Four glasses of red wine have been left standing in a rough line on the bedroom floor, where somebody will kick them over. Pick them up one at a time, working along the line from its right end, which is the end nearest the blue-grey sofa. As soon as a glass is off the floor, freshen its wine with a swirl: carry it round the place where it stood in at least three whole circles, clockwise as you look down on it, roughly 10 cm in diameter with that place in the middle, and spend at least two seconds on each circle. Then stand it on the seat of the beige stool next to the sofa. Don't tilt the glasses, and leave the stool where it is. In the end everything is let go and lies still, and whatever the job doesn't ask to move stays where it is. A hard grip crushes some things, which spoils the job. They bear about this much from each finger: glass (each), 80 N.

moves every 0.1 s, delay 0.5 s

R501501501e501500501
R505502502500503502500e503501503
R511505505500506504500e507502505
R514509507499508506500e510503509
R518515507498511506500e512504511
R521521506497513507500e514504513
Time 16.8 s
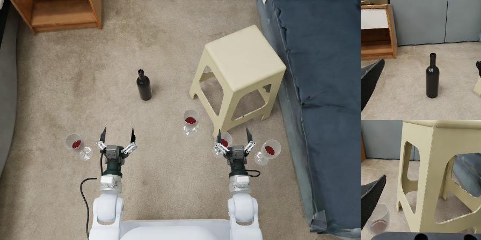C567 R552762356497505600600495503102e556754190 L444761357505503600600503495101e440756191

R523527503496514508500e516504514
R527533500495515507500e517504515
R527539496493516506500e518503516
R528544491491517506500e519503517
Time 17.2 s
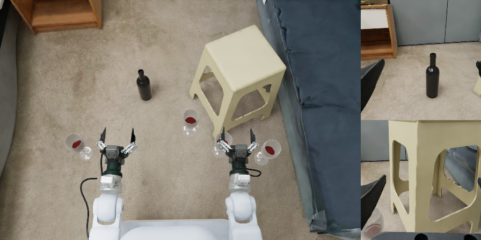C567 R558764357508506600600501492102e559755192 L444761357505503600600503495101e440756191

R528545486489516505500e518502517
R527544481489516503500e518501516
R526542477489516502500e517500516
R523539476489514501500e515500514
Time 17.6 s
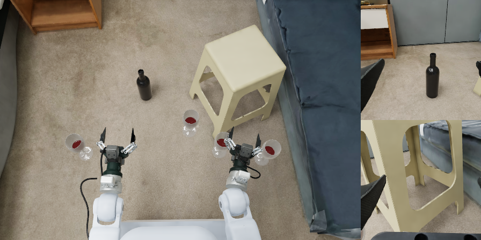C567 R569776358529515595595511470102e565757197 L444761357505503600600503495101e440756191

R521532477490512500500e513500512
R518525479491510500500e511499510
R513518483493507499500e508499508
R507510490496504499500e505500505
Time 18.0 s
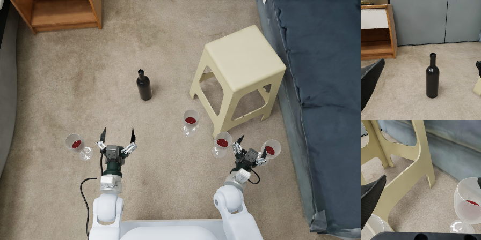C567 R582794350550531581583510445102e572757204 L444761357505503600600503495101e440756191

R502504497e502500502
hold
hold
hold
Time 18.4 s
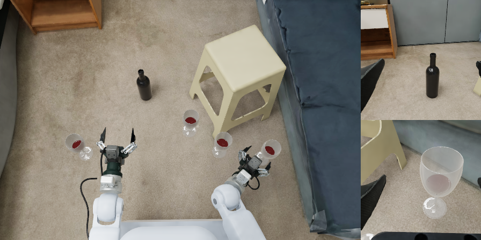C567 R590807341562542567572502431102e577757208 L444761357505503600600503495101e440756191

hold
R506507503
R512513506
R520520511
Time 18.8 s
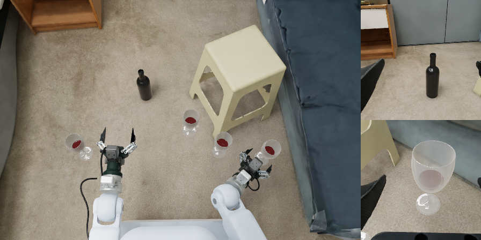C567 R592808339564543564571500429102e578757209 L444761357505503600600503495101e440756191

R524523515
R526522517
R525519517
R522514516
R519511515
R515508512
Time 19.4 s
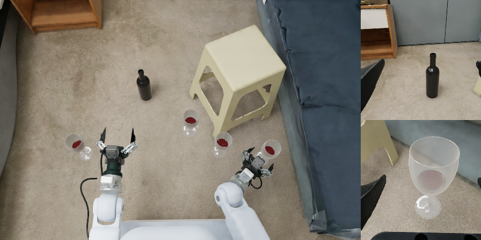C567 R596814343563543564571501430102e579758213 L444761357505503600600503495101e440756191

R512505510
R507503505500500499466
R503500502501500499466
R500500500500500500474
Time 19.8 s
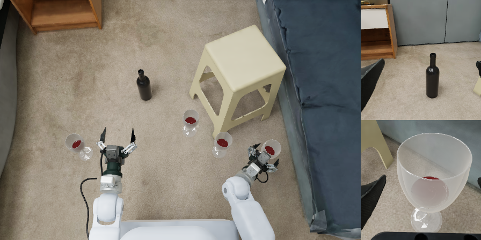C567 R605821350563543564571500430102e580758219 L444761357505503600600503495101e440756191

R499500500500500500489
R499500500500500500488
R500500500500500500488
R500494500
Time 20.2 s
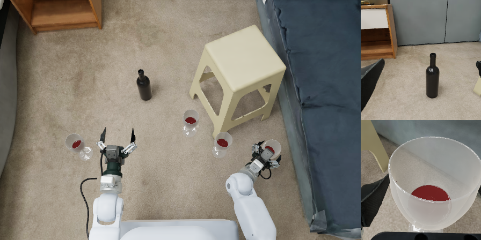C567 R608823353564543564571500429094e580759222 L444761357505503600600503495101e440756191

R500488500
R491477497
R484470494
R473473503
R467479511
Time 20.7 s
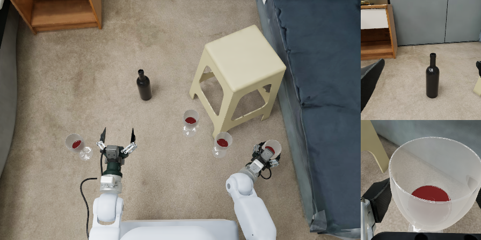C567 R608823353564543564571500429080e580758222 L444761357505503600600503495101e440756191

R473486518
R485491519
R496495512e502500513
R499498504e505499506
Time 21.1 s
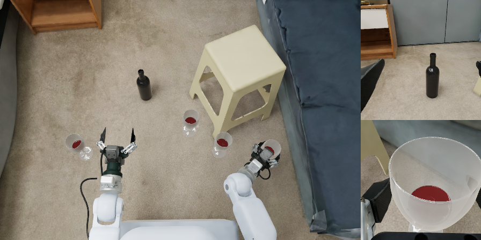C567 R605815351565543563570499429080e580758220 L444761357505503600600503495101e440756191

R501498501
R500498501
R500498501
R501498502
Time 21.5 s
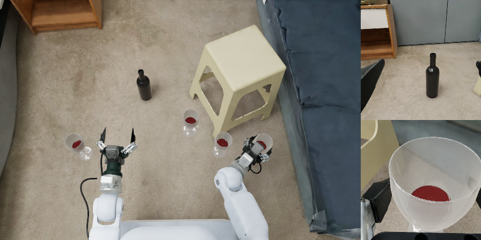C567 R596811356564543564571500429080e576760224 L444761357505503600600503495101e440756191

R501498502
hold
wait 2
R510499511
R520499522
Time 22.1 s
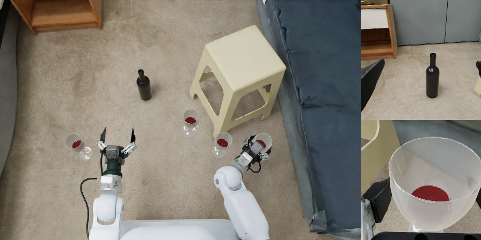C567 R596811357564543564571500429080e577760226 L444761357505503600600503495101e440756191

R527498527
R532500515
R536501504
R540501498
R533501486
R528502475
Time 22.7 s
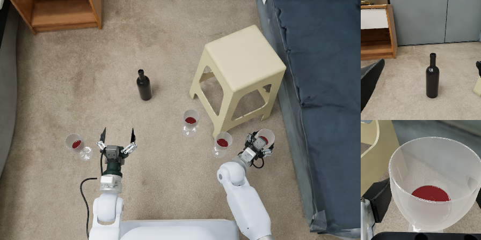C567 R600811363564542564571500430080e579759229 L444761357505503600600503495101e440756191

R524502471
R512499469
R501499465
R493501463
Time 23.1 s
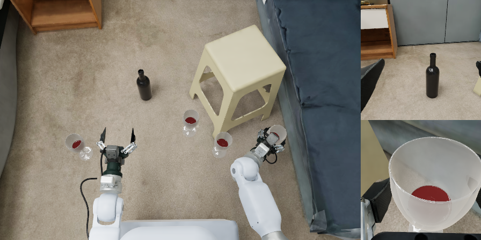C567 R612810366564542565571500430080e584757231 L444761357505503600600503495101e440756191

R485500469
R476498476
R468500480
R464501491
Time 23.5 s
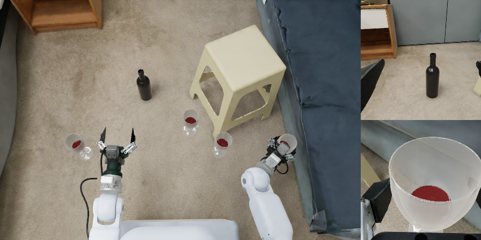C567 R621811353564542564571499429080e590754220 L444761357505503600600503495101e440756191

R463501502
R462500509
R471500519
R478501528
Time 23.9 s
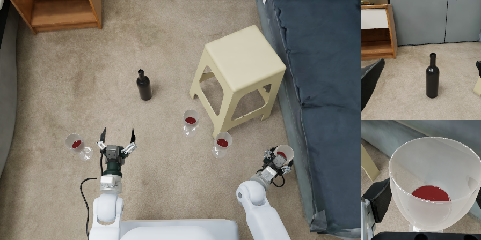C567 R615810342564542564571499429080e589753211 L444761357505503600600503495101e440756191

R483499532
R494501532
R505502533
R513501534
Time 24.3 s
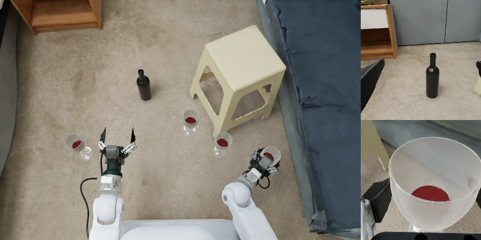C567 R601811343564542564571500429080e583756212 L444761357505503600600503495101e440756191

R522500526
R531500518
R537501513e517493511
R536500501
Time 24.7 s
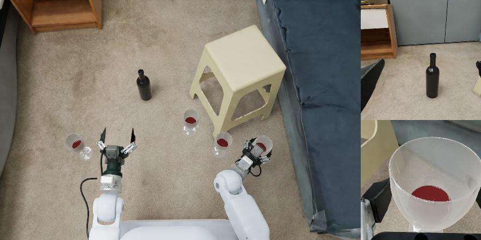C567 R596810355564542564571500430080e578759223 L444761357505503600600503495101e440756191

R535499490
R533501483
R524500476
R515500468
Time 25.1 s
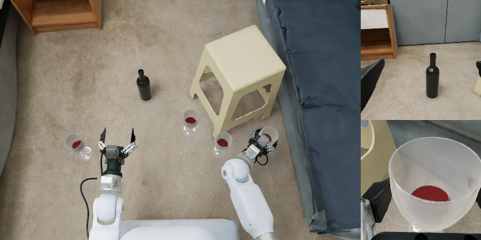C567 R605811365564543564571500430080e580759230 L444761357505503600600503495101e440756191

R509501464
R498500466
R487499468
R480500469
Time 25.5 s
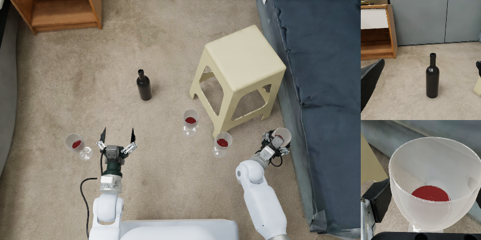C567 R618811361564542564571499430080e587755227 L444761357505503600600503495101e440756191

R471501478
R465501488
R461501494
R465501504
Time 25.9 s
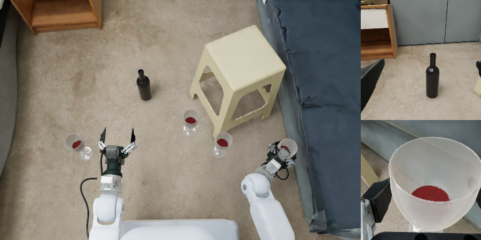C567 R621811348564542564571499429080e591753216 L444761357505503600600503495101e440756191

R467501516
R470499523
R482500528
R491502533
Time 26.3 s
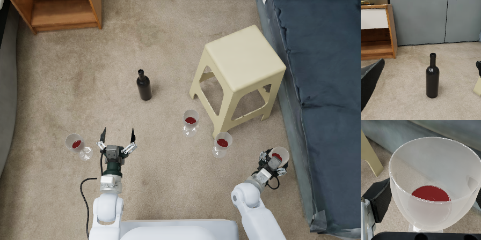C567 R610810341564542564571499429080e588753211 L444761357505503600600503495101e440756191

R497500536
R507501532
R519502529
R527501526
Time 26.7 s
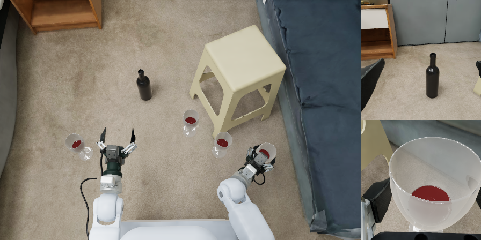C567 R598810345564542564571500429080e581757215 L444761357505503600600503495101e440756191

R533500515
R536500504
R540501497
R533501486
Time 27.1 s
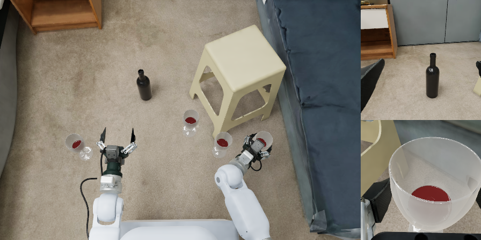C567 R597811360563542565571500430080e578759227 L444761357505503600600503495101e440756191

R528502476
R524502471
R512500468
R501499465
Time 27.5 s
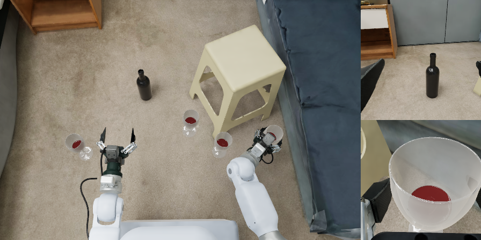C567 R610810366564542565571500430080e583758231 L444761357505503600600503495101e440756191

R494500464
R485499470
R475499475
R467501479
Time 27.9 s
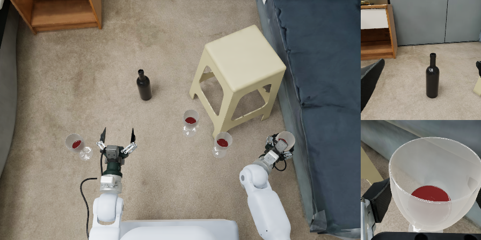C567 R621811357564542564571499429080e589754223 L444761357505503600600503495101e440756191

R465502491
R464500503
R462499509
R470500518
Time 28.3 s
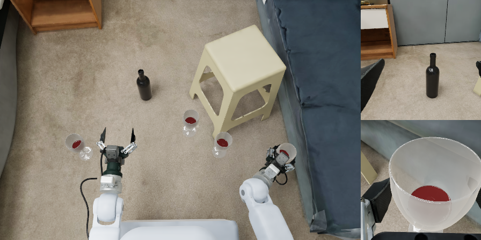C567 R618810344565542564571499429080e590752212 L444761357505503600600503495101e440756191

R477501528
R483500532
R494500533
R506501533
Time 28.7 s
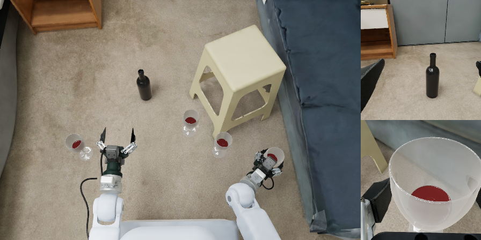C567 R604811341564542564571499429080e585755211 L444761357505503600600503495101e440756191

R512500532
R508501520
R511501511e508497511
R515503506e511496507
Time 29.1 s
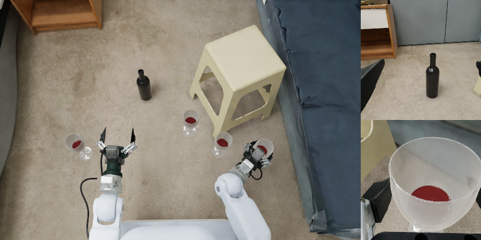C567 R596810350564542564571500430080e579759219 L444761357505503600600503495101e440756191

R517499507
R512500505
R511500504
R510500504
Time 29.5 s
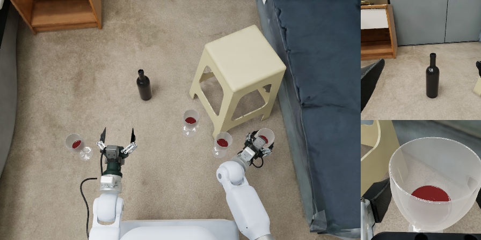C567 R599810362564542564571500430080e578760229 L444761357505503600600503495101e440756191

R509500503
R508500503
R508501503
R507500503
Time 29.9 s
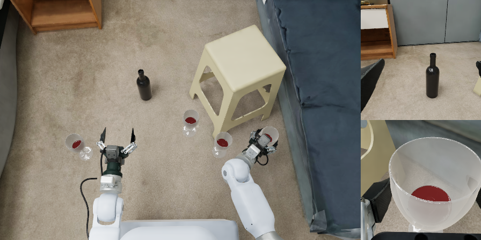C567 R603811364564542564571500430080e581759231 L444761357505503600600503495101e440756191

R505500501
R502500500
hold
hold
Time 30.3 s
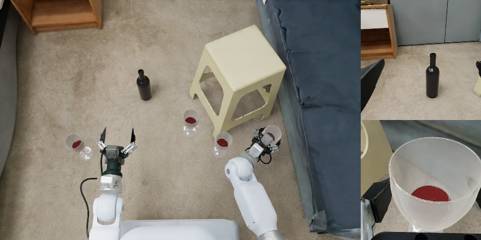C567 R607811366564542564571500430080e582758232 L444761357505503600600503495101e440756191

R501492501500499501490
R501483503
R503465505501496500490
R502455506501494500490
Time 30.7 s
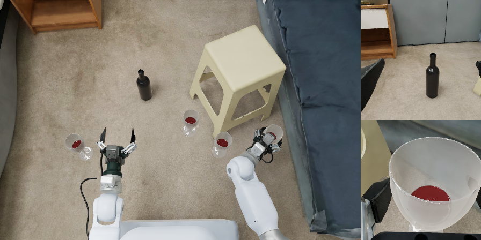C567 R608810366564542564571500430080e583758233 L444761357505503600600503495101e440756191

R503441508502493500490
R500435509501493500490
R501432509501492500490
R501432510502492500490
R501431511502493500490
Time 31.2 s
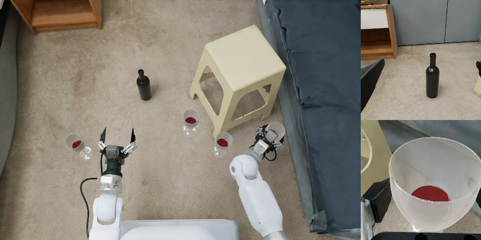C567 R609802367561543566574500432080e587756231 L444761357505503600600503495101e440756191

R500432511502493500490
R500430513502493499490
R500431513502493499490e532472518
R499432514502493500490e535467522
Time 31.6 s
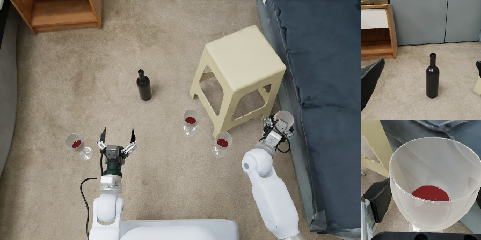C567 R610779371553544572580500441080e596751230 L444761357505503600600503495101e440756191

R500432515501493498490
R496440516501494499490
R497445516502496500490e518473526
R496453516501496500490e521468524
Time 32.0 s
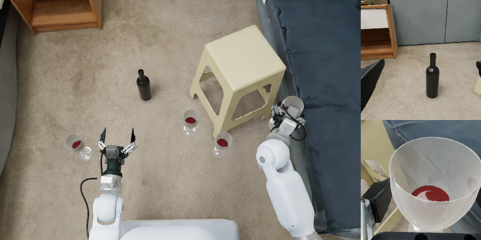C567 R610753375545544578586500449080e604745234 L444761357505503600600503495101e440756191

R498457516501497498490
R494462519501497499490
R492464521500496500490e513466526
R491461527500497500490e513459531
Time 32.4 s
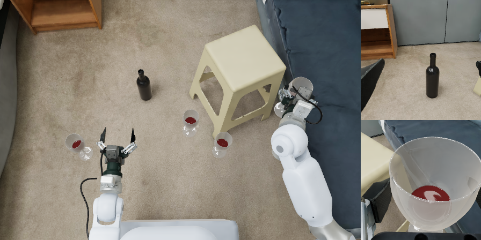C567 R608729381538544582591501458080e613734244 L444761357505503600600503495101e440756191

R491459533501498499490
R482464543501497499490
R479468549500496500490e492462546
R476477554499496500490e486465546
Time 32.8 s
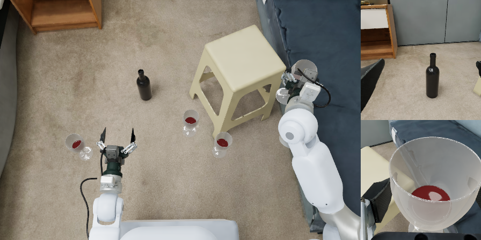C567 R605713388533543584593501463080e618724255 L444761357505503600600503495101e440756191

R479482556
R475495558500498500490
R474501558e470480540
R478508556499499500490e470476537
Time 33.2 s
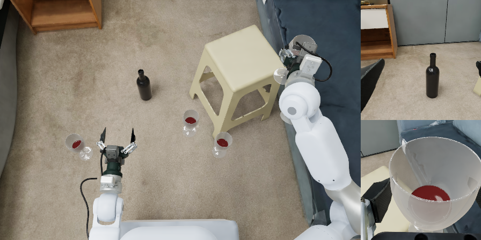C567 R599698403529542586595500468080e619710270 L444761357505503600600503495101e440756191

R477509557
R482518548499500500490
R484524540e474485522
R494526525e486488512
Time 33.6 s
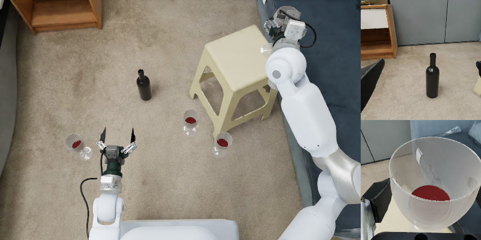C567 R589692422525542587596500472080e610702287 L444761357505503600600503495101e440756191

R498522514
R501518506
R499515503
R499509501e503496499
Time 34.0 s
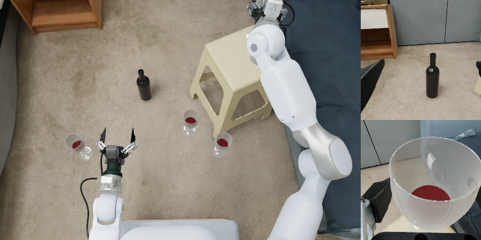C567 R577697446523542588597501474080e596694301 L444761357505503600600503495101e440756191

R500504500e504495499
R501498500
R501498501
hold
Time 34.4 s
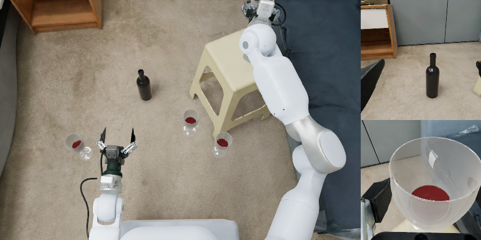C567 R576705451524542587596501473080e593692304 L444761357505503600600503495101e440756191

hold
hold
hold
R500503500500499500490
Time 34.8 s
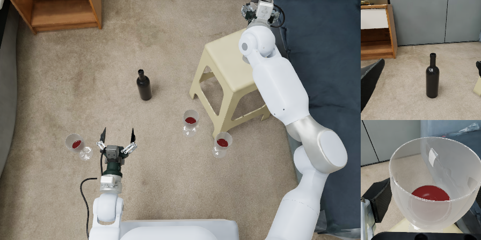C567 R576707452524543587596500473080e593691304 L444761357505503600600503495101e440756191

R500506500
R501509499
R500510499
R500509499e504494499
R500511499e504493499
R500500500500500500490
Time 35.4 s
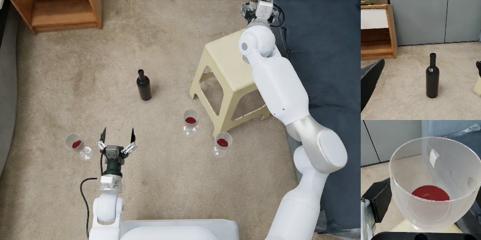C567 R575707452523542588597501474080e593691304 L444761357505503600600503495101e440756191

hold
hold
hold
R501501500500500500522
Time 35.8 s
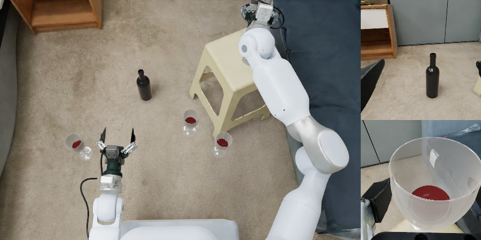C567 R576708452523541588597501474080e594691303 L444761357505503600600503495101e440756191

R501501500500500500522
R501502500500500500518
R501502500500500500506
hold
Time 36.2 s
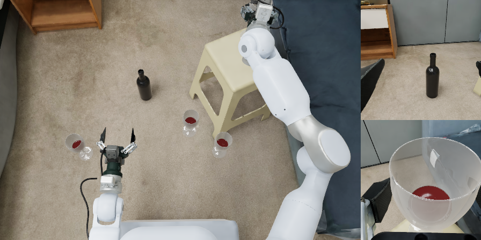C567 R575708452523541588597501474080e594690303 L444761357505503600600503495101e440756191

R500502500
R500502500
hold
hold
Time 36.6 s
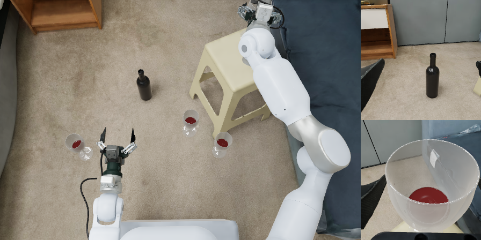C567 R576708452523541588597501474100e594690303 L444761357505503600600503495101e440756191

hold
hold
R497498490500500499500
R495495480500499498500
R488492463
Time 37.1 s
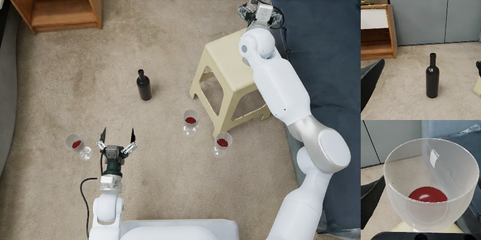C567 R576708452523541588597501474101e595690303 L444761357505503600600503495101e440756191

R483490449501498500500
R478495440502495500500
R478501436503493499500e538505461
R483514436504492499500e539506454
R484524438505491499500
R487533444504490499500
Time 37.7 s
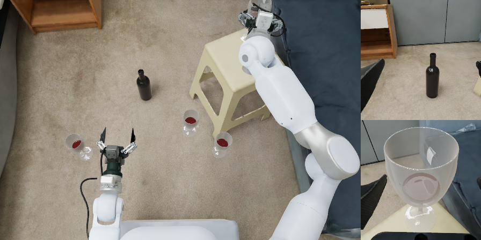C567 R575707441525541588596499473101e602691298 L444761357505503600600503495101e440756191

R488533449504489499500
R492532456503491499500
R493532461502491500500
R494530466502491500500
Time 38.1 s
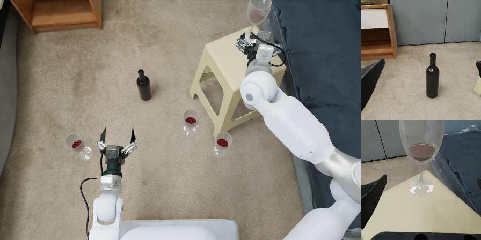C567 R570709417518536592598500481101e617694282 L444761357505503600600503495101e440756191

R499531467502492500500
R497533468502492500500
R498535468501492500500
R497539467501491500500
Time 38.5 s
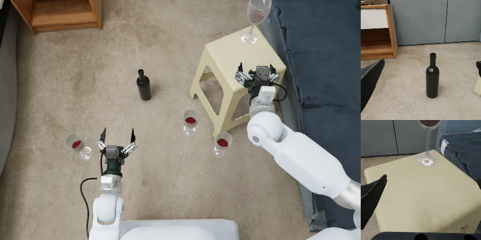C567 R568720400508531595600499492101e627695265 L444761357505503600600503495101e440756191

R498540468501491500500
R499541470500492500500
R501537474500492500500
R501536476500492500500
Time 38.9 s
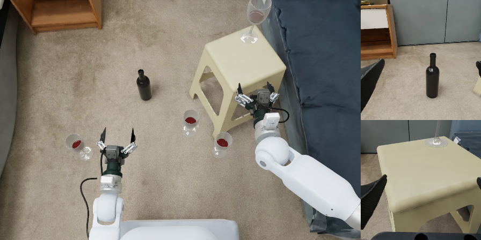C567 R567733386494526596600500506101e633692250 L444761357505503600600503495101e440756191

R503536478500493500500
R501544475500492500500
R501551472500490499500
R501560469500488499500e497519498
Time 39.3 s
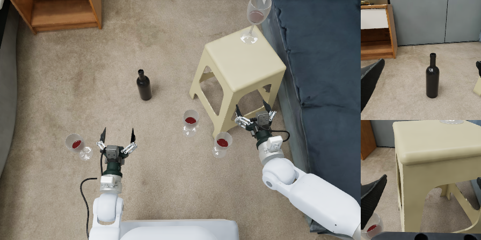C567 R565747373481523596598500519101e635690243 L444761357505503600600503495101e440756191

R501562470500488500500e495525499
R503564472499489500500
R502564475499489499500
R501564481499491499500
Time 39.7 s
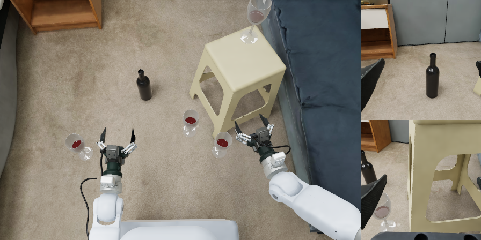C567 R564762363469521593595500532101e635691240 L444761357505503600600503495101e440756191

R499563486500492499500
R498547496500495499500e484539499
R501533504e486531495
R503513507
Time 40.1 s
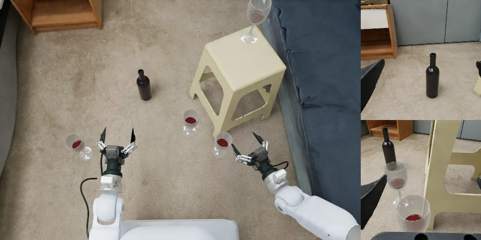C567 R563783352454520586588501547101e633698241 L444761357505503600600503495101e440756191

R502505503
R502499502
R500499502
R500499502
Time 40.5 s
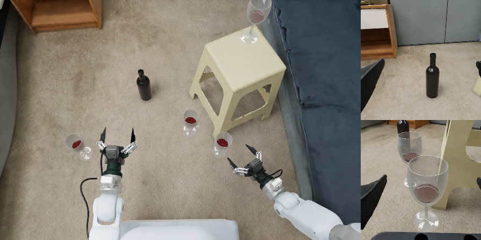C567 R561807346443521580582500558101e627714243 L444761357505503600600503495101e440756191

R500499502
hold
hold
hold
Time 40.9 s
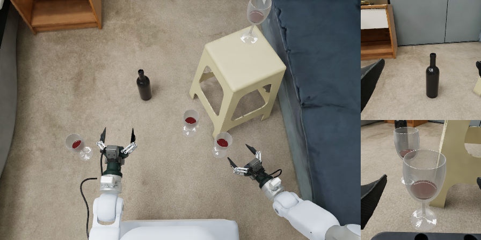C567 R561810347444521580582500557101e625718243 L444761357505503600600503495101e440756191

R493507507
R486514513
R479520522
R478524529e473536507
R480520529e473535505
R487516525
R493512518
R493506515
R498502508500500500467e492509499
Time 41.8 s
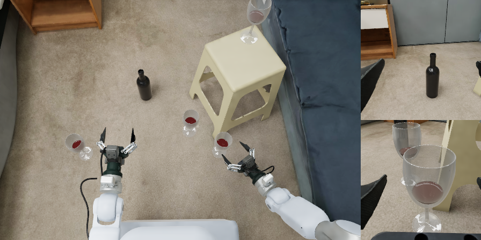C567 R554816353444521580582500558101e620725246 L444761357505503600600503495101e440756191

R500500503500500500467e496506495
R502501500500500500475
R500502499500500500488
R500502499500500500488
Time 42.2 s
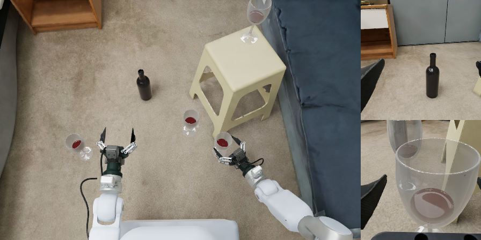C567 R548822362444521580582500557101e612735249 L444761357505503600600503495101e440756191

R500502499500500500488
R500493499
R500484499
R499464500
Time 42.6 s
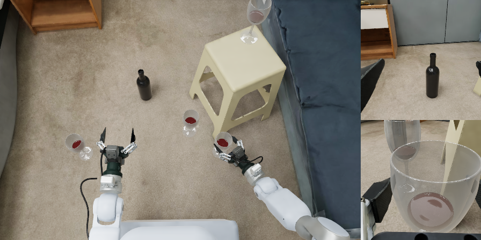C567 R547822364444521580582500557080e610737248 L444761357505503600600503495101e440756191

R496449501
R495435502e526471481
R493430502e525469481
R493425502
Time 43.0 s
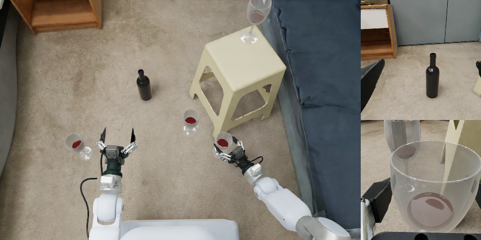C567 R548821363444522580582500557080e612735248 L444761357505503600600503495101e440756191

R493425501
R492426500
R492425501
R492425501
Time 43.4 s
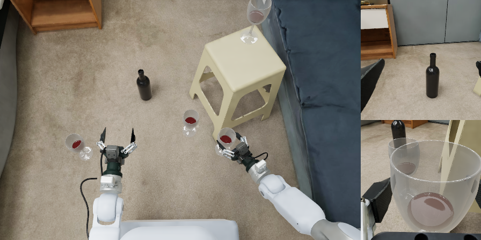C567 R549804363445523580582500557080e621725243 L444761357505503600600503495101e440756191

R491426501
R491426500
R491426500
R490426499
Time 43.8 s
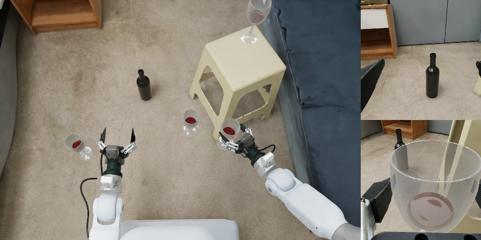C567 R548778363445523580583501556080e630710238 L444761357505503600600503495101e440756191

R489426498
R487426498
R486427498
R482431500
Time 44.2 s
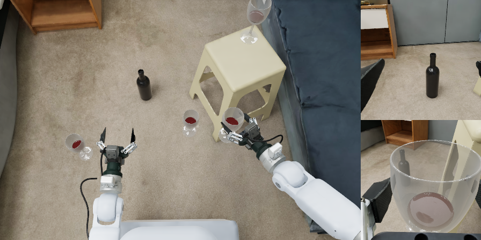C567 R547751363445523580583501556080e635694235 L444761357505503600600503495101e440756191

R480435503
R481452508
R483467511503499500490
R488483512
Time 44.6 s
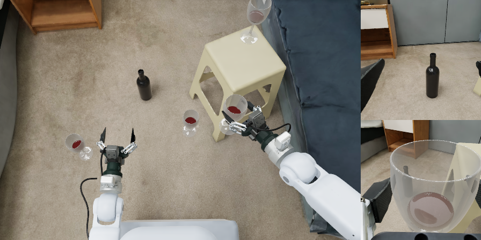C567 R544725362445523580583501556080e636682232 L444761357505503600600503495101e440756191

R492487513
R497492509e497518508
R499493504e498510503
R500495501
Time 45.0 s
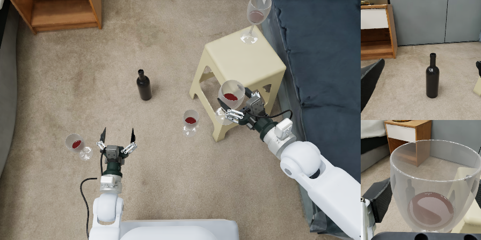C567 R537706364444523580582500557080e636682233 L444761357505503600600503495101e440756191

R499496500
R499495500
R499495500
R499496500
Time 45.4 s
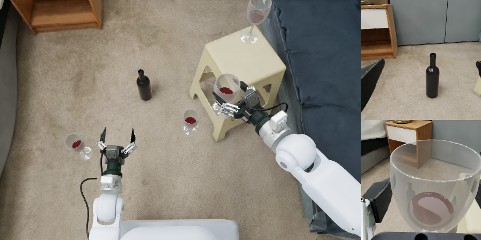C567 R535703367444522580582500557080e635689238 L444761357505503600600503495101e440756191

R499497500
R500498500
hold
hold
hold
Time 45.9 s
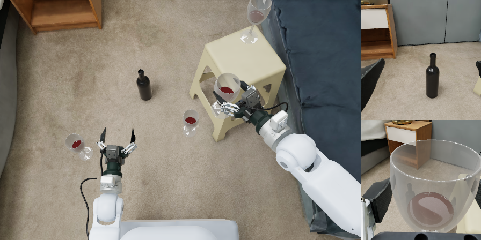C567 R535703368444522580582500557080e635690237 L444761357505503600600503495101e440756191

hold
R510500511
R520500522
R529500529
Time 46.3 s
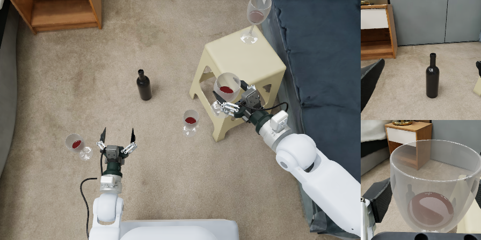C567 R535702368444521580582500557080e635690238 L444761357505503600600503495101e440756191

R534500518
R538500507
R540502503
R534504491
R530504479
R526506473
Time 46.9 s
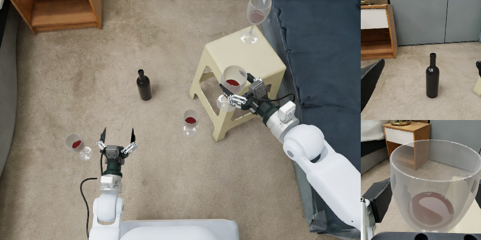C567 R541702374443521580581500558080e635691238 L444761357505503600600503495101e440756191

R512507469
R501507465
R494507462
R484506468
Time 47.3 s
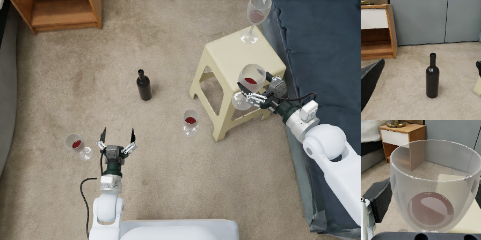C567 R554700374444520580582500558080e636681232 L444761357505503600600503495101e440756191

R474504475
R468503477
R466503489
R464502501
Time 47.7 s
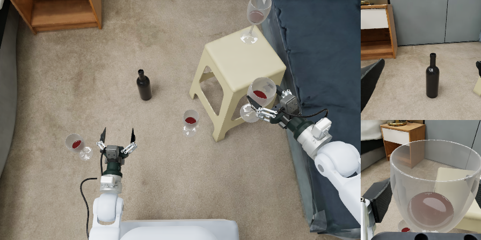C567 R560701360444520580582499557080e634658220 L444761357505503600600503495101e440756191

R462500506
R471500516
R477500526
R484498532
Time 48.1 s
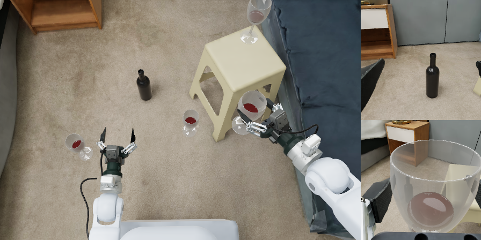C567 R550702351445521581582499557080e632652217 L444761357505503600600503495101e440756191

R497498535
R509497537
R516499538
R524499529
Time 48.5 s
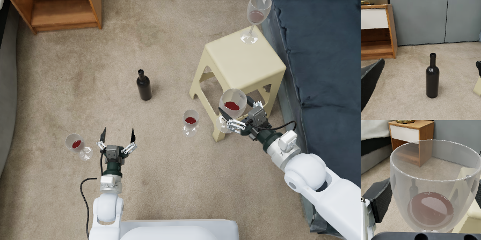C567 R538702354444522580582499558080e636665224 L444761357505503600600503495101e440756191

R533500520
R538502517e501496494
R538502505e504481484
R537503493
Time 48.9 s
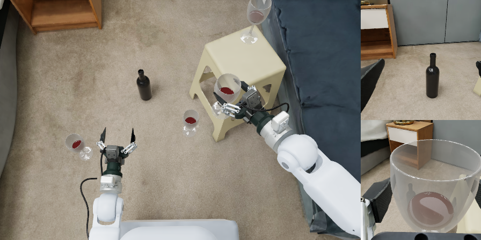C567 R535702368443521580581499558080e635690237 L444761357505503600600503495101e440756191

R536503487
R526505478
R518507469
R510509464
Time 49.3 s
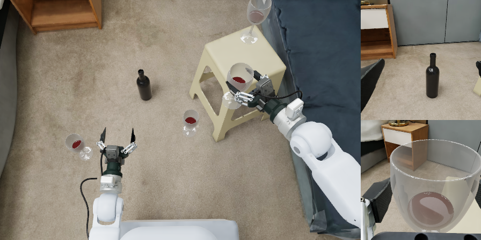C567 R547701376443521580581500558080e635689237 L444761357505503600600503495101e440756191

R497508465
R486506467
R480504467
R474504477
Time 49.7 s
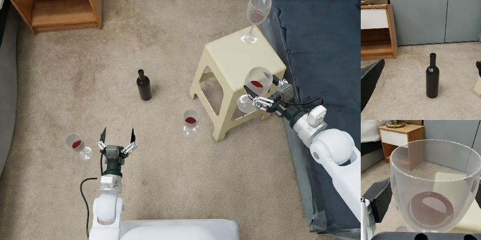C567 R559700369444519581582500557080e636669227 L444761357505503600600503495101e440756191

R467503487
R462501491
R464501503
R467502515
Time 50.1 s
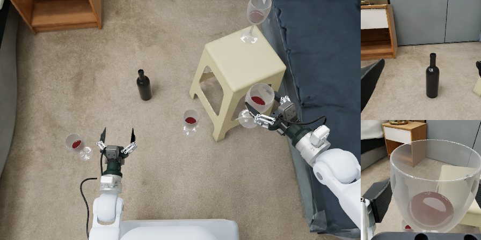C567 R557701356444521580582499557080e632650219 L444761357505503600600503495101e440756191

R470499521
R483498528
R493498534
R501498539
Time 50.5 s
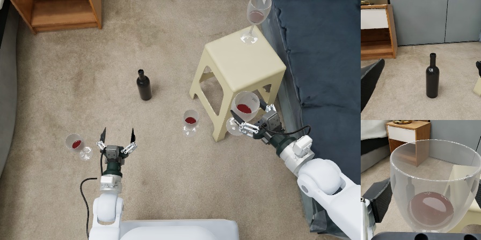C567 R545702351445521580582499557080e632653220 L444761357505503600600503495101e440756191

R511497535
R522498531
R529502530
R533503518
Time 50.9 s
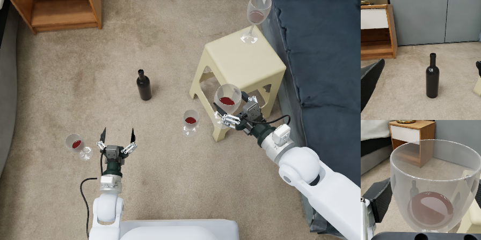C567 R534702360444522579581499558080e636679231 L444761357505503600600503495101e440756191

R538503507
R540503502
R535504490
R530504479
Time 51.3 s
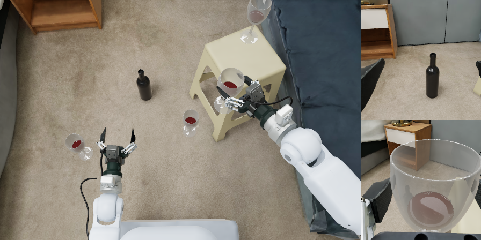C567 R539701372443521580581499558080e634695238 L444761357505503600600503495101e440756191

R525506474
R511509468
R502509464e484436482
R494506462e483448483
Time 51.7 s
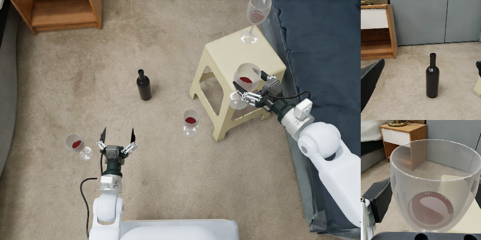C567 R552701375443520580582500558080e635685233 L444761357505503600600503495101e440756191

R484505469
R474505475
R469503477
R467503489
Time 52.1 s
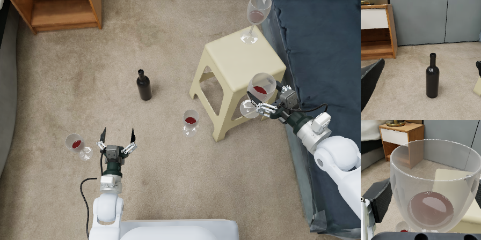C567 R560700364444520581582499557080e634657224 L444761357505503600600503495101e440756191

R464502501
R463500506
R470500516
R477500526
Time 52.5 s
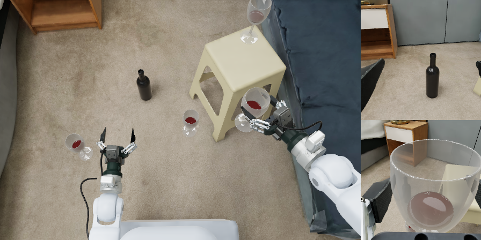C567 R555701354444521580582499557080e629644219 L444761357505503600600503495101e440756191

R485498532
R499497535
R509496537
R515498535
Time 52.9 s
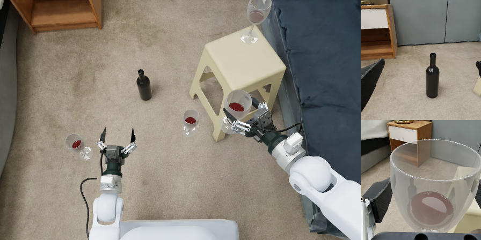C567 R540702353444522580582499557080e633657225 L444761357505503600600503495101e440756191

R509500522
R513501513
R515503509
R518503509
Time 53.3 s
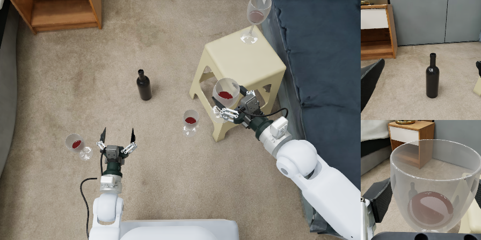C567 R534702365443522580581499558080e635695234 L444761357505503600600503495101e440756191

R515502507
R513502505
R510502504
R509502504
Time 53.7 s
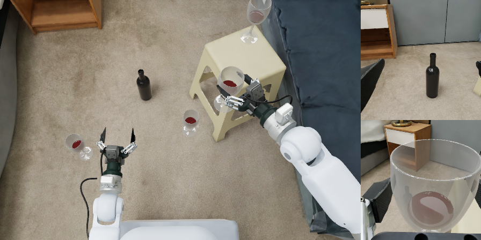C567 R539701373443521580582500558080e633702239 L444761357505503600600503495101e440756191

R508502504
R509502504
R508501504
R506502503
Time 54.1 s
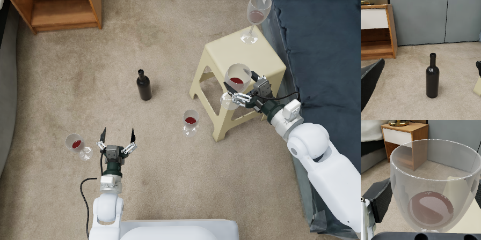C567 R544701375444521580582500558080e633699238 L444761357505503600600503495101e440756191

R503501501
hold
hold
hold
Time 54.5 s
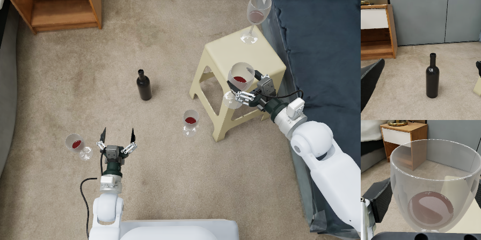C567 R546702376444521580582500558080e633699238 L444761357505503600600503495101e440756191

hold
hold
hold
hold
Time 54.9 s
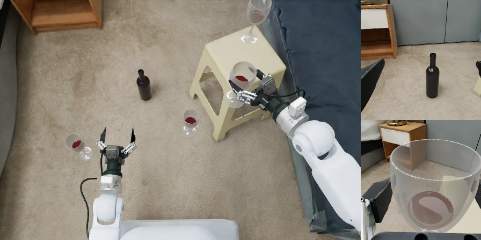C567 R547702377444521580582500557080e633699238 L444761357505503600600503495101e440756191

R506498507
R512496514
R524493528500499500490
R532492537
R543492548
R546494552
R548499555499503501490
R548502555499505501490
R543505551499506501490
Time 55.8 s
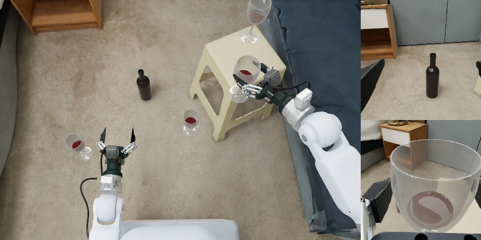C567 R551700381442522579581499559080e632701241 L444761357505503600600503495101e440756191

R539505547500507501490
R527510533500506501490
R517516521500504501490
R508518510
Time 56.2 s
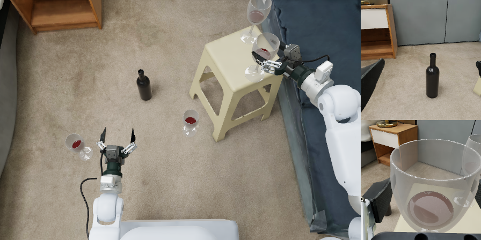C567 R569698404443521580581499558080e627706257 L444761357505503600600503495101e440756191

R503515504e500499500
R500509501e502497499
R500505501
hold
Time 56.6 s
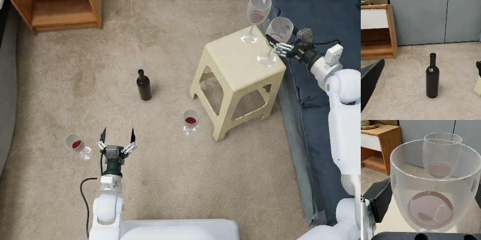C567 R582701420450521584586500551080e622707268 L444761357505503600600503495101e440756191

hold
hold
hold
R500503500
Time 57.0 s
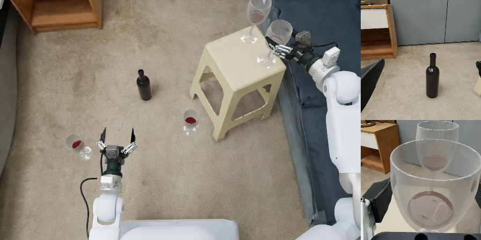C567 R583706421450521584586500551080e621707268 L444761357505503600600503495101e440756191

R500506500
R500506500
R500507500
R499508500
R499507499
R499509499
R499512499
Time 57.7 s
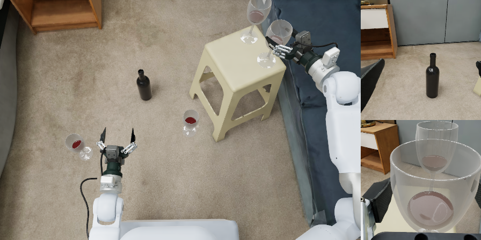C567 R584707421450520584586500551080e621708268 L444761357505503600600503495101e440756191

R500500500500500500490
hold
hold
hold
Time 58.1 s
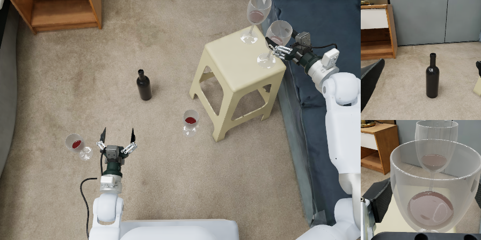C567 R584707421450520585586500551080e621708268 L444761357505503600600503495101e440756191

R500501500500500500522
R500501500500500500522
R500501500500500500518
R499502500500500500506
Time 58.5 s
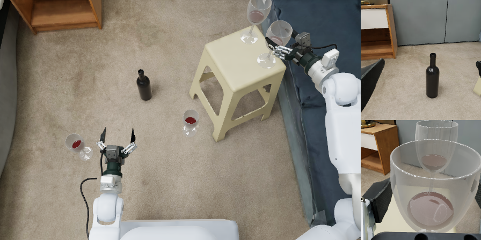C567 R584707421450519585586500551080e621708268 L444761357505503600600503495101e440756191

R499502500
hold
hold
hold
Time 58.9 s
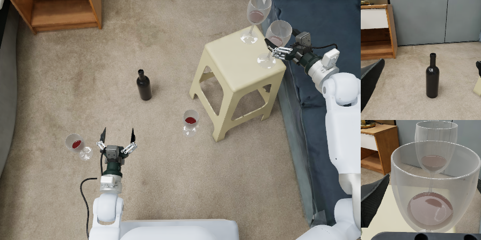C567 R584707421450519585586500551098e621708268 L444761357505503600600503495101e440756191

hold
hold
hold
R505498491 L509506503499503498500
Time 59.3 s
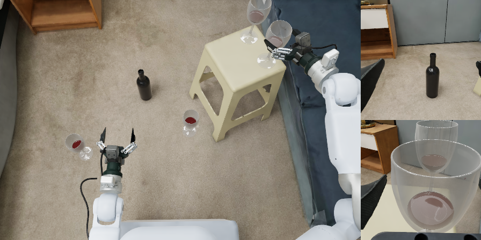C567 R584707422450519585586500551101e622708267 L444761357505503600600503495101e439756191

R510495483 L518512505498507497500
R522490469 L536525510496513498500e463504519
R527488460 L547534514495518500500e451505529
R537489459 L554540516495521502500
R541492462 L556541516495521502500
R549496472 L555543517494521502500e476507549
R553498482 L554543517495520503500e477505554
R545500491 L552545518496520504500
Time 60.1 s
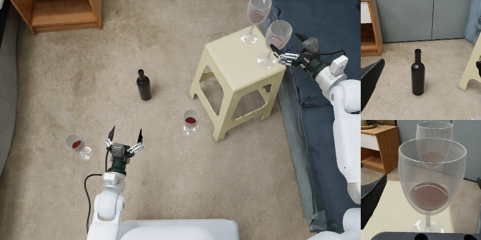C567 R589705413450519585586500550101e626705260 L455767360519506598598499481101e432757196

R536499496 L554547516495520503500
R518498499 L542547517496515503500
R507499500 L537546516497511503500
L524542512497507502500
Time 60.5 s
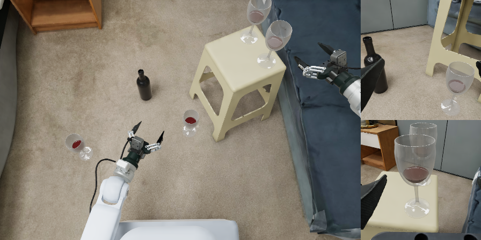C567 R606701399449519584586500552101e632698247 L478783367547513587588499453101e422760213

L514533509498503501500e504497528
L504519505e498497515
L501509501
hold
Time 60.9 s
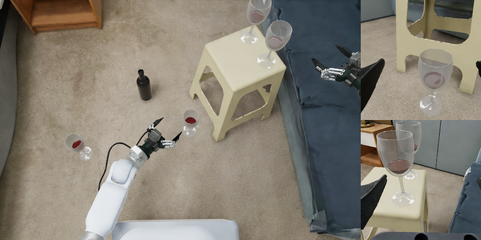C567 R618701398451519585586500550101e633696246 L498799374566518573574500433101e421762234

hold
hold
hold
L507507506
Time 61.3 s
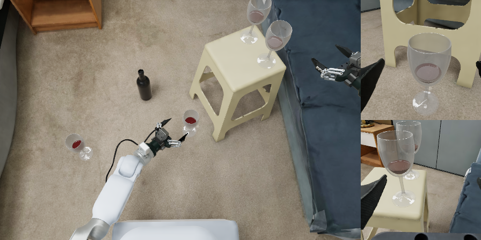C567 R617701398451519585586500550101e633696246 L503809376569521569571500429101e424762244

L514514511
L523522518
L526529523
L524526523e523491541
L519523519e518489537
L512517514
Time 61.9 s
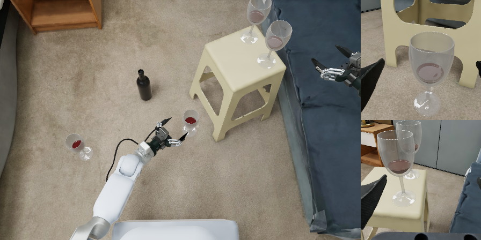C567 R617701398450519585586500550101e633696246 L505811378569520569571500429101e426761247

L511512510
L504507505499500500466
L501503501500500500466
L500502499500500500475
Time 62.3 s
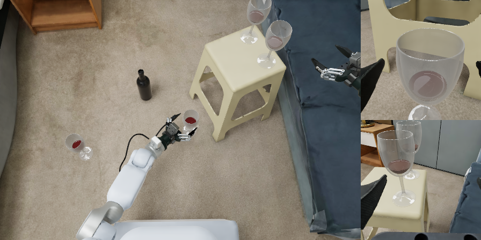C567 R617701398450519585586500551101e633696246 L515818387569520569571500429101e435759260

L501501499500500500488
L501501499499500500488
L501501499499500500488
L500492499
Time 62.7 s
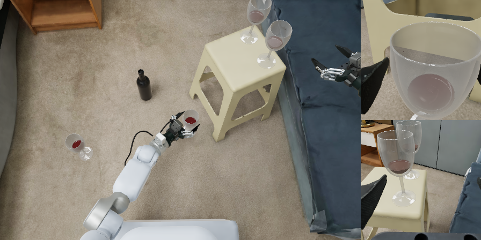C567 R617701398450519585586500551101e633696246 L518822391569520569571500429087e440757267

L500483499
L499462500e470502489
L500443502e464500489
L497429499503501499490
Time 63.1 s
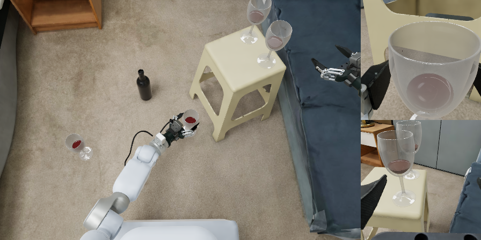C567 R617701398450519585586500551101e633696246 L518822391569520569571500429080e439757267

L494424496503501498490
L483431502503501498490
L476440509503500499490
L480463514
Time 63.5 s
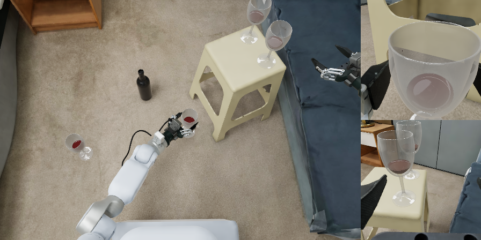C567 R617701398450519585586500551101e633696246 L516816390568523569571499430080e433758263

L488479517
L495491511
L496495506e496496505
L500495501
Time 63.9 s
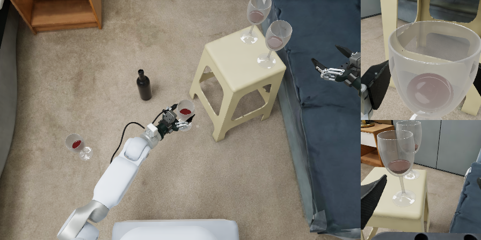C567 R617701398450519585586500551101e633696246 L510792390569522569571499430080e420757259

L500495502
L501495502
L501495502
L501496501
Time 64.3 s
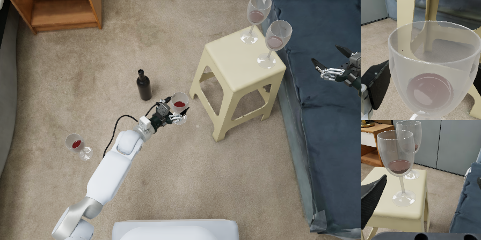C567 R617701398450519585586500551101e633696246 L505786394569522569571500430080e417755261

L501497500
L500498500
L500499500
hold
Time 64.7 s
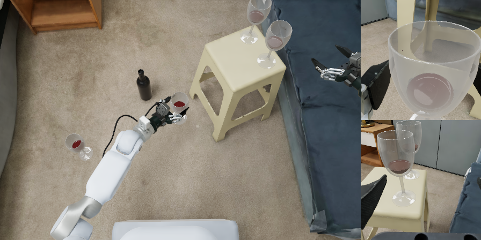C567 R617701398450519585586500551101e633696246 L505786395569521569571500430080e416754261

hold
L510500511
L520500522
L526499527
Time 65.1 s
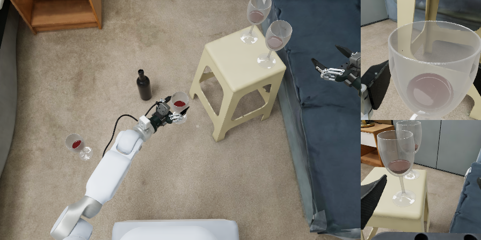C567 R617701398450519585586500551101e633696246 L505785395569521569571500430080e416754262

L528503516
L532505504
L537505497
L532503487e506500503
L526502478e497502495
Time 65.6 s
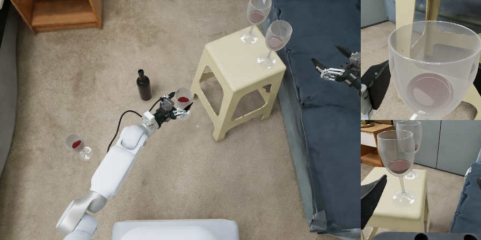C567 R617701398450519585586500551101e633696246 L511784400569520570571500430080e421754266

L524502471
L515500466
L504500462
L497501462
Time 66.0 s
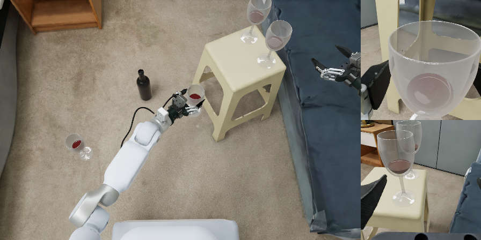C567 R617701398450519585586500551101e633696246 L524784402569520570571500430080e429754271

L487500468e473501479
L478498473e468497482
L471499478
L472499489
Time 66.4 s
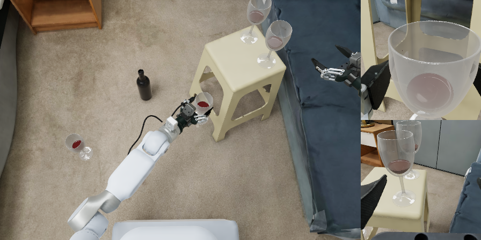C567 R617701398450519585586500551101e633696246 L530785392568521570571500430080e427755266

L468498501
L464498509
L471501518
L480502526
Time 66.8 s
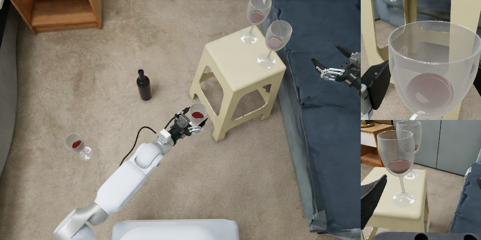C567 R617701398450519585586500551101e633696246 L523785380568521570571500430080e416756257

L481501533
L493501534
L504503535
L511502534
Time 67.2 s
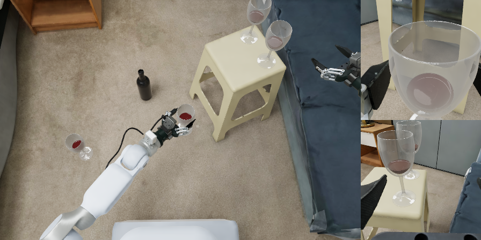C567 R617701398450519585586500551101e633696246 L511784380569521569571500430080e409754255

L519504526
L528505518
L534504512
L532503502
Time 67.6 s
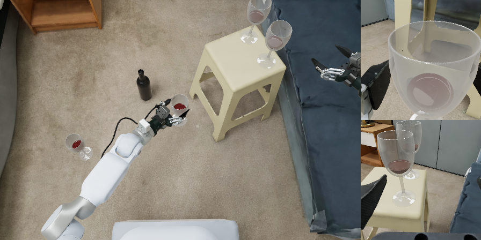C567 R617701398450519585586500551101e633696246 L506784393569520570571500430080e411752262

L530503491
L533504483
L526503473
L517501466
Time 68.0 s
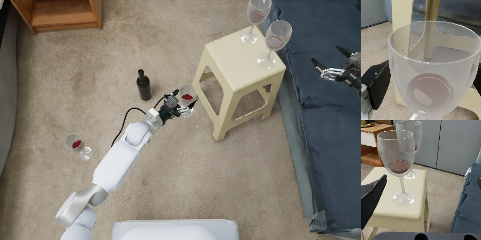C567 R617701398450519585586500551101e633696246 L516784403569520569571500430080e420751271

L512502463e487506482
L501500464e479504481
L490499465
L483501467
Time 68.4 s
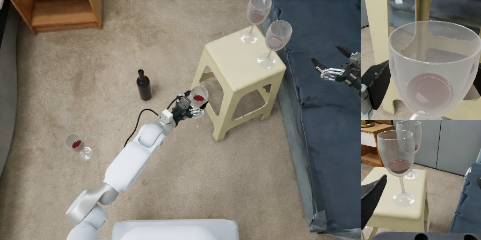C567 R617701398450519585586500551101e633696246 L527784400568521570571500430080e426752272

L477499476
L470497487
L464498494
L469500504
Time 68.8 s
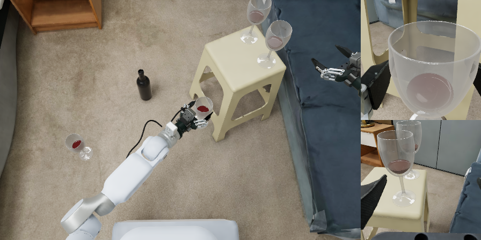C567 R617701398450519585586500551101e633696246 L529785386569521570571500430080e421754265

L472500514
L470500522
L478501530
L490502535
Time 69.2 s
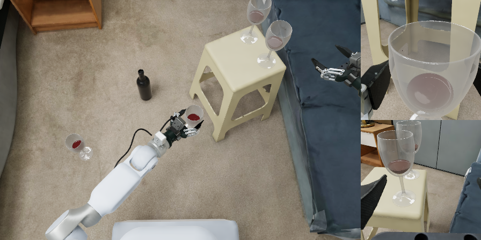C567 R617701398450519585586500551101e633696246 L518785379569521570571500430080e411754257

L496500537
L506502534
L516504531
L525503526
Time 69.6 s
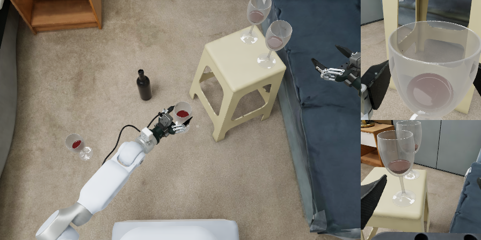C567 R617701398450519585586500551101e633696246 L507785384569521569571500429080e406751258

L528504514
L531504504
L536505498
L532503488
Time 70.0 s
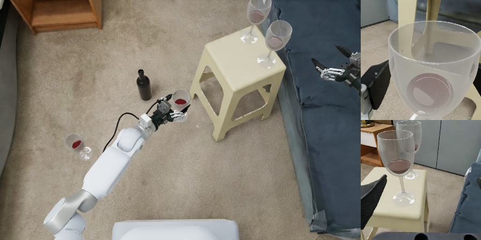C567 R617701398450519585586500551101e633696246 L508784398569520570571500430080e412750268

L525502478
L524503470
L516501465
L505499462
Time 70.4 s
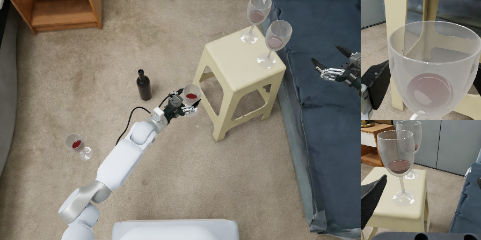C567 R617701398450519585586500551101e633696246 L520784403569520570571500430080e422750274

L497501462
L488500467e474501479
L479498473e470498481
L471499479
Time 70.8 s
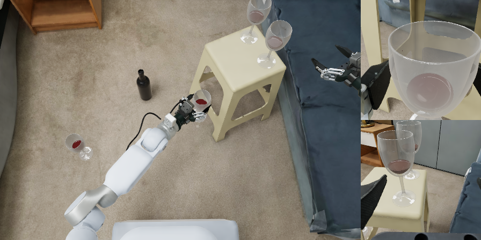C567 R617701398450519585586500551101e633696246 L530785395568521570571500430080e425753270

L471499489
L468498501
L464498509
L471501518
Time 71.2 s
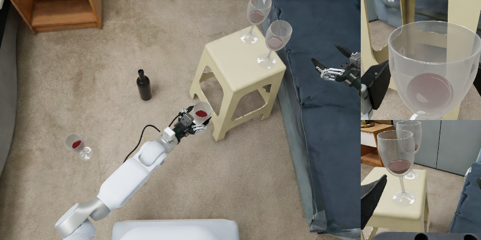C567 R617701398450519585586500551101e633696246 L526785382569521570571500430080e417754262

L479502527
L481501533
L493501535
L504502535
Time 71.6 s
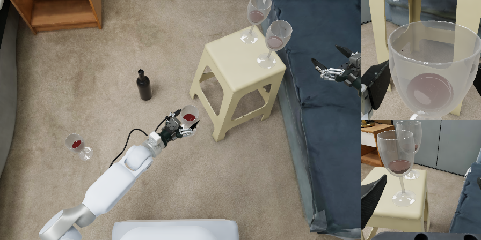C567 R617701398450519585586500551101e633696246 L514785379569521569571500430080e407752257

L510501531
L505504520e517500514
L509506511e515502508
L513504507
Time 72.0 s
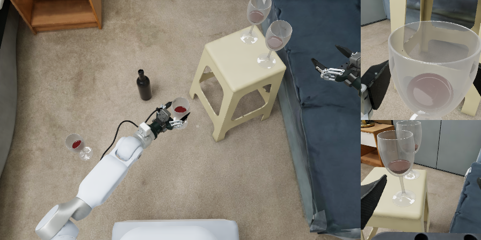C567 R617701398450519585586500551101e633696246 L506784389569521569571500430080e407750262

L515501507
L511502506
L509503504
L507503503
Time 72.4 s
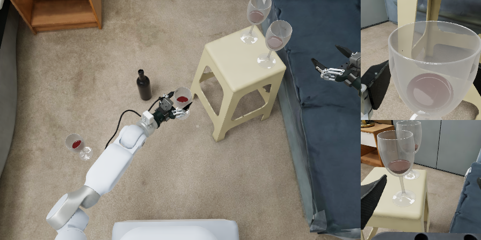C567 R617701398450519585586500551101e633696246 L509784400569520570571500430080e414749270

L507502503
L507503503
L507502503
L506502503
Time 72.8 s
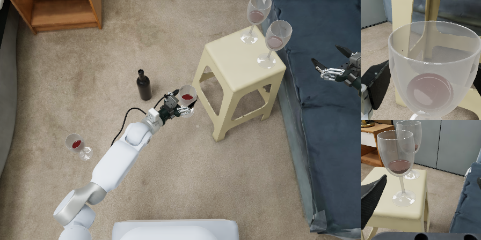C567 R617701398450519585586500551101e633696246 L514784402569520570571500430080e418749273

L503502502e500496506
L502502500e498496504
hold
hold
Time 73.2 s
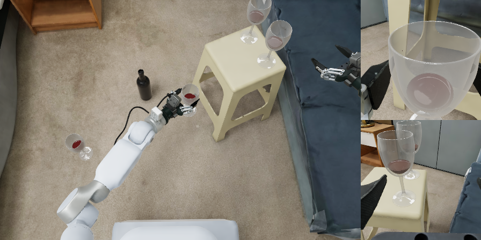C567 R617701398450519585586500551101e633696246 L517784404569521570571500430080e421749274

hold
hold
L498493501
L498485502500501500490
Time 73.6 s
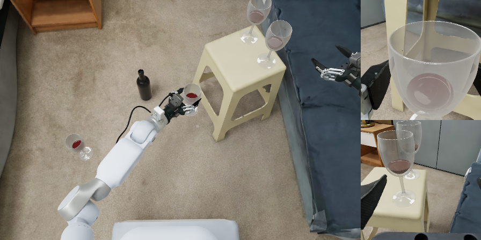C567 R617701398450519585586500551101e633696246 L518785404569521569571500430080e421748276

L498466505
L498453506500502499490
L498440507
L499434507501502499490
L500432507502502499490
L499432508502503499490
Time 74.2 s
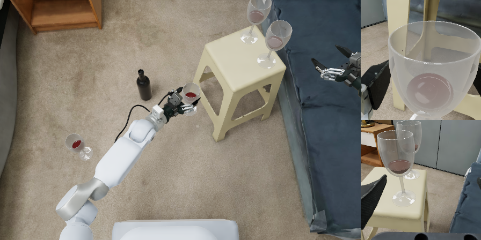C567 R617701398450519585586500551101e633696246 L517782404569522569571500429080e419747276

L500437507
L499440508
L502442507501502500490
L502441508
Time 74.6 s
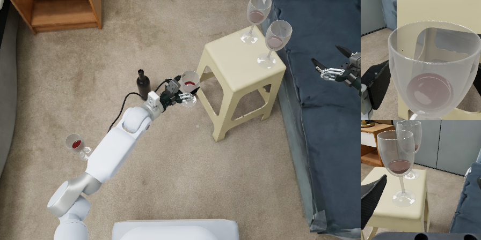C567 R617701398450519585586500551101e633696246 L516760407570522568569499428080e415743280

L505438511501502499490
L509437512
L517441516
L522444520500501500490
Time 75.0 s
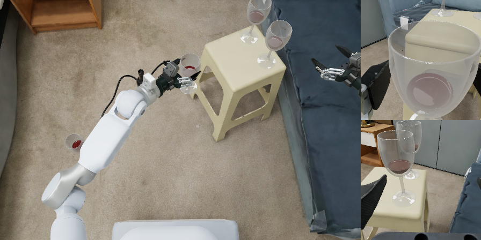C567 R617701398450519585586500551101e633696246 L516737411572521566568499426080e413736287

L533456524e526460533
L540465528500501500490e531457531
L547485530
L550495531
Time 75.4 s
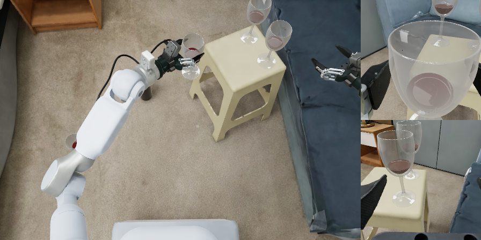C567 R617701398450519585586500551101e633696246 L518713415574521564566500425080e416726296

L542513526
L532523522e533479508
L516529516e516487504
L506527510
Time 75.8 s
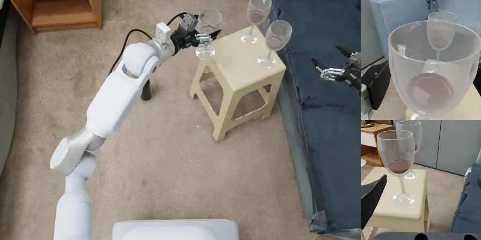C567 R617701398450519585586500551101e633696246 L533695425575520563565500424080e427712308

L500520505
L501516501
L502510499
L502505499e499497501
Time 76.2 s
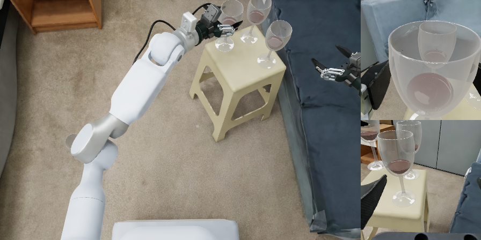C567 R617701398450519585586500551101e633696246 L550698433575520563564499423080e443703313

L502502499e498496501
hold
hold
hold
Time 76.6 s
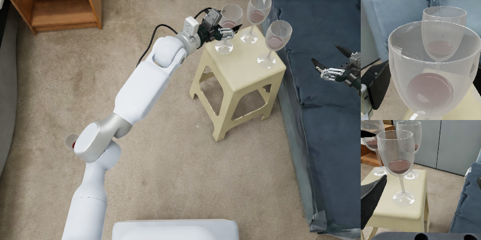C567 R617701398450519585586500551101e633696246 L550705436574521564565500424080e445703313

hold
hold
L500503500
L500506500
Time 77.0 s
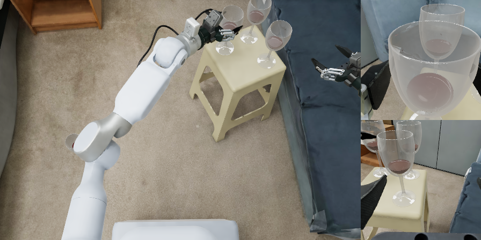C567 R617701398450519585586500551101e633696246 L551706435575521563565500424080e444703314

L500506500
L500508499
L501508499e496496501
L501507499e495495502
L500509499
L499512499
L499512500
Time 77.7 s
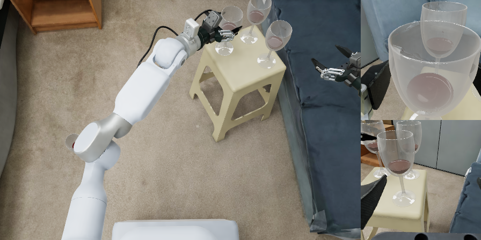C567 R617701398450519585586500551101e633696246 L551707436575520563565499424080e444703314

L500500500500500500490
hold
hold
hold
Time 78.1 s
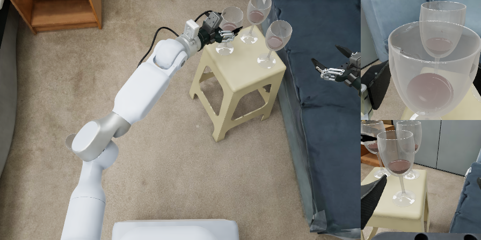C567 R617701398450519585586500551101e633696246 L551707435575519563565500424080e443702314

L500501500500500500521
L500501500500500500521
L500501500500500500518
L500501500500500500506
hold
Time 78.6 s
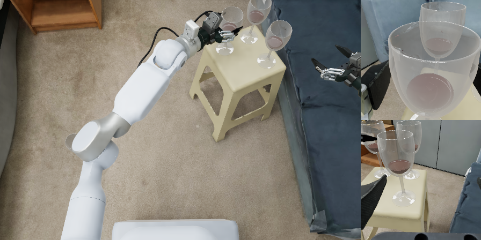C567 R617701398450519585586500551101e633696246 L551707435575519563565500424080e443702314

hold
hold
hold
hold
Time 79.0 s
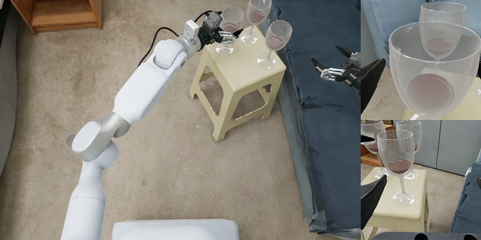C567 R617701398450519585586500551101e633696246 L551707435575519563565500424100e442702314

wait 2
L492499493
L484496487
L470492475
L463488463500500499500
L455493458501499499500
L456497454501499499500
L455506456501497500500
L454510458501496500500e447516464
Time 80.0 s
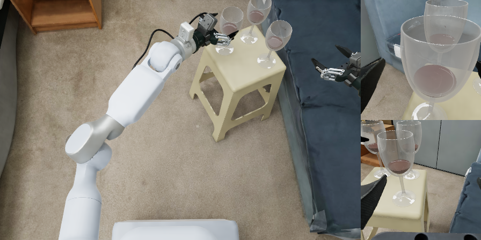C567 R617701398450519585586500551101e633696246 L545707433574520564566500424100e435705312

L454518460501496499500e450515461
L453521463501495499500
L454527464500494500500
L453525465501493500500
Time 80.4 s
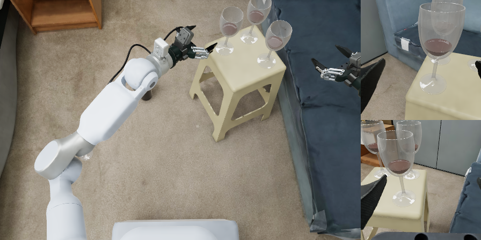C567 R617701398450519585586500551101e633696246 L524707419571520568569499428100e412713302

L453527466501493500500
L454529467500494499500
L454530469500493499500
L452532470500492500500e474497451
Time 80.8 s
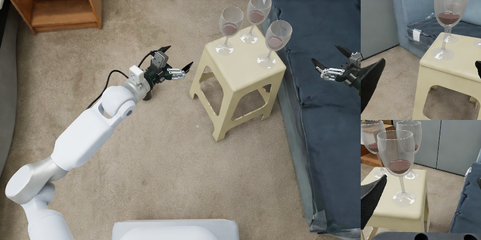C567 R617701398450519585586500551101e633696246 L503716405565519574575500434100e392719286

L453533470500493500500e477494452
L452533471500493500500
L451534472499492501500
L452534472499492500500
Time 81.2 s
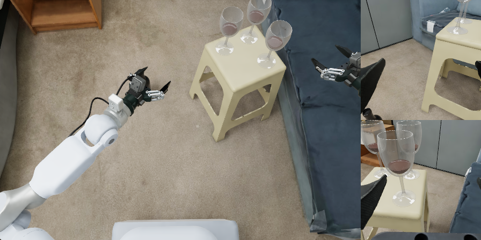C567 R617701398450519585586500551101e633696246 L482728392556518581582500443100e378720266

L453534472500492500500
L452537472499491501500
L452539472499492501500
L453539472499492500500e494485479
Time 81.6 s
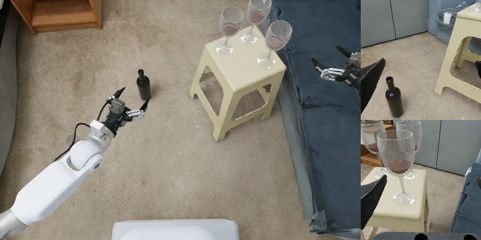C567 R617701398450519585586500551101e633696246 L461742381546518587588500453100e368716248

L449541474498491501500e496489481
L449539474499491501500
L448538476499491501500
L448541475498491501500
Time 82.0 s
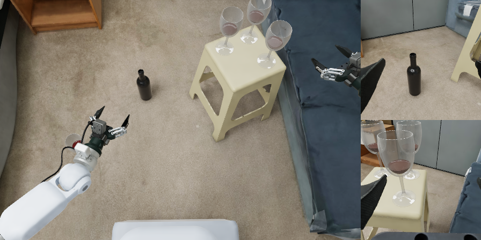C567 R617701398450519585586500551101e633696246 L441755370535518592593500464100e362707236

L448542475499491501500
L449543475499491501500
L450545476498492501500
L449545477498491500500e508521480
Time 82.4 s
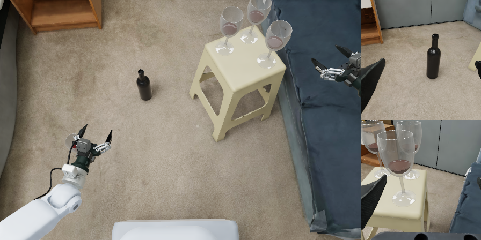C567 R617701398450519585586500551101e633696246 L422770359524518595597500476100e360702229

L453546481499492501500e513531477
L456547485499492501500
L470537496500495501500
L483527503e517531488
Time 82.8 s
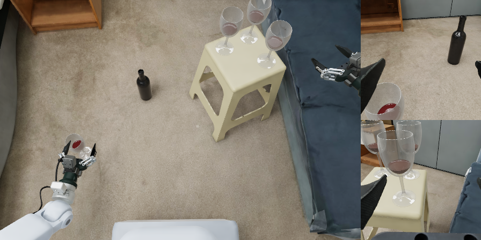C567 R617701398450519585586500551101e633696246 L402786349512519597599500488100e361703226

L493513505e512520490
L494505501
hold
hold
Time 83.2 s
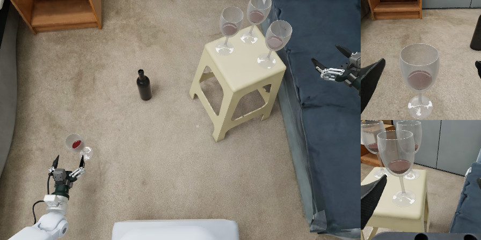C567 R617701398450519585586500551101e633696246 L385804342501521598600500499100e365713220

hold
L502507509
L503514518
L501521529
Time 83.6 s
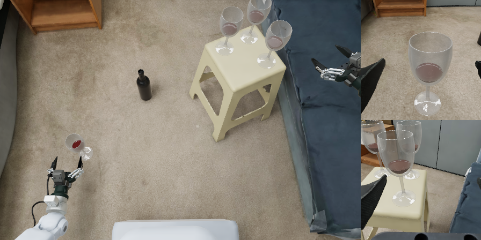C567 R617701398450519585586500551101e633696246 L382809342500521598600500500100e369721217

L499526536e530542510
L498522534e530539510
L493516528
L493509522
L497506517
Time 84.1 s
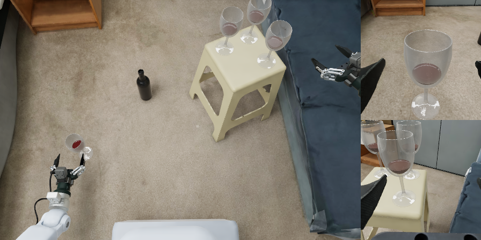C567 R617701398450519585586500551101e633696246 L383813348501520598600500499100e372726219

L499505508499500500467e509509502
L500503502499500500467e506506498
L498500500500499500476
L500500499500500500488
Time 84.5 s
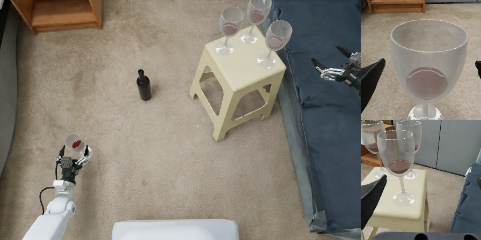C567 R617701398450519585586500551101e633696246 L383821360500520598600500500100e382739224

L500501499500500500488
L500501499500500500488
L500494500
L500488500
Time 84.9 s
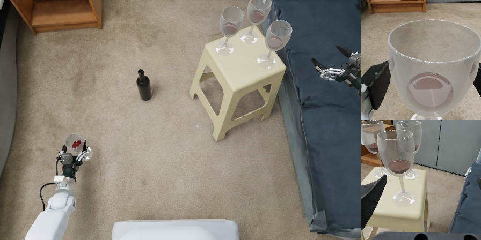C567 R617701398450519585586500551101e633696246 L383822363500521598600500500080e384741226

L491477498
L483468496
L473471503e490488490
L472477512e497496498
L478485517
L484491519
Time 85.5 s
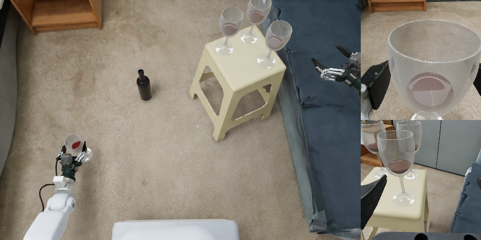C567 R617701398450519585586500551101e633696246 L382820362500522598600500500080e383740224

L494494513
L498496506
L500499502
L501498502
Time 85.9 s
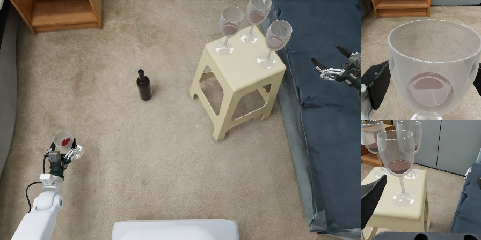C567 R617701398450519585586500551101e633696246 L373812363500522598600500500080e379735221

L501497502
L501496502
L501496502
L500497502
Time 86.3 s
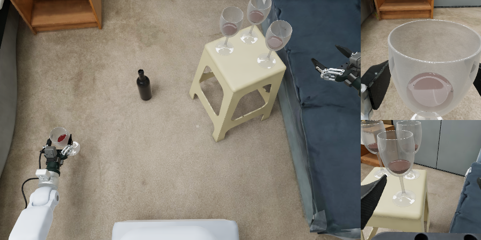C567 R617701398450519585586500551101e633696246 L370810367500522598600500500080e379736224

L500498501
hold
hold
hold
L510501511
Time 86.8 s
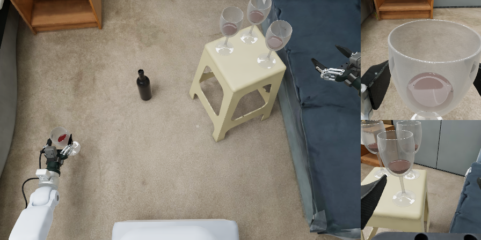C567 R617701398450519585586500551101e633696246 L370810367500521598600500500080e379736224

L520501522
L526499528
L528500516
L533500504
L539502499
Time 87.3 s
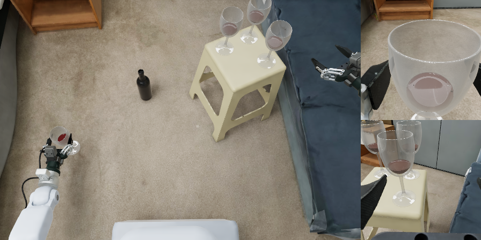C567 R617701398450519585586500551101e633696246 L370810368500521598600500500080e379736225

L536501488e507506486
L529500477e504502478
L524501472
L514499470
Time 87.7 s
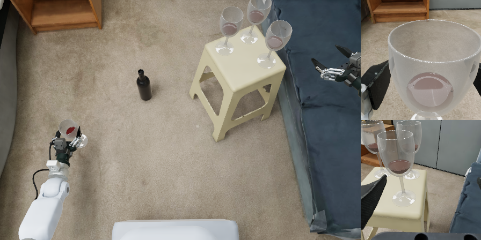C567 R617701398450519585586500551101e633696246 L380809376500521598600501500080e383740228

L502497467
L493499464
L485499471
L476499477
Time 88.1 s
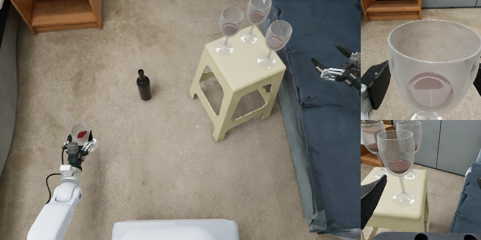C567 R617701398450519585586500551101e633696246 L392810371500521598600500500080e384741224

L469499480e497491483
L465501491e501498490
L463503501
L461500508
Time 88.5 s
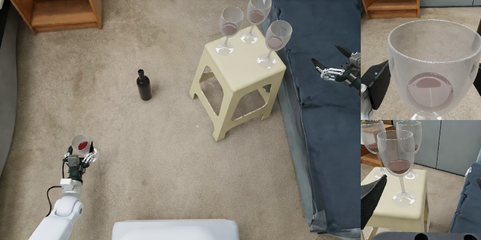C567 R617701398450519585586500551101e633696246 L394810356500521598600500500080e382737214

L467499518
L474500528
L479499532e510517521
L493502532e513518520
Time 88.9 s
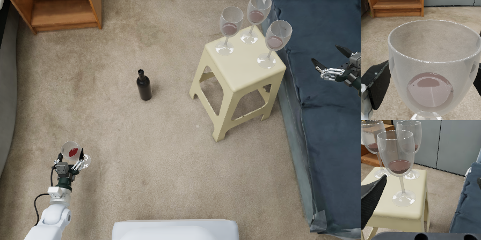C567 R617701398450519585586500551101e633696246 L383810351501521598600499499080e380733210

L502502533
L510500535
L519501526
L528502517
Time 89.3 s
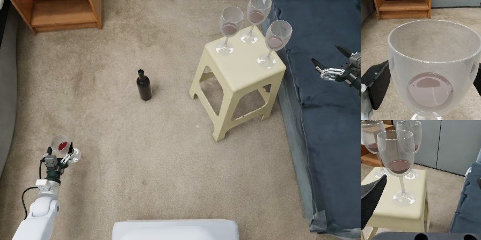C567 R617701398450519585586500551101e633696246 L372809359501521598600500499080e380735216

L535502513
L536499503
L534497492
L535501485
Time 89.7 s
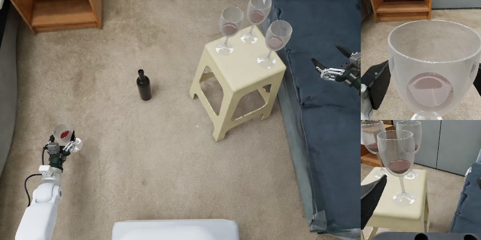C567 R617701398450519585586500551101e633696246 L373809372500521598600500500080e384741224

L528502476
L518500469
L511500465e500495470
L499498468e498492472
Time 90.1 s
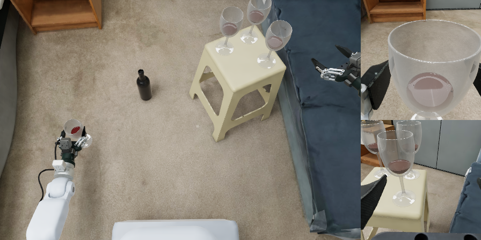C567 R617701398450519585586500551101e633696246 L385809375500521598600500500080e387744225

L488497469
L480499469
L474499479
L468500489
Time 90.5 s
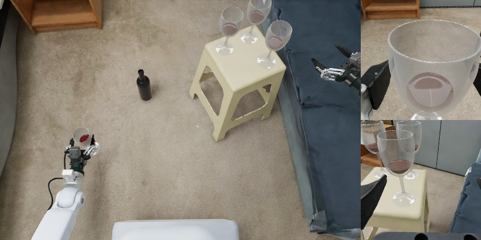C567 R617701398450519585586500551101e633696246 L395810365500521598600500500080e387743217

L461499494
L463501504e500502504
L467503514e504508511
L467500522
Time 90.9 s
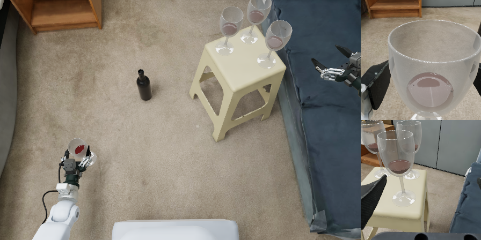C567 R617701398450519585586500551101e633696246 L391810352500521598600500500080e385738208

L477500528
L487501533
L496501536
L507502531
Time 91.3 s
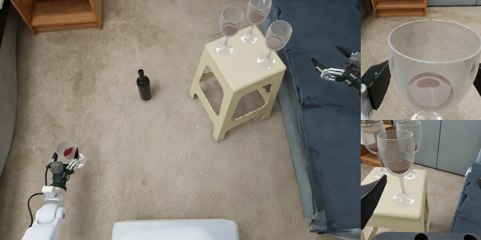C567 R617701398450519585586500551101e633696246 L378810352501521598600500499080e383736209

L518502528
L525503526
L529501515
L533500505
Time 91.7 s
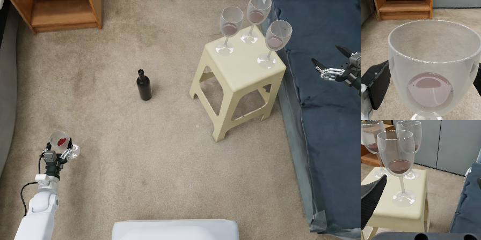C567 R617701398450519585586500551101e633696246 L371809364500521598600500500080e384740218

L539502499e513510492
L535501488e511507483
L526499477
L522499473
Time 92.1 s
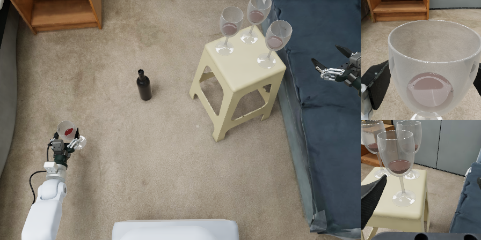C567 R617701398450519585586500551101e633696246 L378810375500521598600500500080e388745225

L515498470
L503497466
L494499464
L484499471
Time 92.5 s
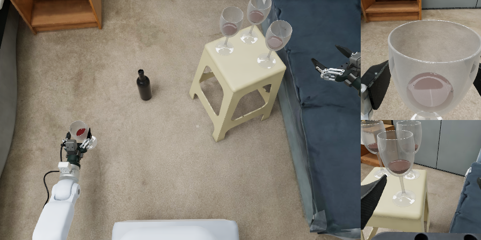C567 R617701398450519585586500551101e633696246 L391810372500521598600500500080e391747221

L475499477
L468499480
L466501490
L464502501
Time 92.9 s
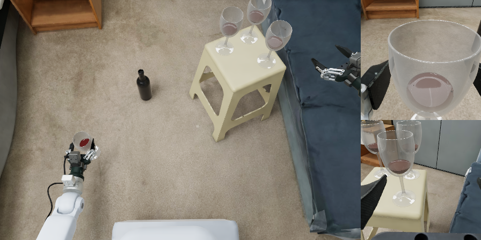C567 R617701398450519585586500551101e633696246 L395810360500521598600500500080e390744211

L460499509e499502509
L467499519e503508516
L475502527
L480501531
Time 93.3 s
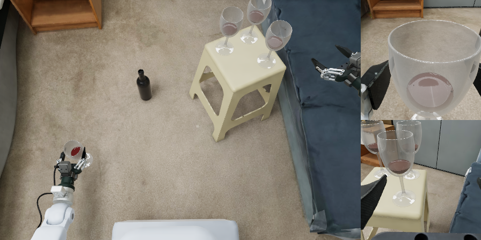C567 R617701398450519585586500551101e633696246 L386810351501521598600499499080e387739205

L492502532
L504503532
L512502531
L505501520
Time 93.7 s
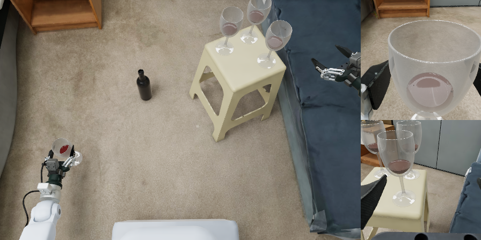C567 R617701398450519585586500551101e633696246 L373810355501521598600500499080e386740210

L508502511
L513504506
L518502507
L514499507
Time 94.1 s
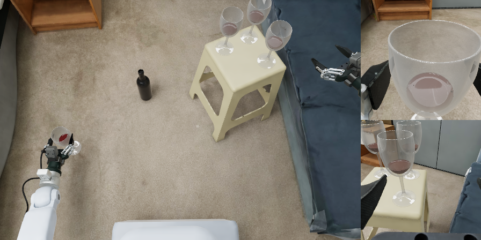C567 R617701398450519585586500551101e633696246 L372809369501521598600500499080e387744220

L510498506
L509500504
L509500504
L508500504
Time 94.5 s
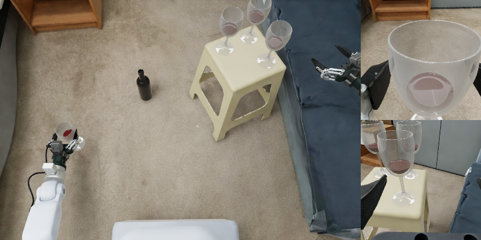C567 R617701398450519585586500551101e633696246 L375810373500521598600500500080e389745224

L508499504
L507499504
L505500503
L503500501
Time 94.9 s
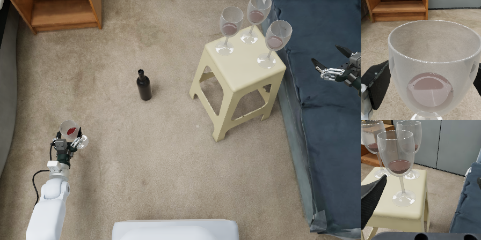C567 R617701398450519585586500551101e633696246 L380810375500521598600500500080e390747225

hold
hold
hold
hold
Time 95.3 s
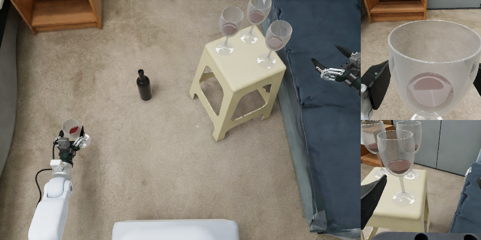C567 R617701398450519585586500551101e633696246 L382810376500521598600500500080e391747225

L507496501
L513490502
L526478504501503499490
L535470506501504500490
L543461508501504500490
L550456508501505500490
L552454508501506500490
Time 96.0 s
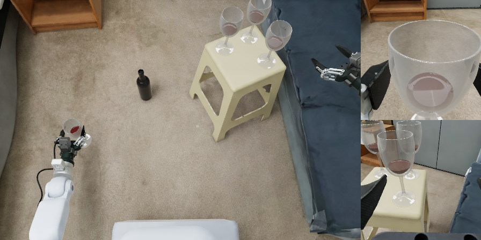C567 R617701398450519585586500551101e633696246 L384809377500521598600500500080e391747225

L551455508501505500490
L551455508501505499490
L553454509501505499490
L552453510502505500490e509508510
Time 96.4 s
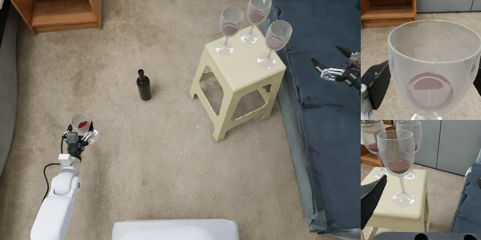C567 R617701398450519585586500551101e633696246 L398798379504522598600500496080e390746222

L552453509502505500490e512510512
L550454508501505499490
L550453509501505499490
L551454509501505499490
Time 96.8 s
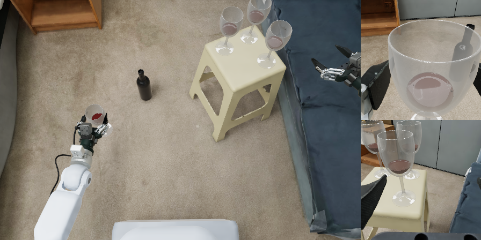C567 R617701398450519585586500551101e633696246 L417782382510522597599500490080e389746223

L551454508502505499490
L551455508502504500490
L551456508501504500490
L552455509501505499490
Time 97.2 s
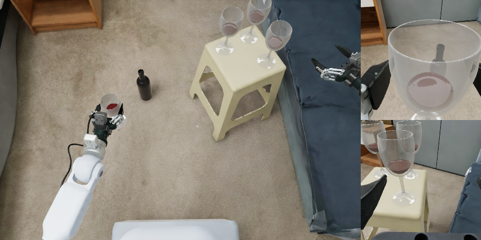C567 R617701398450519585586500551101e633696246 L437765385516522596599500483080e393749229

L550455509501505499490
L551458508501505500490
L551458508501505500490e517493545
L551459509501504500490e516488547
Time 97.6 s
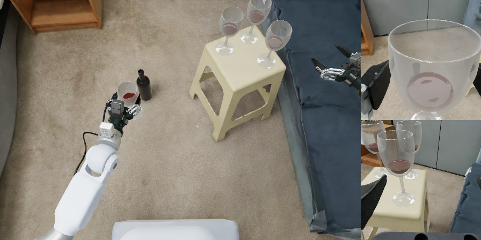C567 R617701398450519585586500551101e633696246 L457749389522522595598500478080e399752240

L550460510502504500490
L553464509501505500490
L552466510500504500490e510470553
L552465511501504500490e512466553
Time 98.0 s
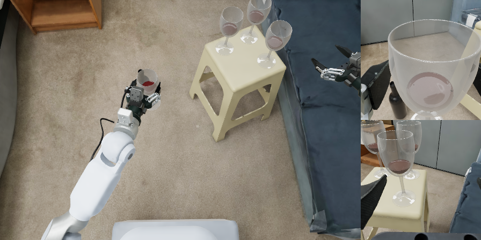C567 R617701398450519585586500551101e633696246 L477733392528522593596499471080e409753255

L554466512501505501490
L554471512500505501490
L555473513500504500490
L555479514500503500490
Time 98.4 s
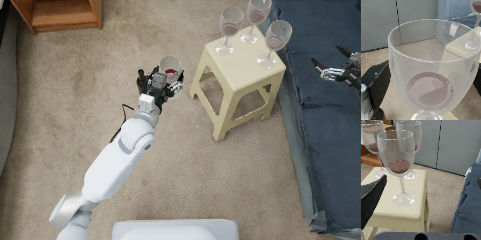C567 R617701398450519585586500551101e633696246 L498718396534521592594499466080e417748274

L557483514500504501490e532467531
L557488515500504501490e528463530
L556489517500503501490
L552502514499503501490
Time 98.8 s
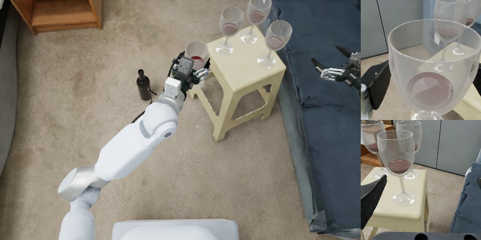C567 R617701398450519585586500551101e633696246 L521705400540520589591499459080e425736292

L545511513500503501490
L526519511e504475513
L513520508e499483508
L504516506
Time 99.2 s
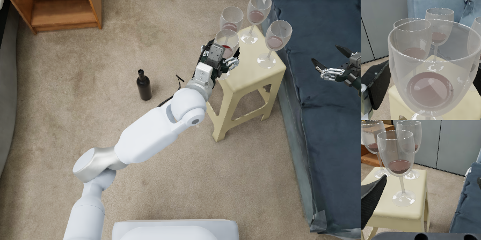C567 R617701398450519585586500551101e633696246 L545697405546520587588499453080e439724303

L500514504
L500506502e494493503
L500504500e494492504
L498498503
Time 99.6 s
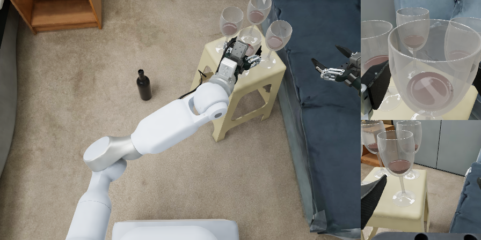C567 R617701398450519585586500551101e633696246 L561701408549520585587499450080e447716309

L499498502
hold
hold
hold
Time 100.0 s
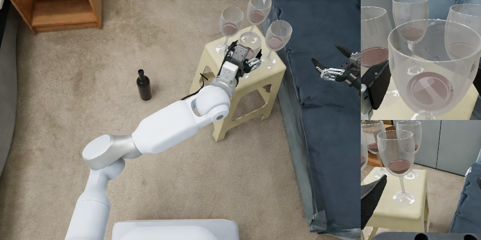C567 R617701398450519585586500551101e633696246 L562706409549521585587499450080e446714309

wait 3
L500502500
L500505500
L500505500e492489505
L500508500e491487506
L497506502
L497506501
L497508501
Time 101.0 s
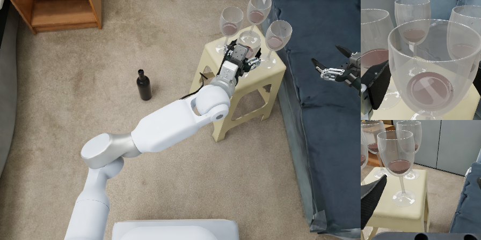C567 R617701398450519585586500551101e633696246 L562706409548520585587500451080e445712310

L497511501e494494502
L498511500e493491503
L500500500500500500490
hold
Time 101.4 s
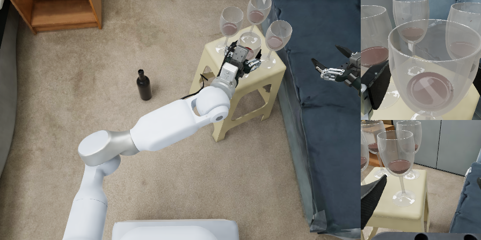C567 R617701398450519585586500551101e633696246 L562707409549520585587500450080e444709311

hold
hold
L499501500500500500521
L499501500500500500521
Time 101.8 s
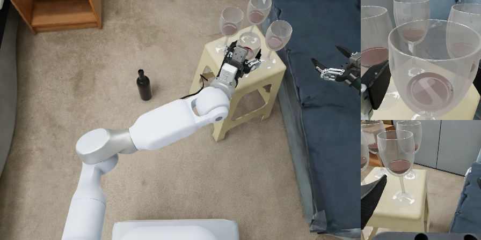C567 R617701398450519585586500551101e633696246 L562707409549519585587499450080e443707312

L499502500500500500517
L500502500500500500506
hold
hold
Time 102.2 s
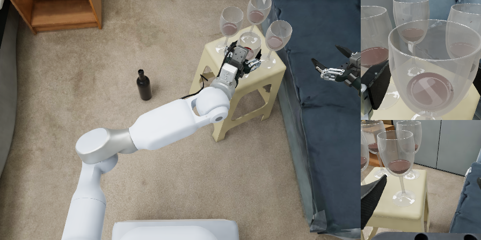C567 R617701398450519585586500551101e633696246 L562707409549519585587499450081e443707312

hold
L497499493
L493497487
L488492477
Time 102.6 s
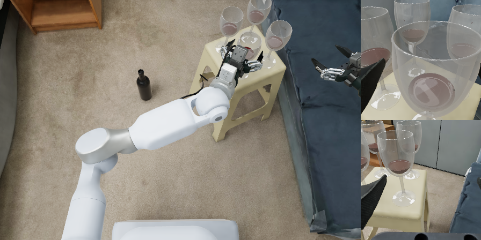C567 R617701398450519585586500551101e633696246 L562707409549519585587499451100e442707312

L484489471
L488489474
L489488474e482495500
L486486471e480493500
L485482470
L493488479
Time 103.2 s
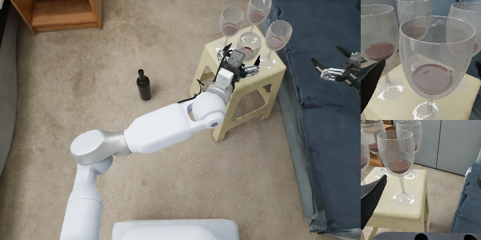C567 R617701398450519585586500551101e633696246 L558706403548519586587500451100e438708312

L493488484
L490490484e489491501
L491488484e488488502
L494488486
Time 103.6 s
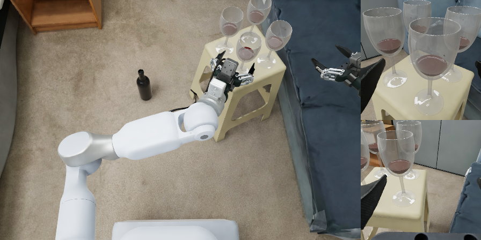C567 R617701398450519585586500551101e633696246 L552702393548519586587499451100e430707311

L495491489
L496494493
L494490492
L492487489e492487502
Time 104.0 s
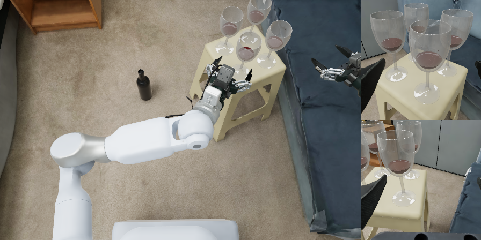C567 R617701398450519585586500551101e633696246 L548698386549519585587499451100e425706310

L495488492e494487502
L498493497
hold
hold
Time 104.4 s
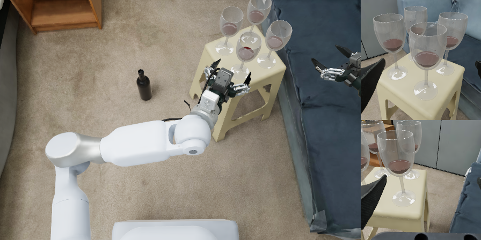C567 R617701398450519585586500551101e633696246 L547696382549519585587499450100e423704310

hold
hold
hold
hold
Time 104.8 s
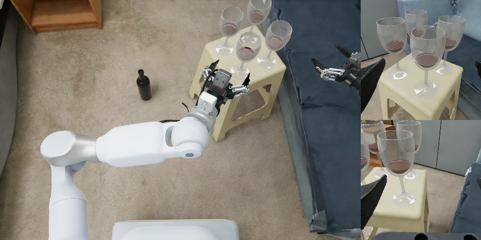C567 R617701398450519585586500551101e633696246 L545693379549519585587499450100e421701311

hold
hold
hold
hold
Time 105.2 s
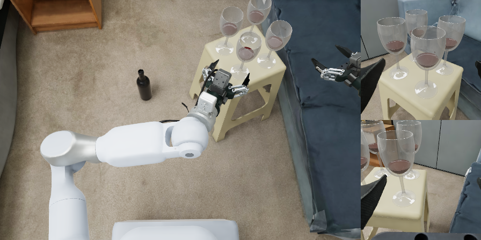C567 R617701398450519585586500551101e633696246 L545693379549519585587499450100e421701311

hold
hold
hold
hold
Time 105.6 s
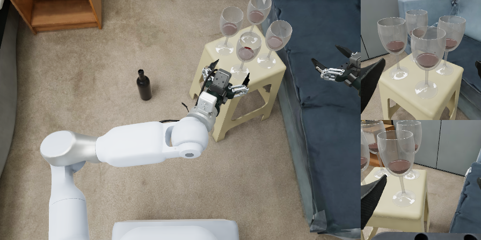C567 R617701398450519585586500551101e633696246 L545693379549519585587499450100e421701311

done
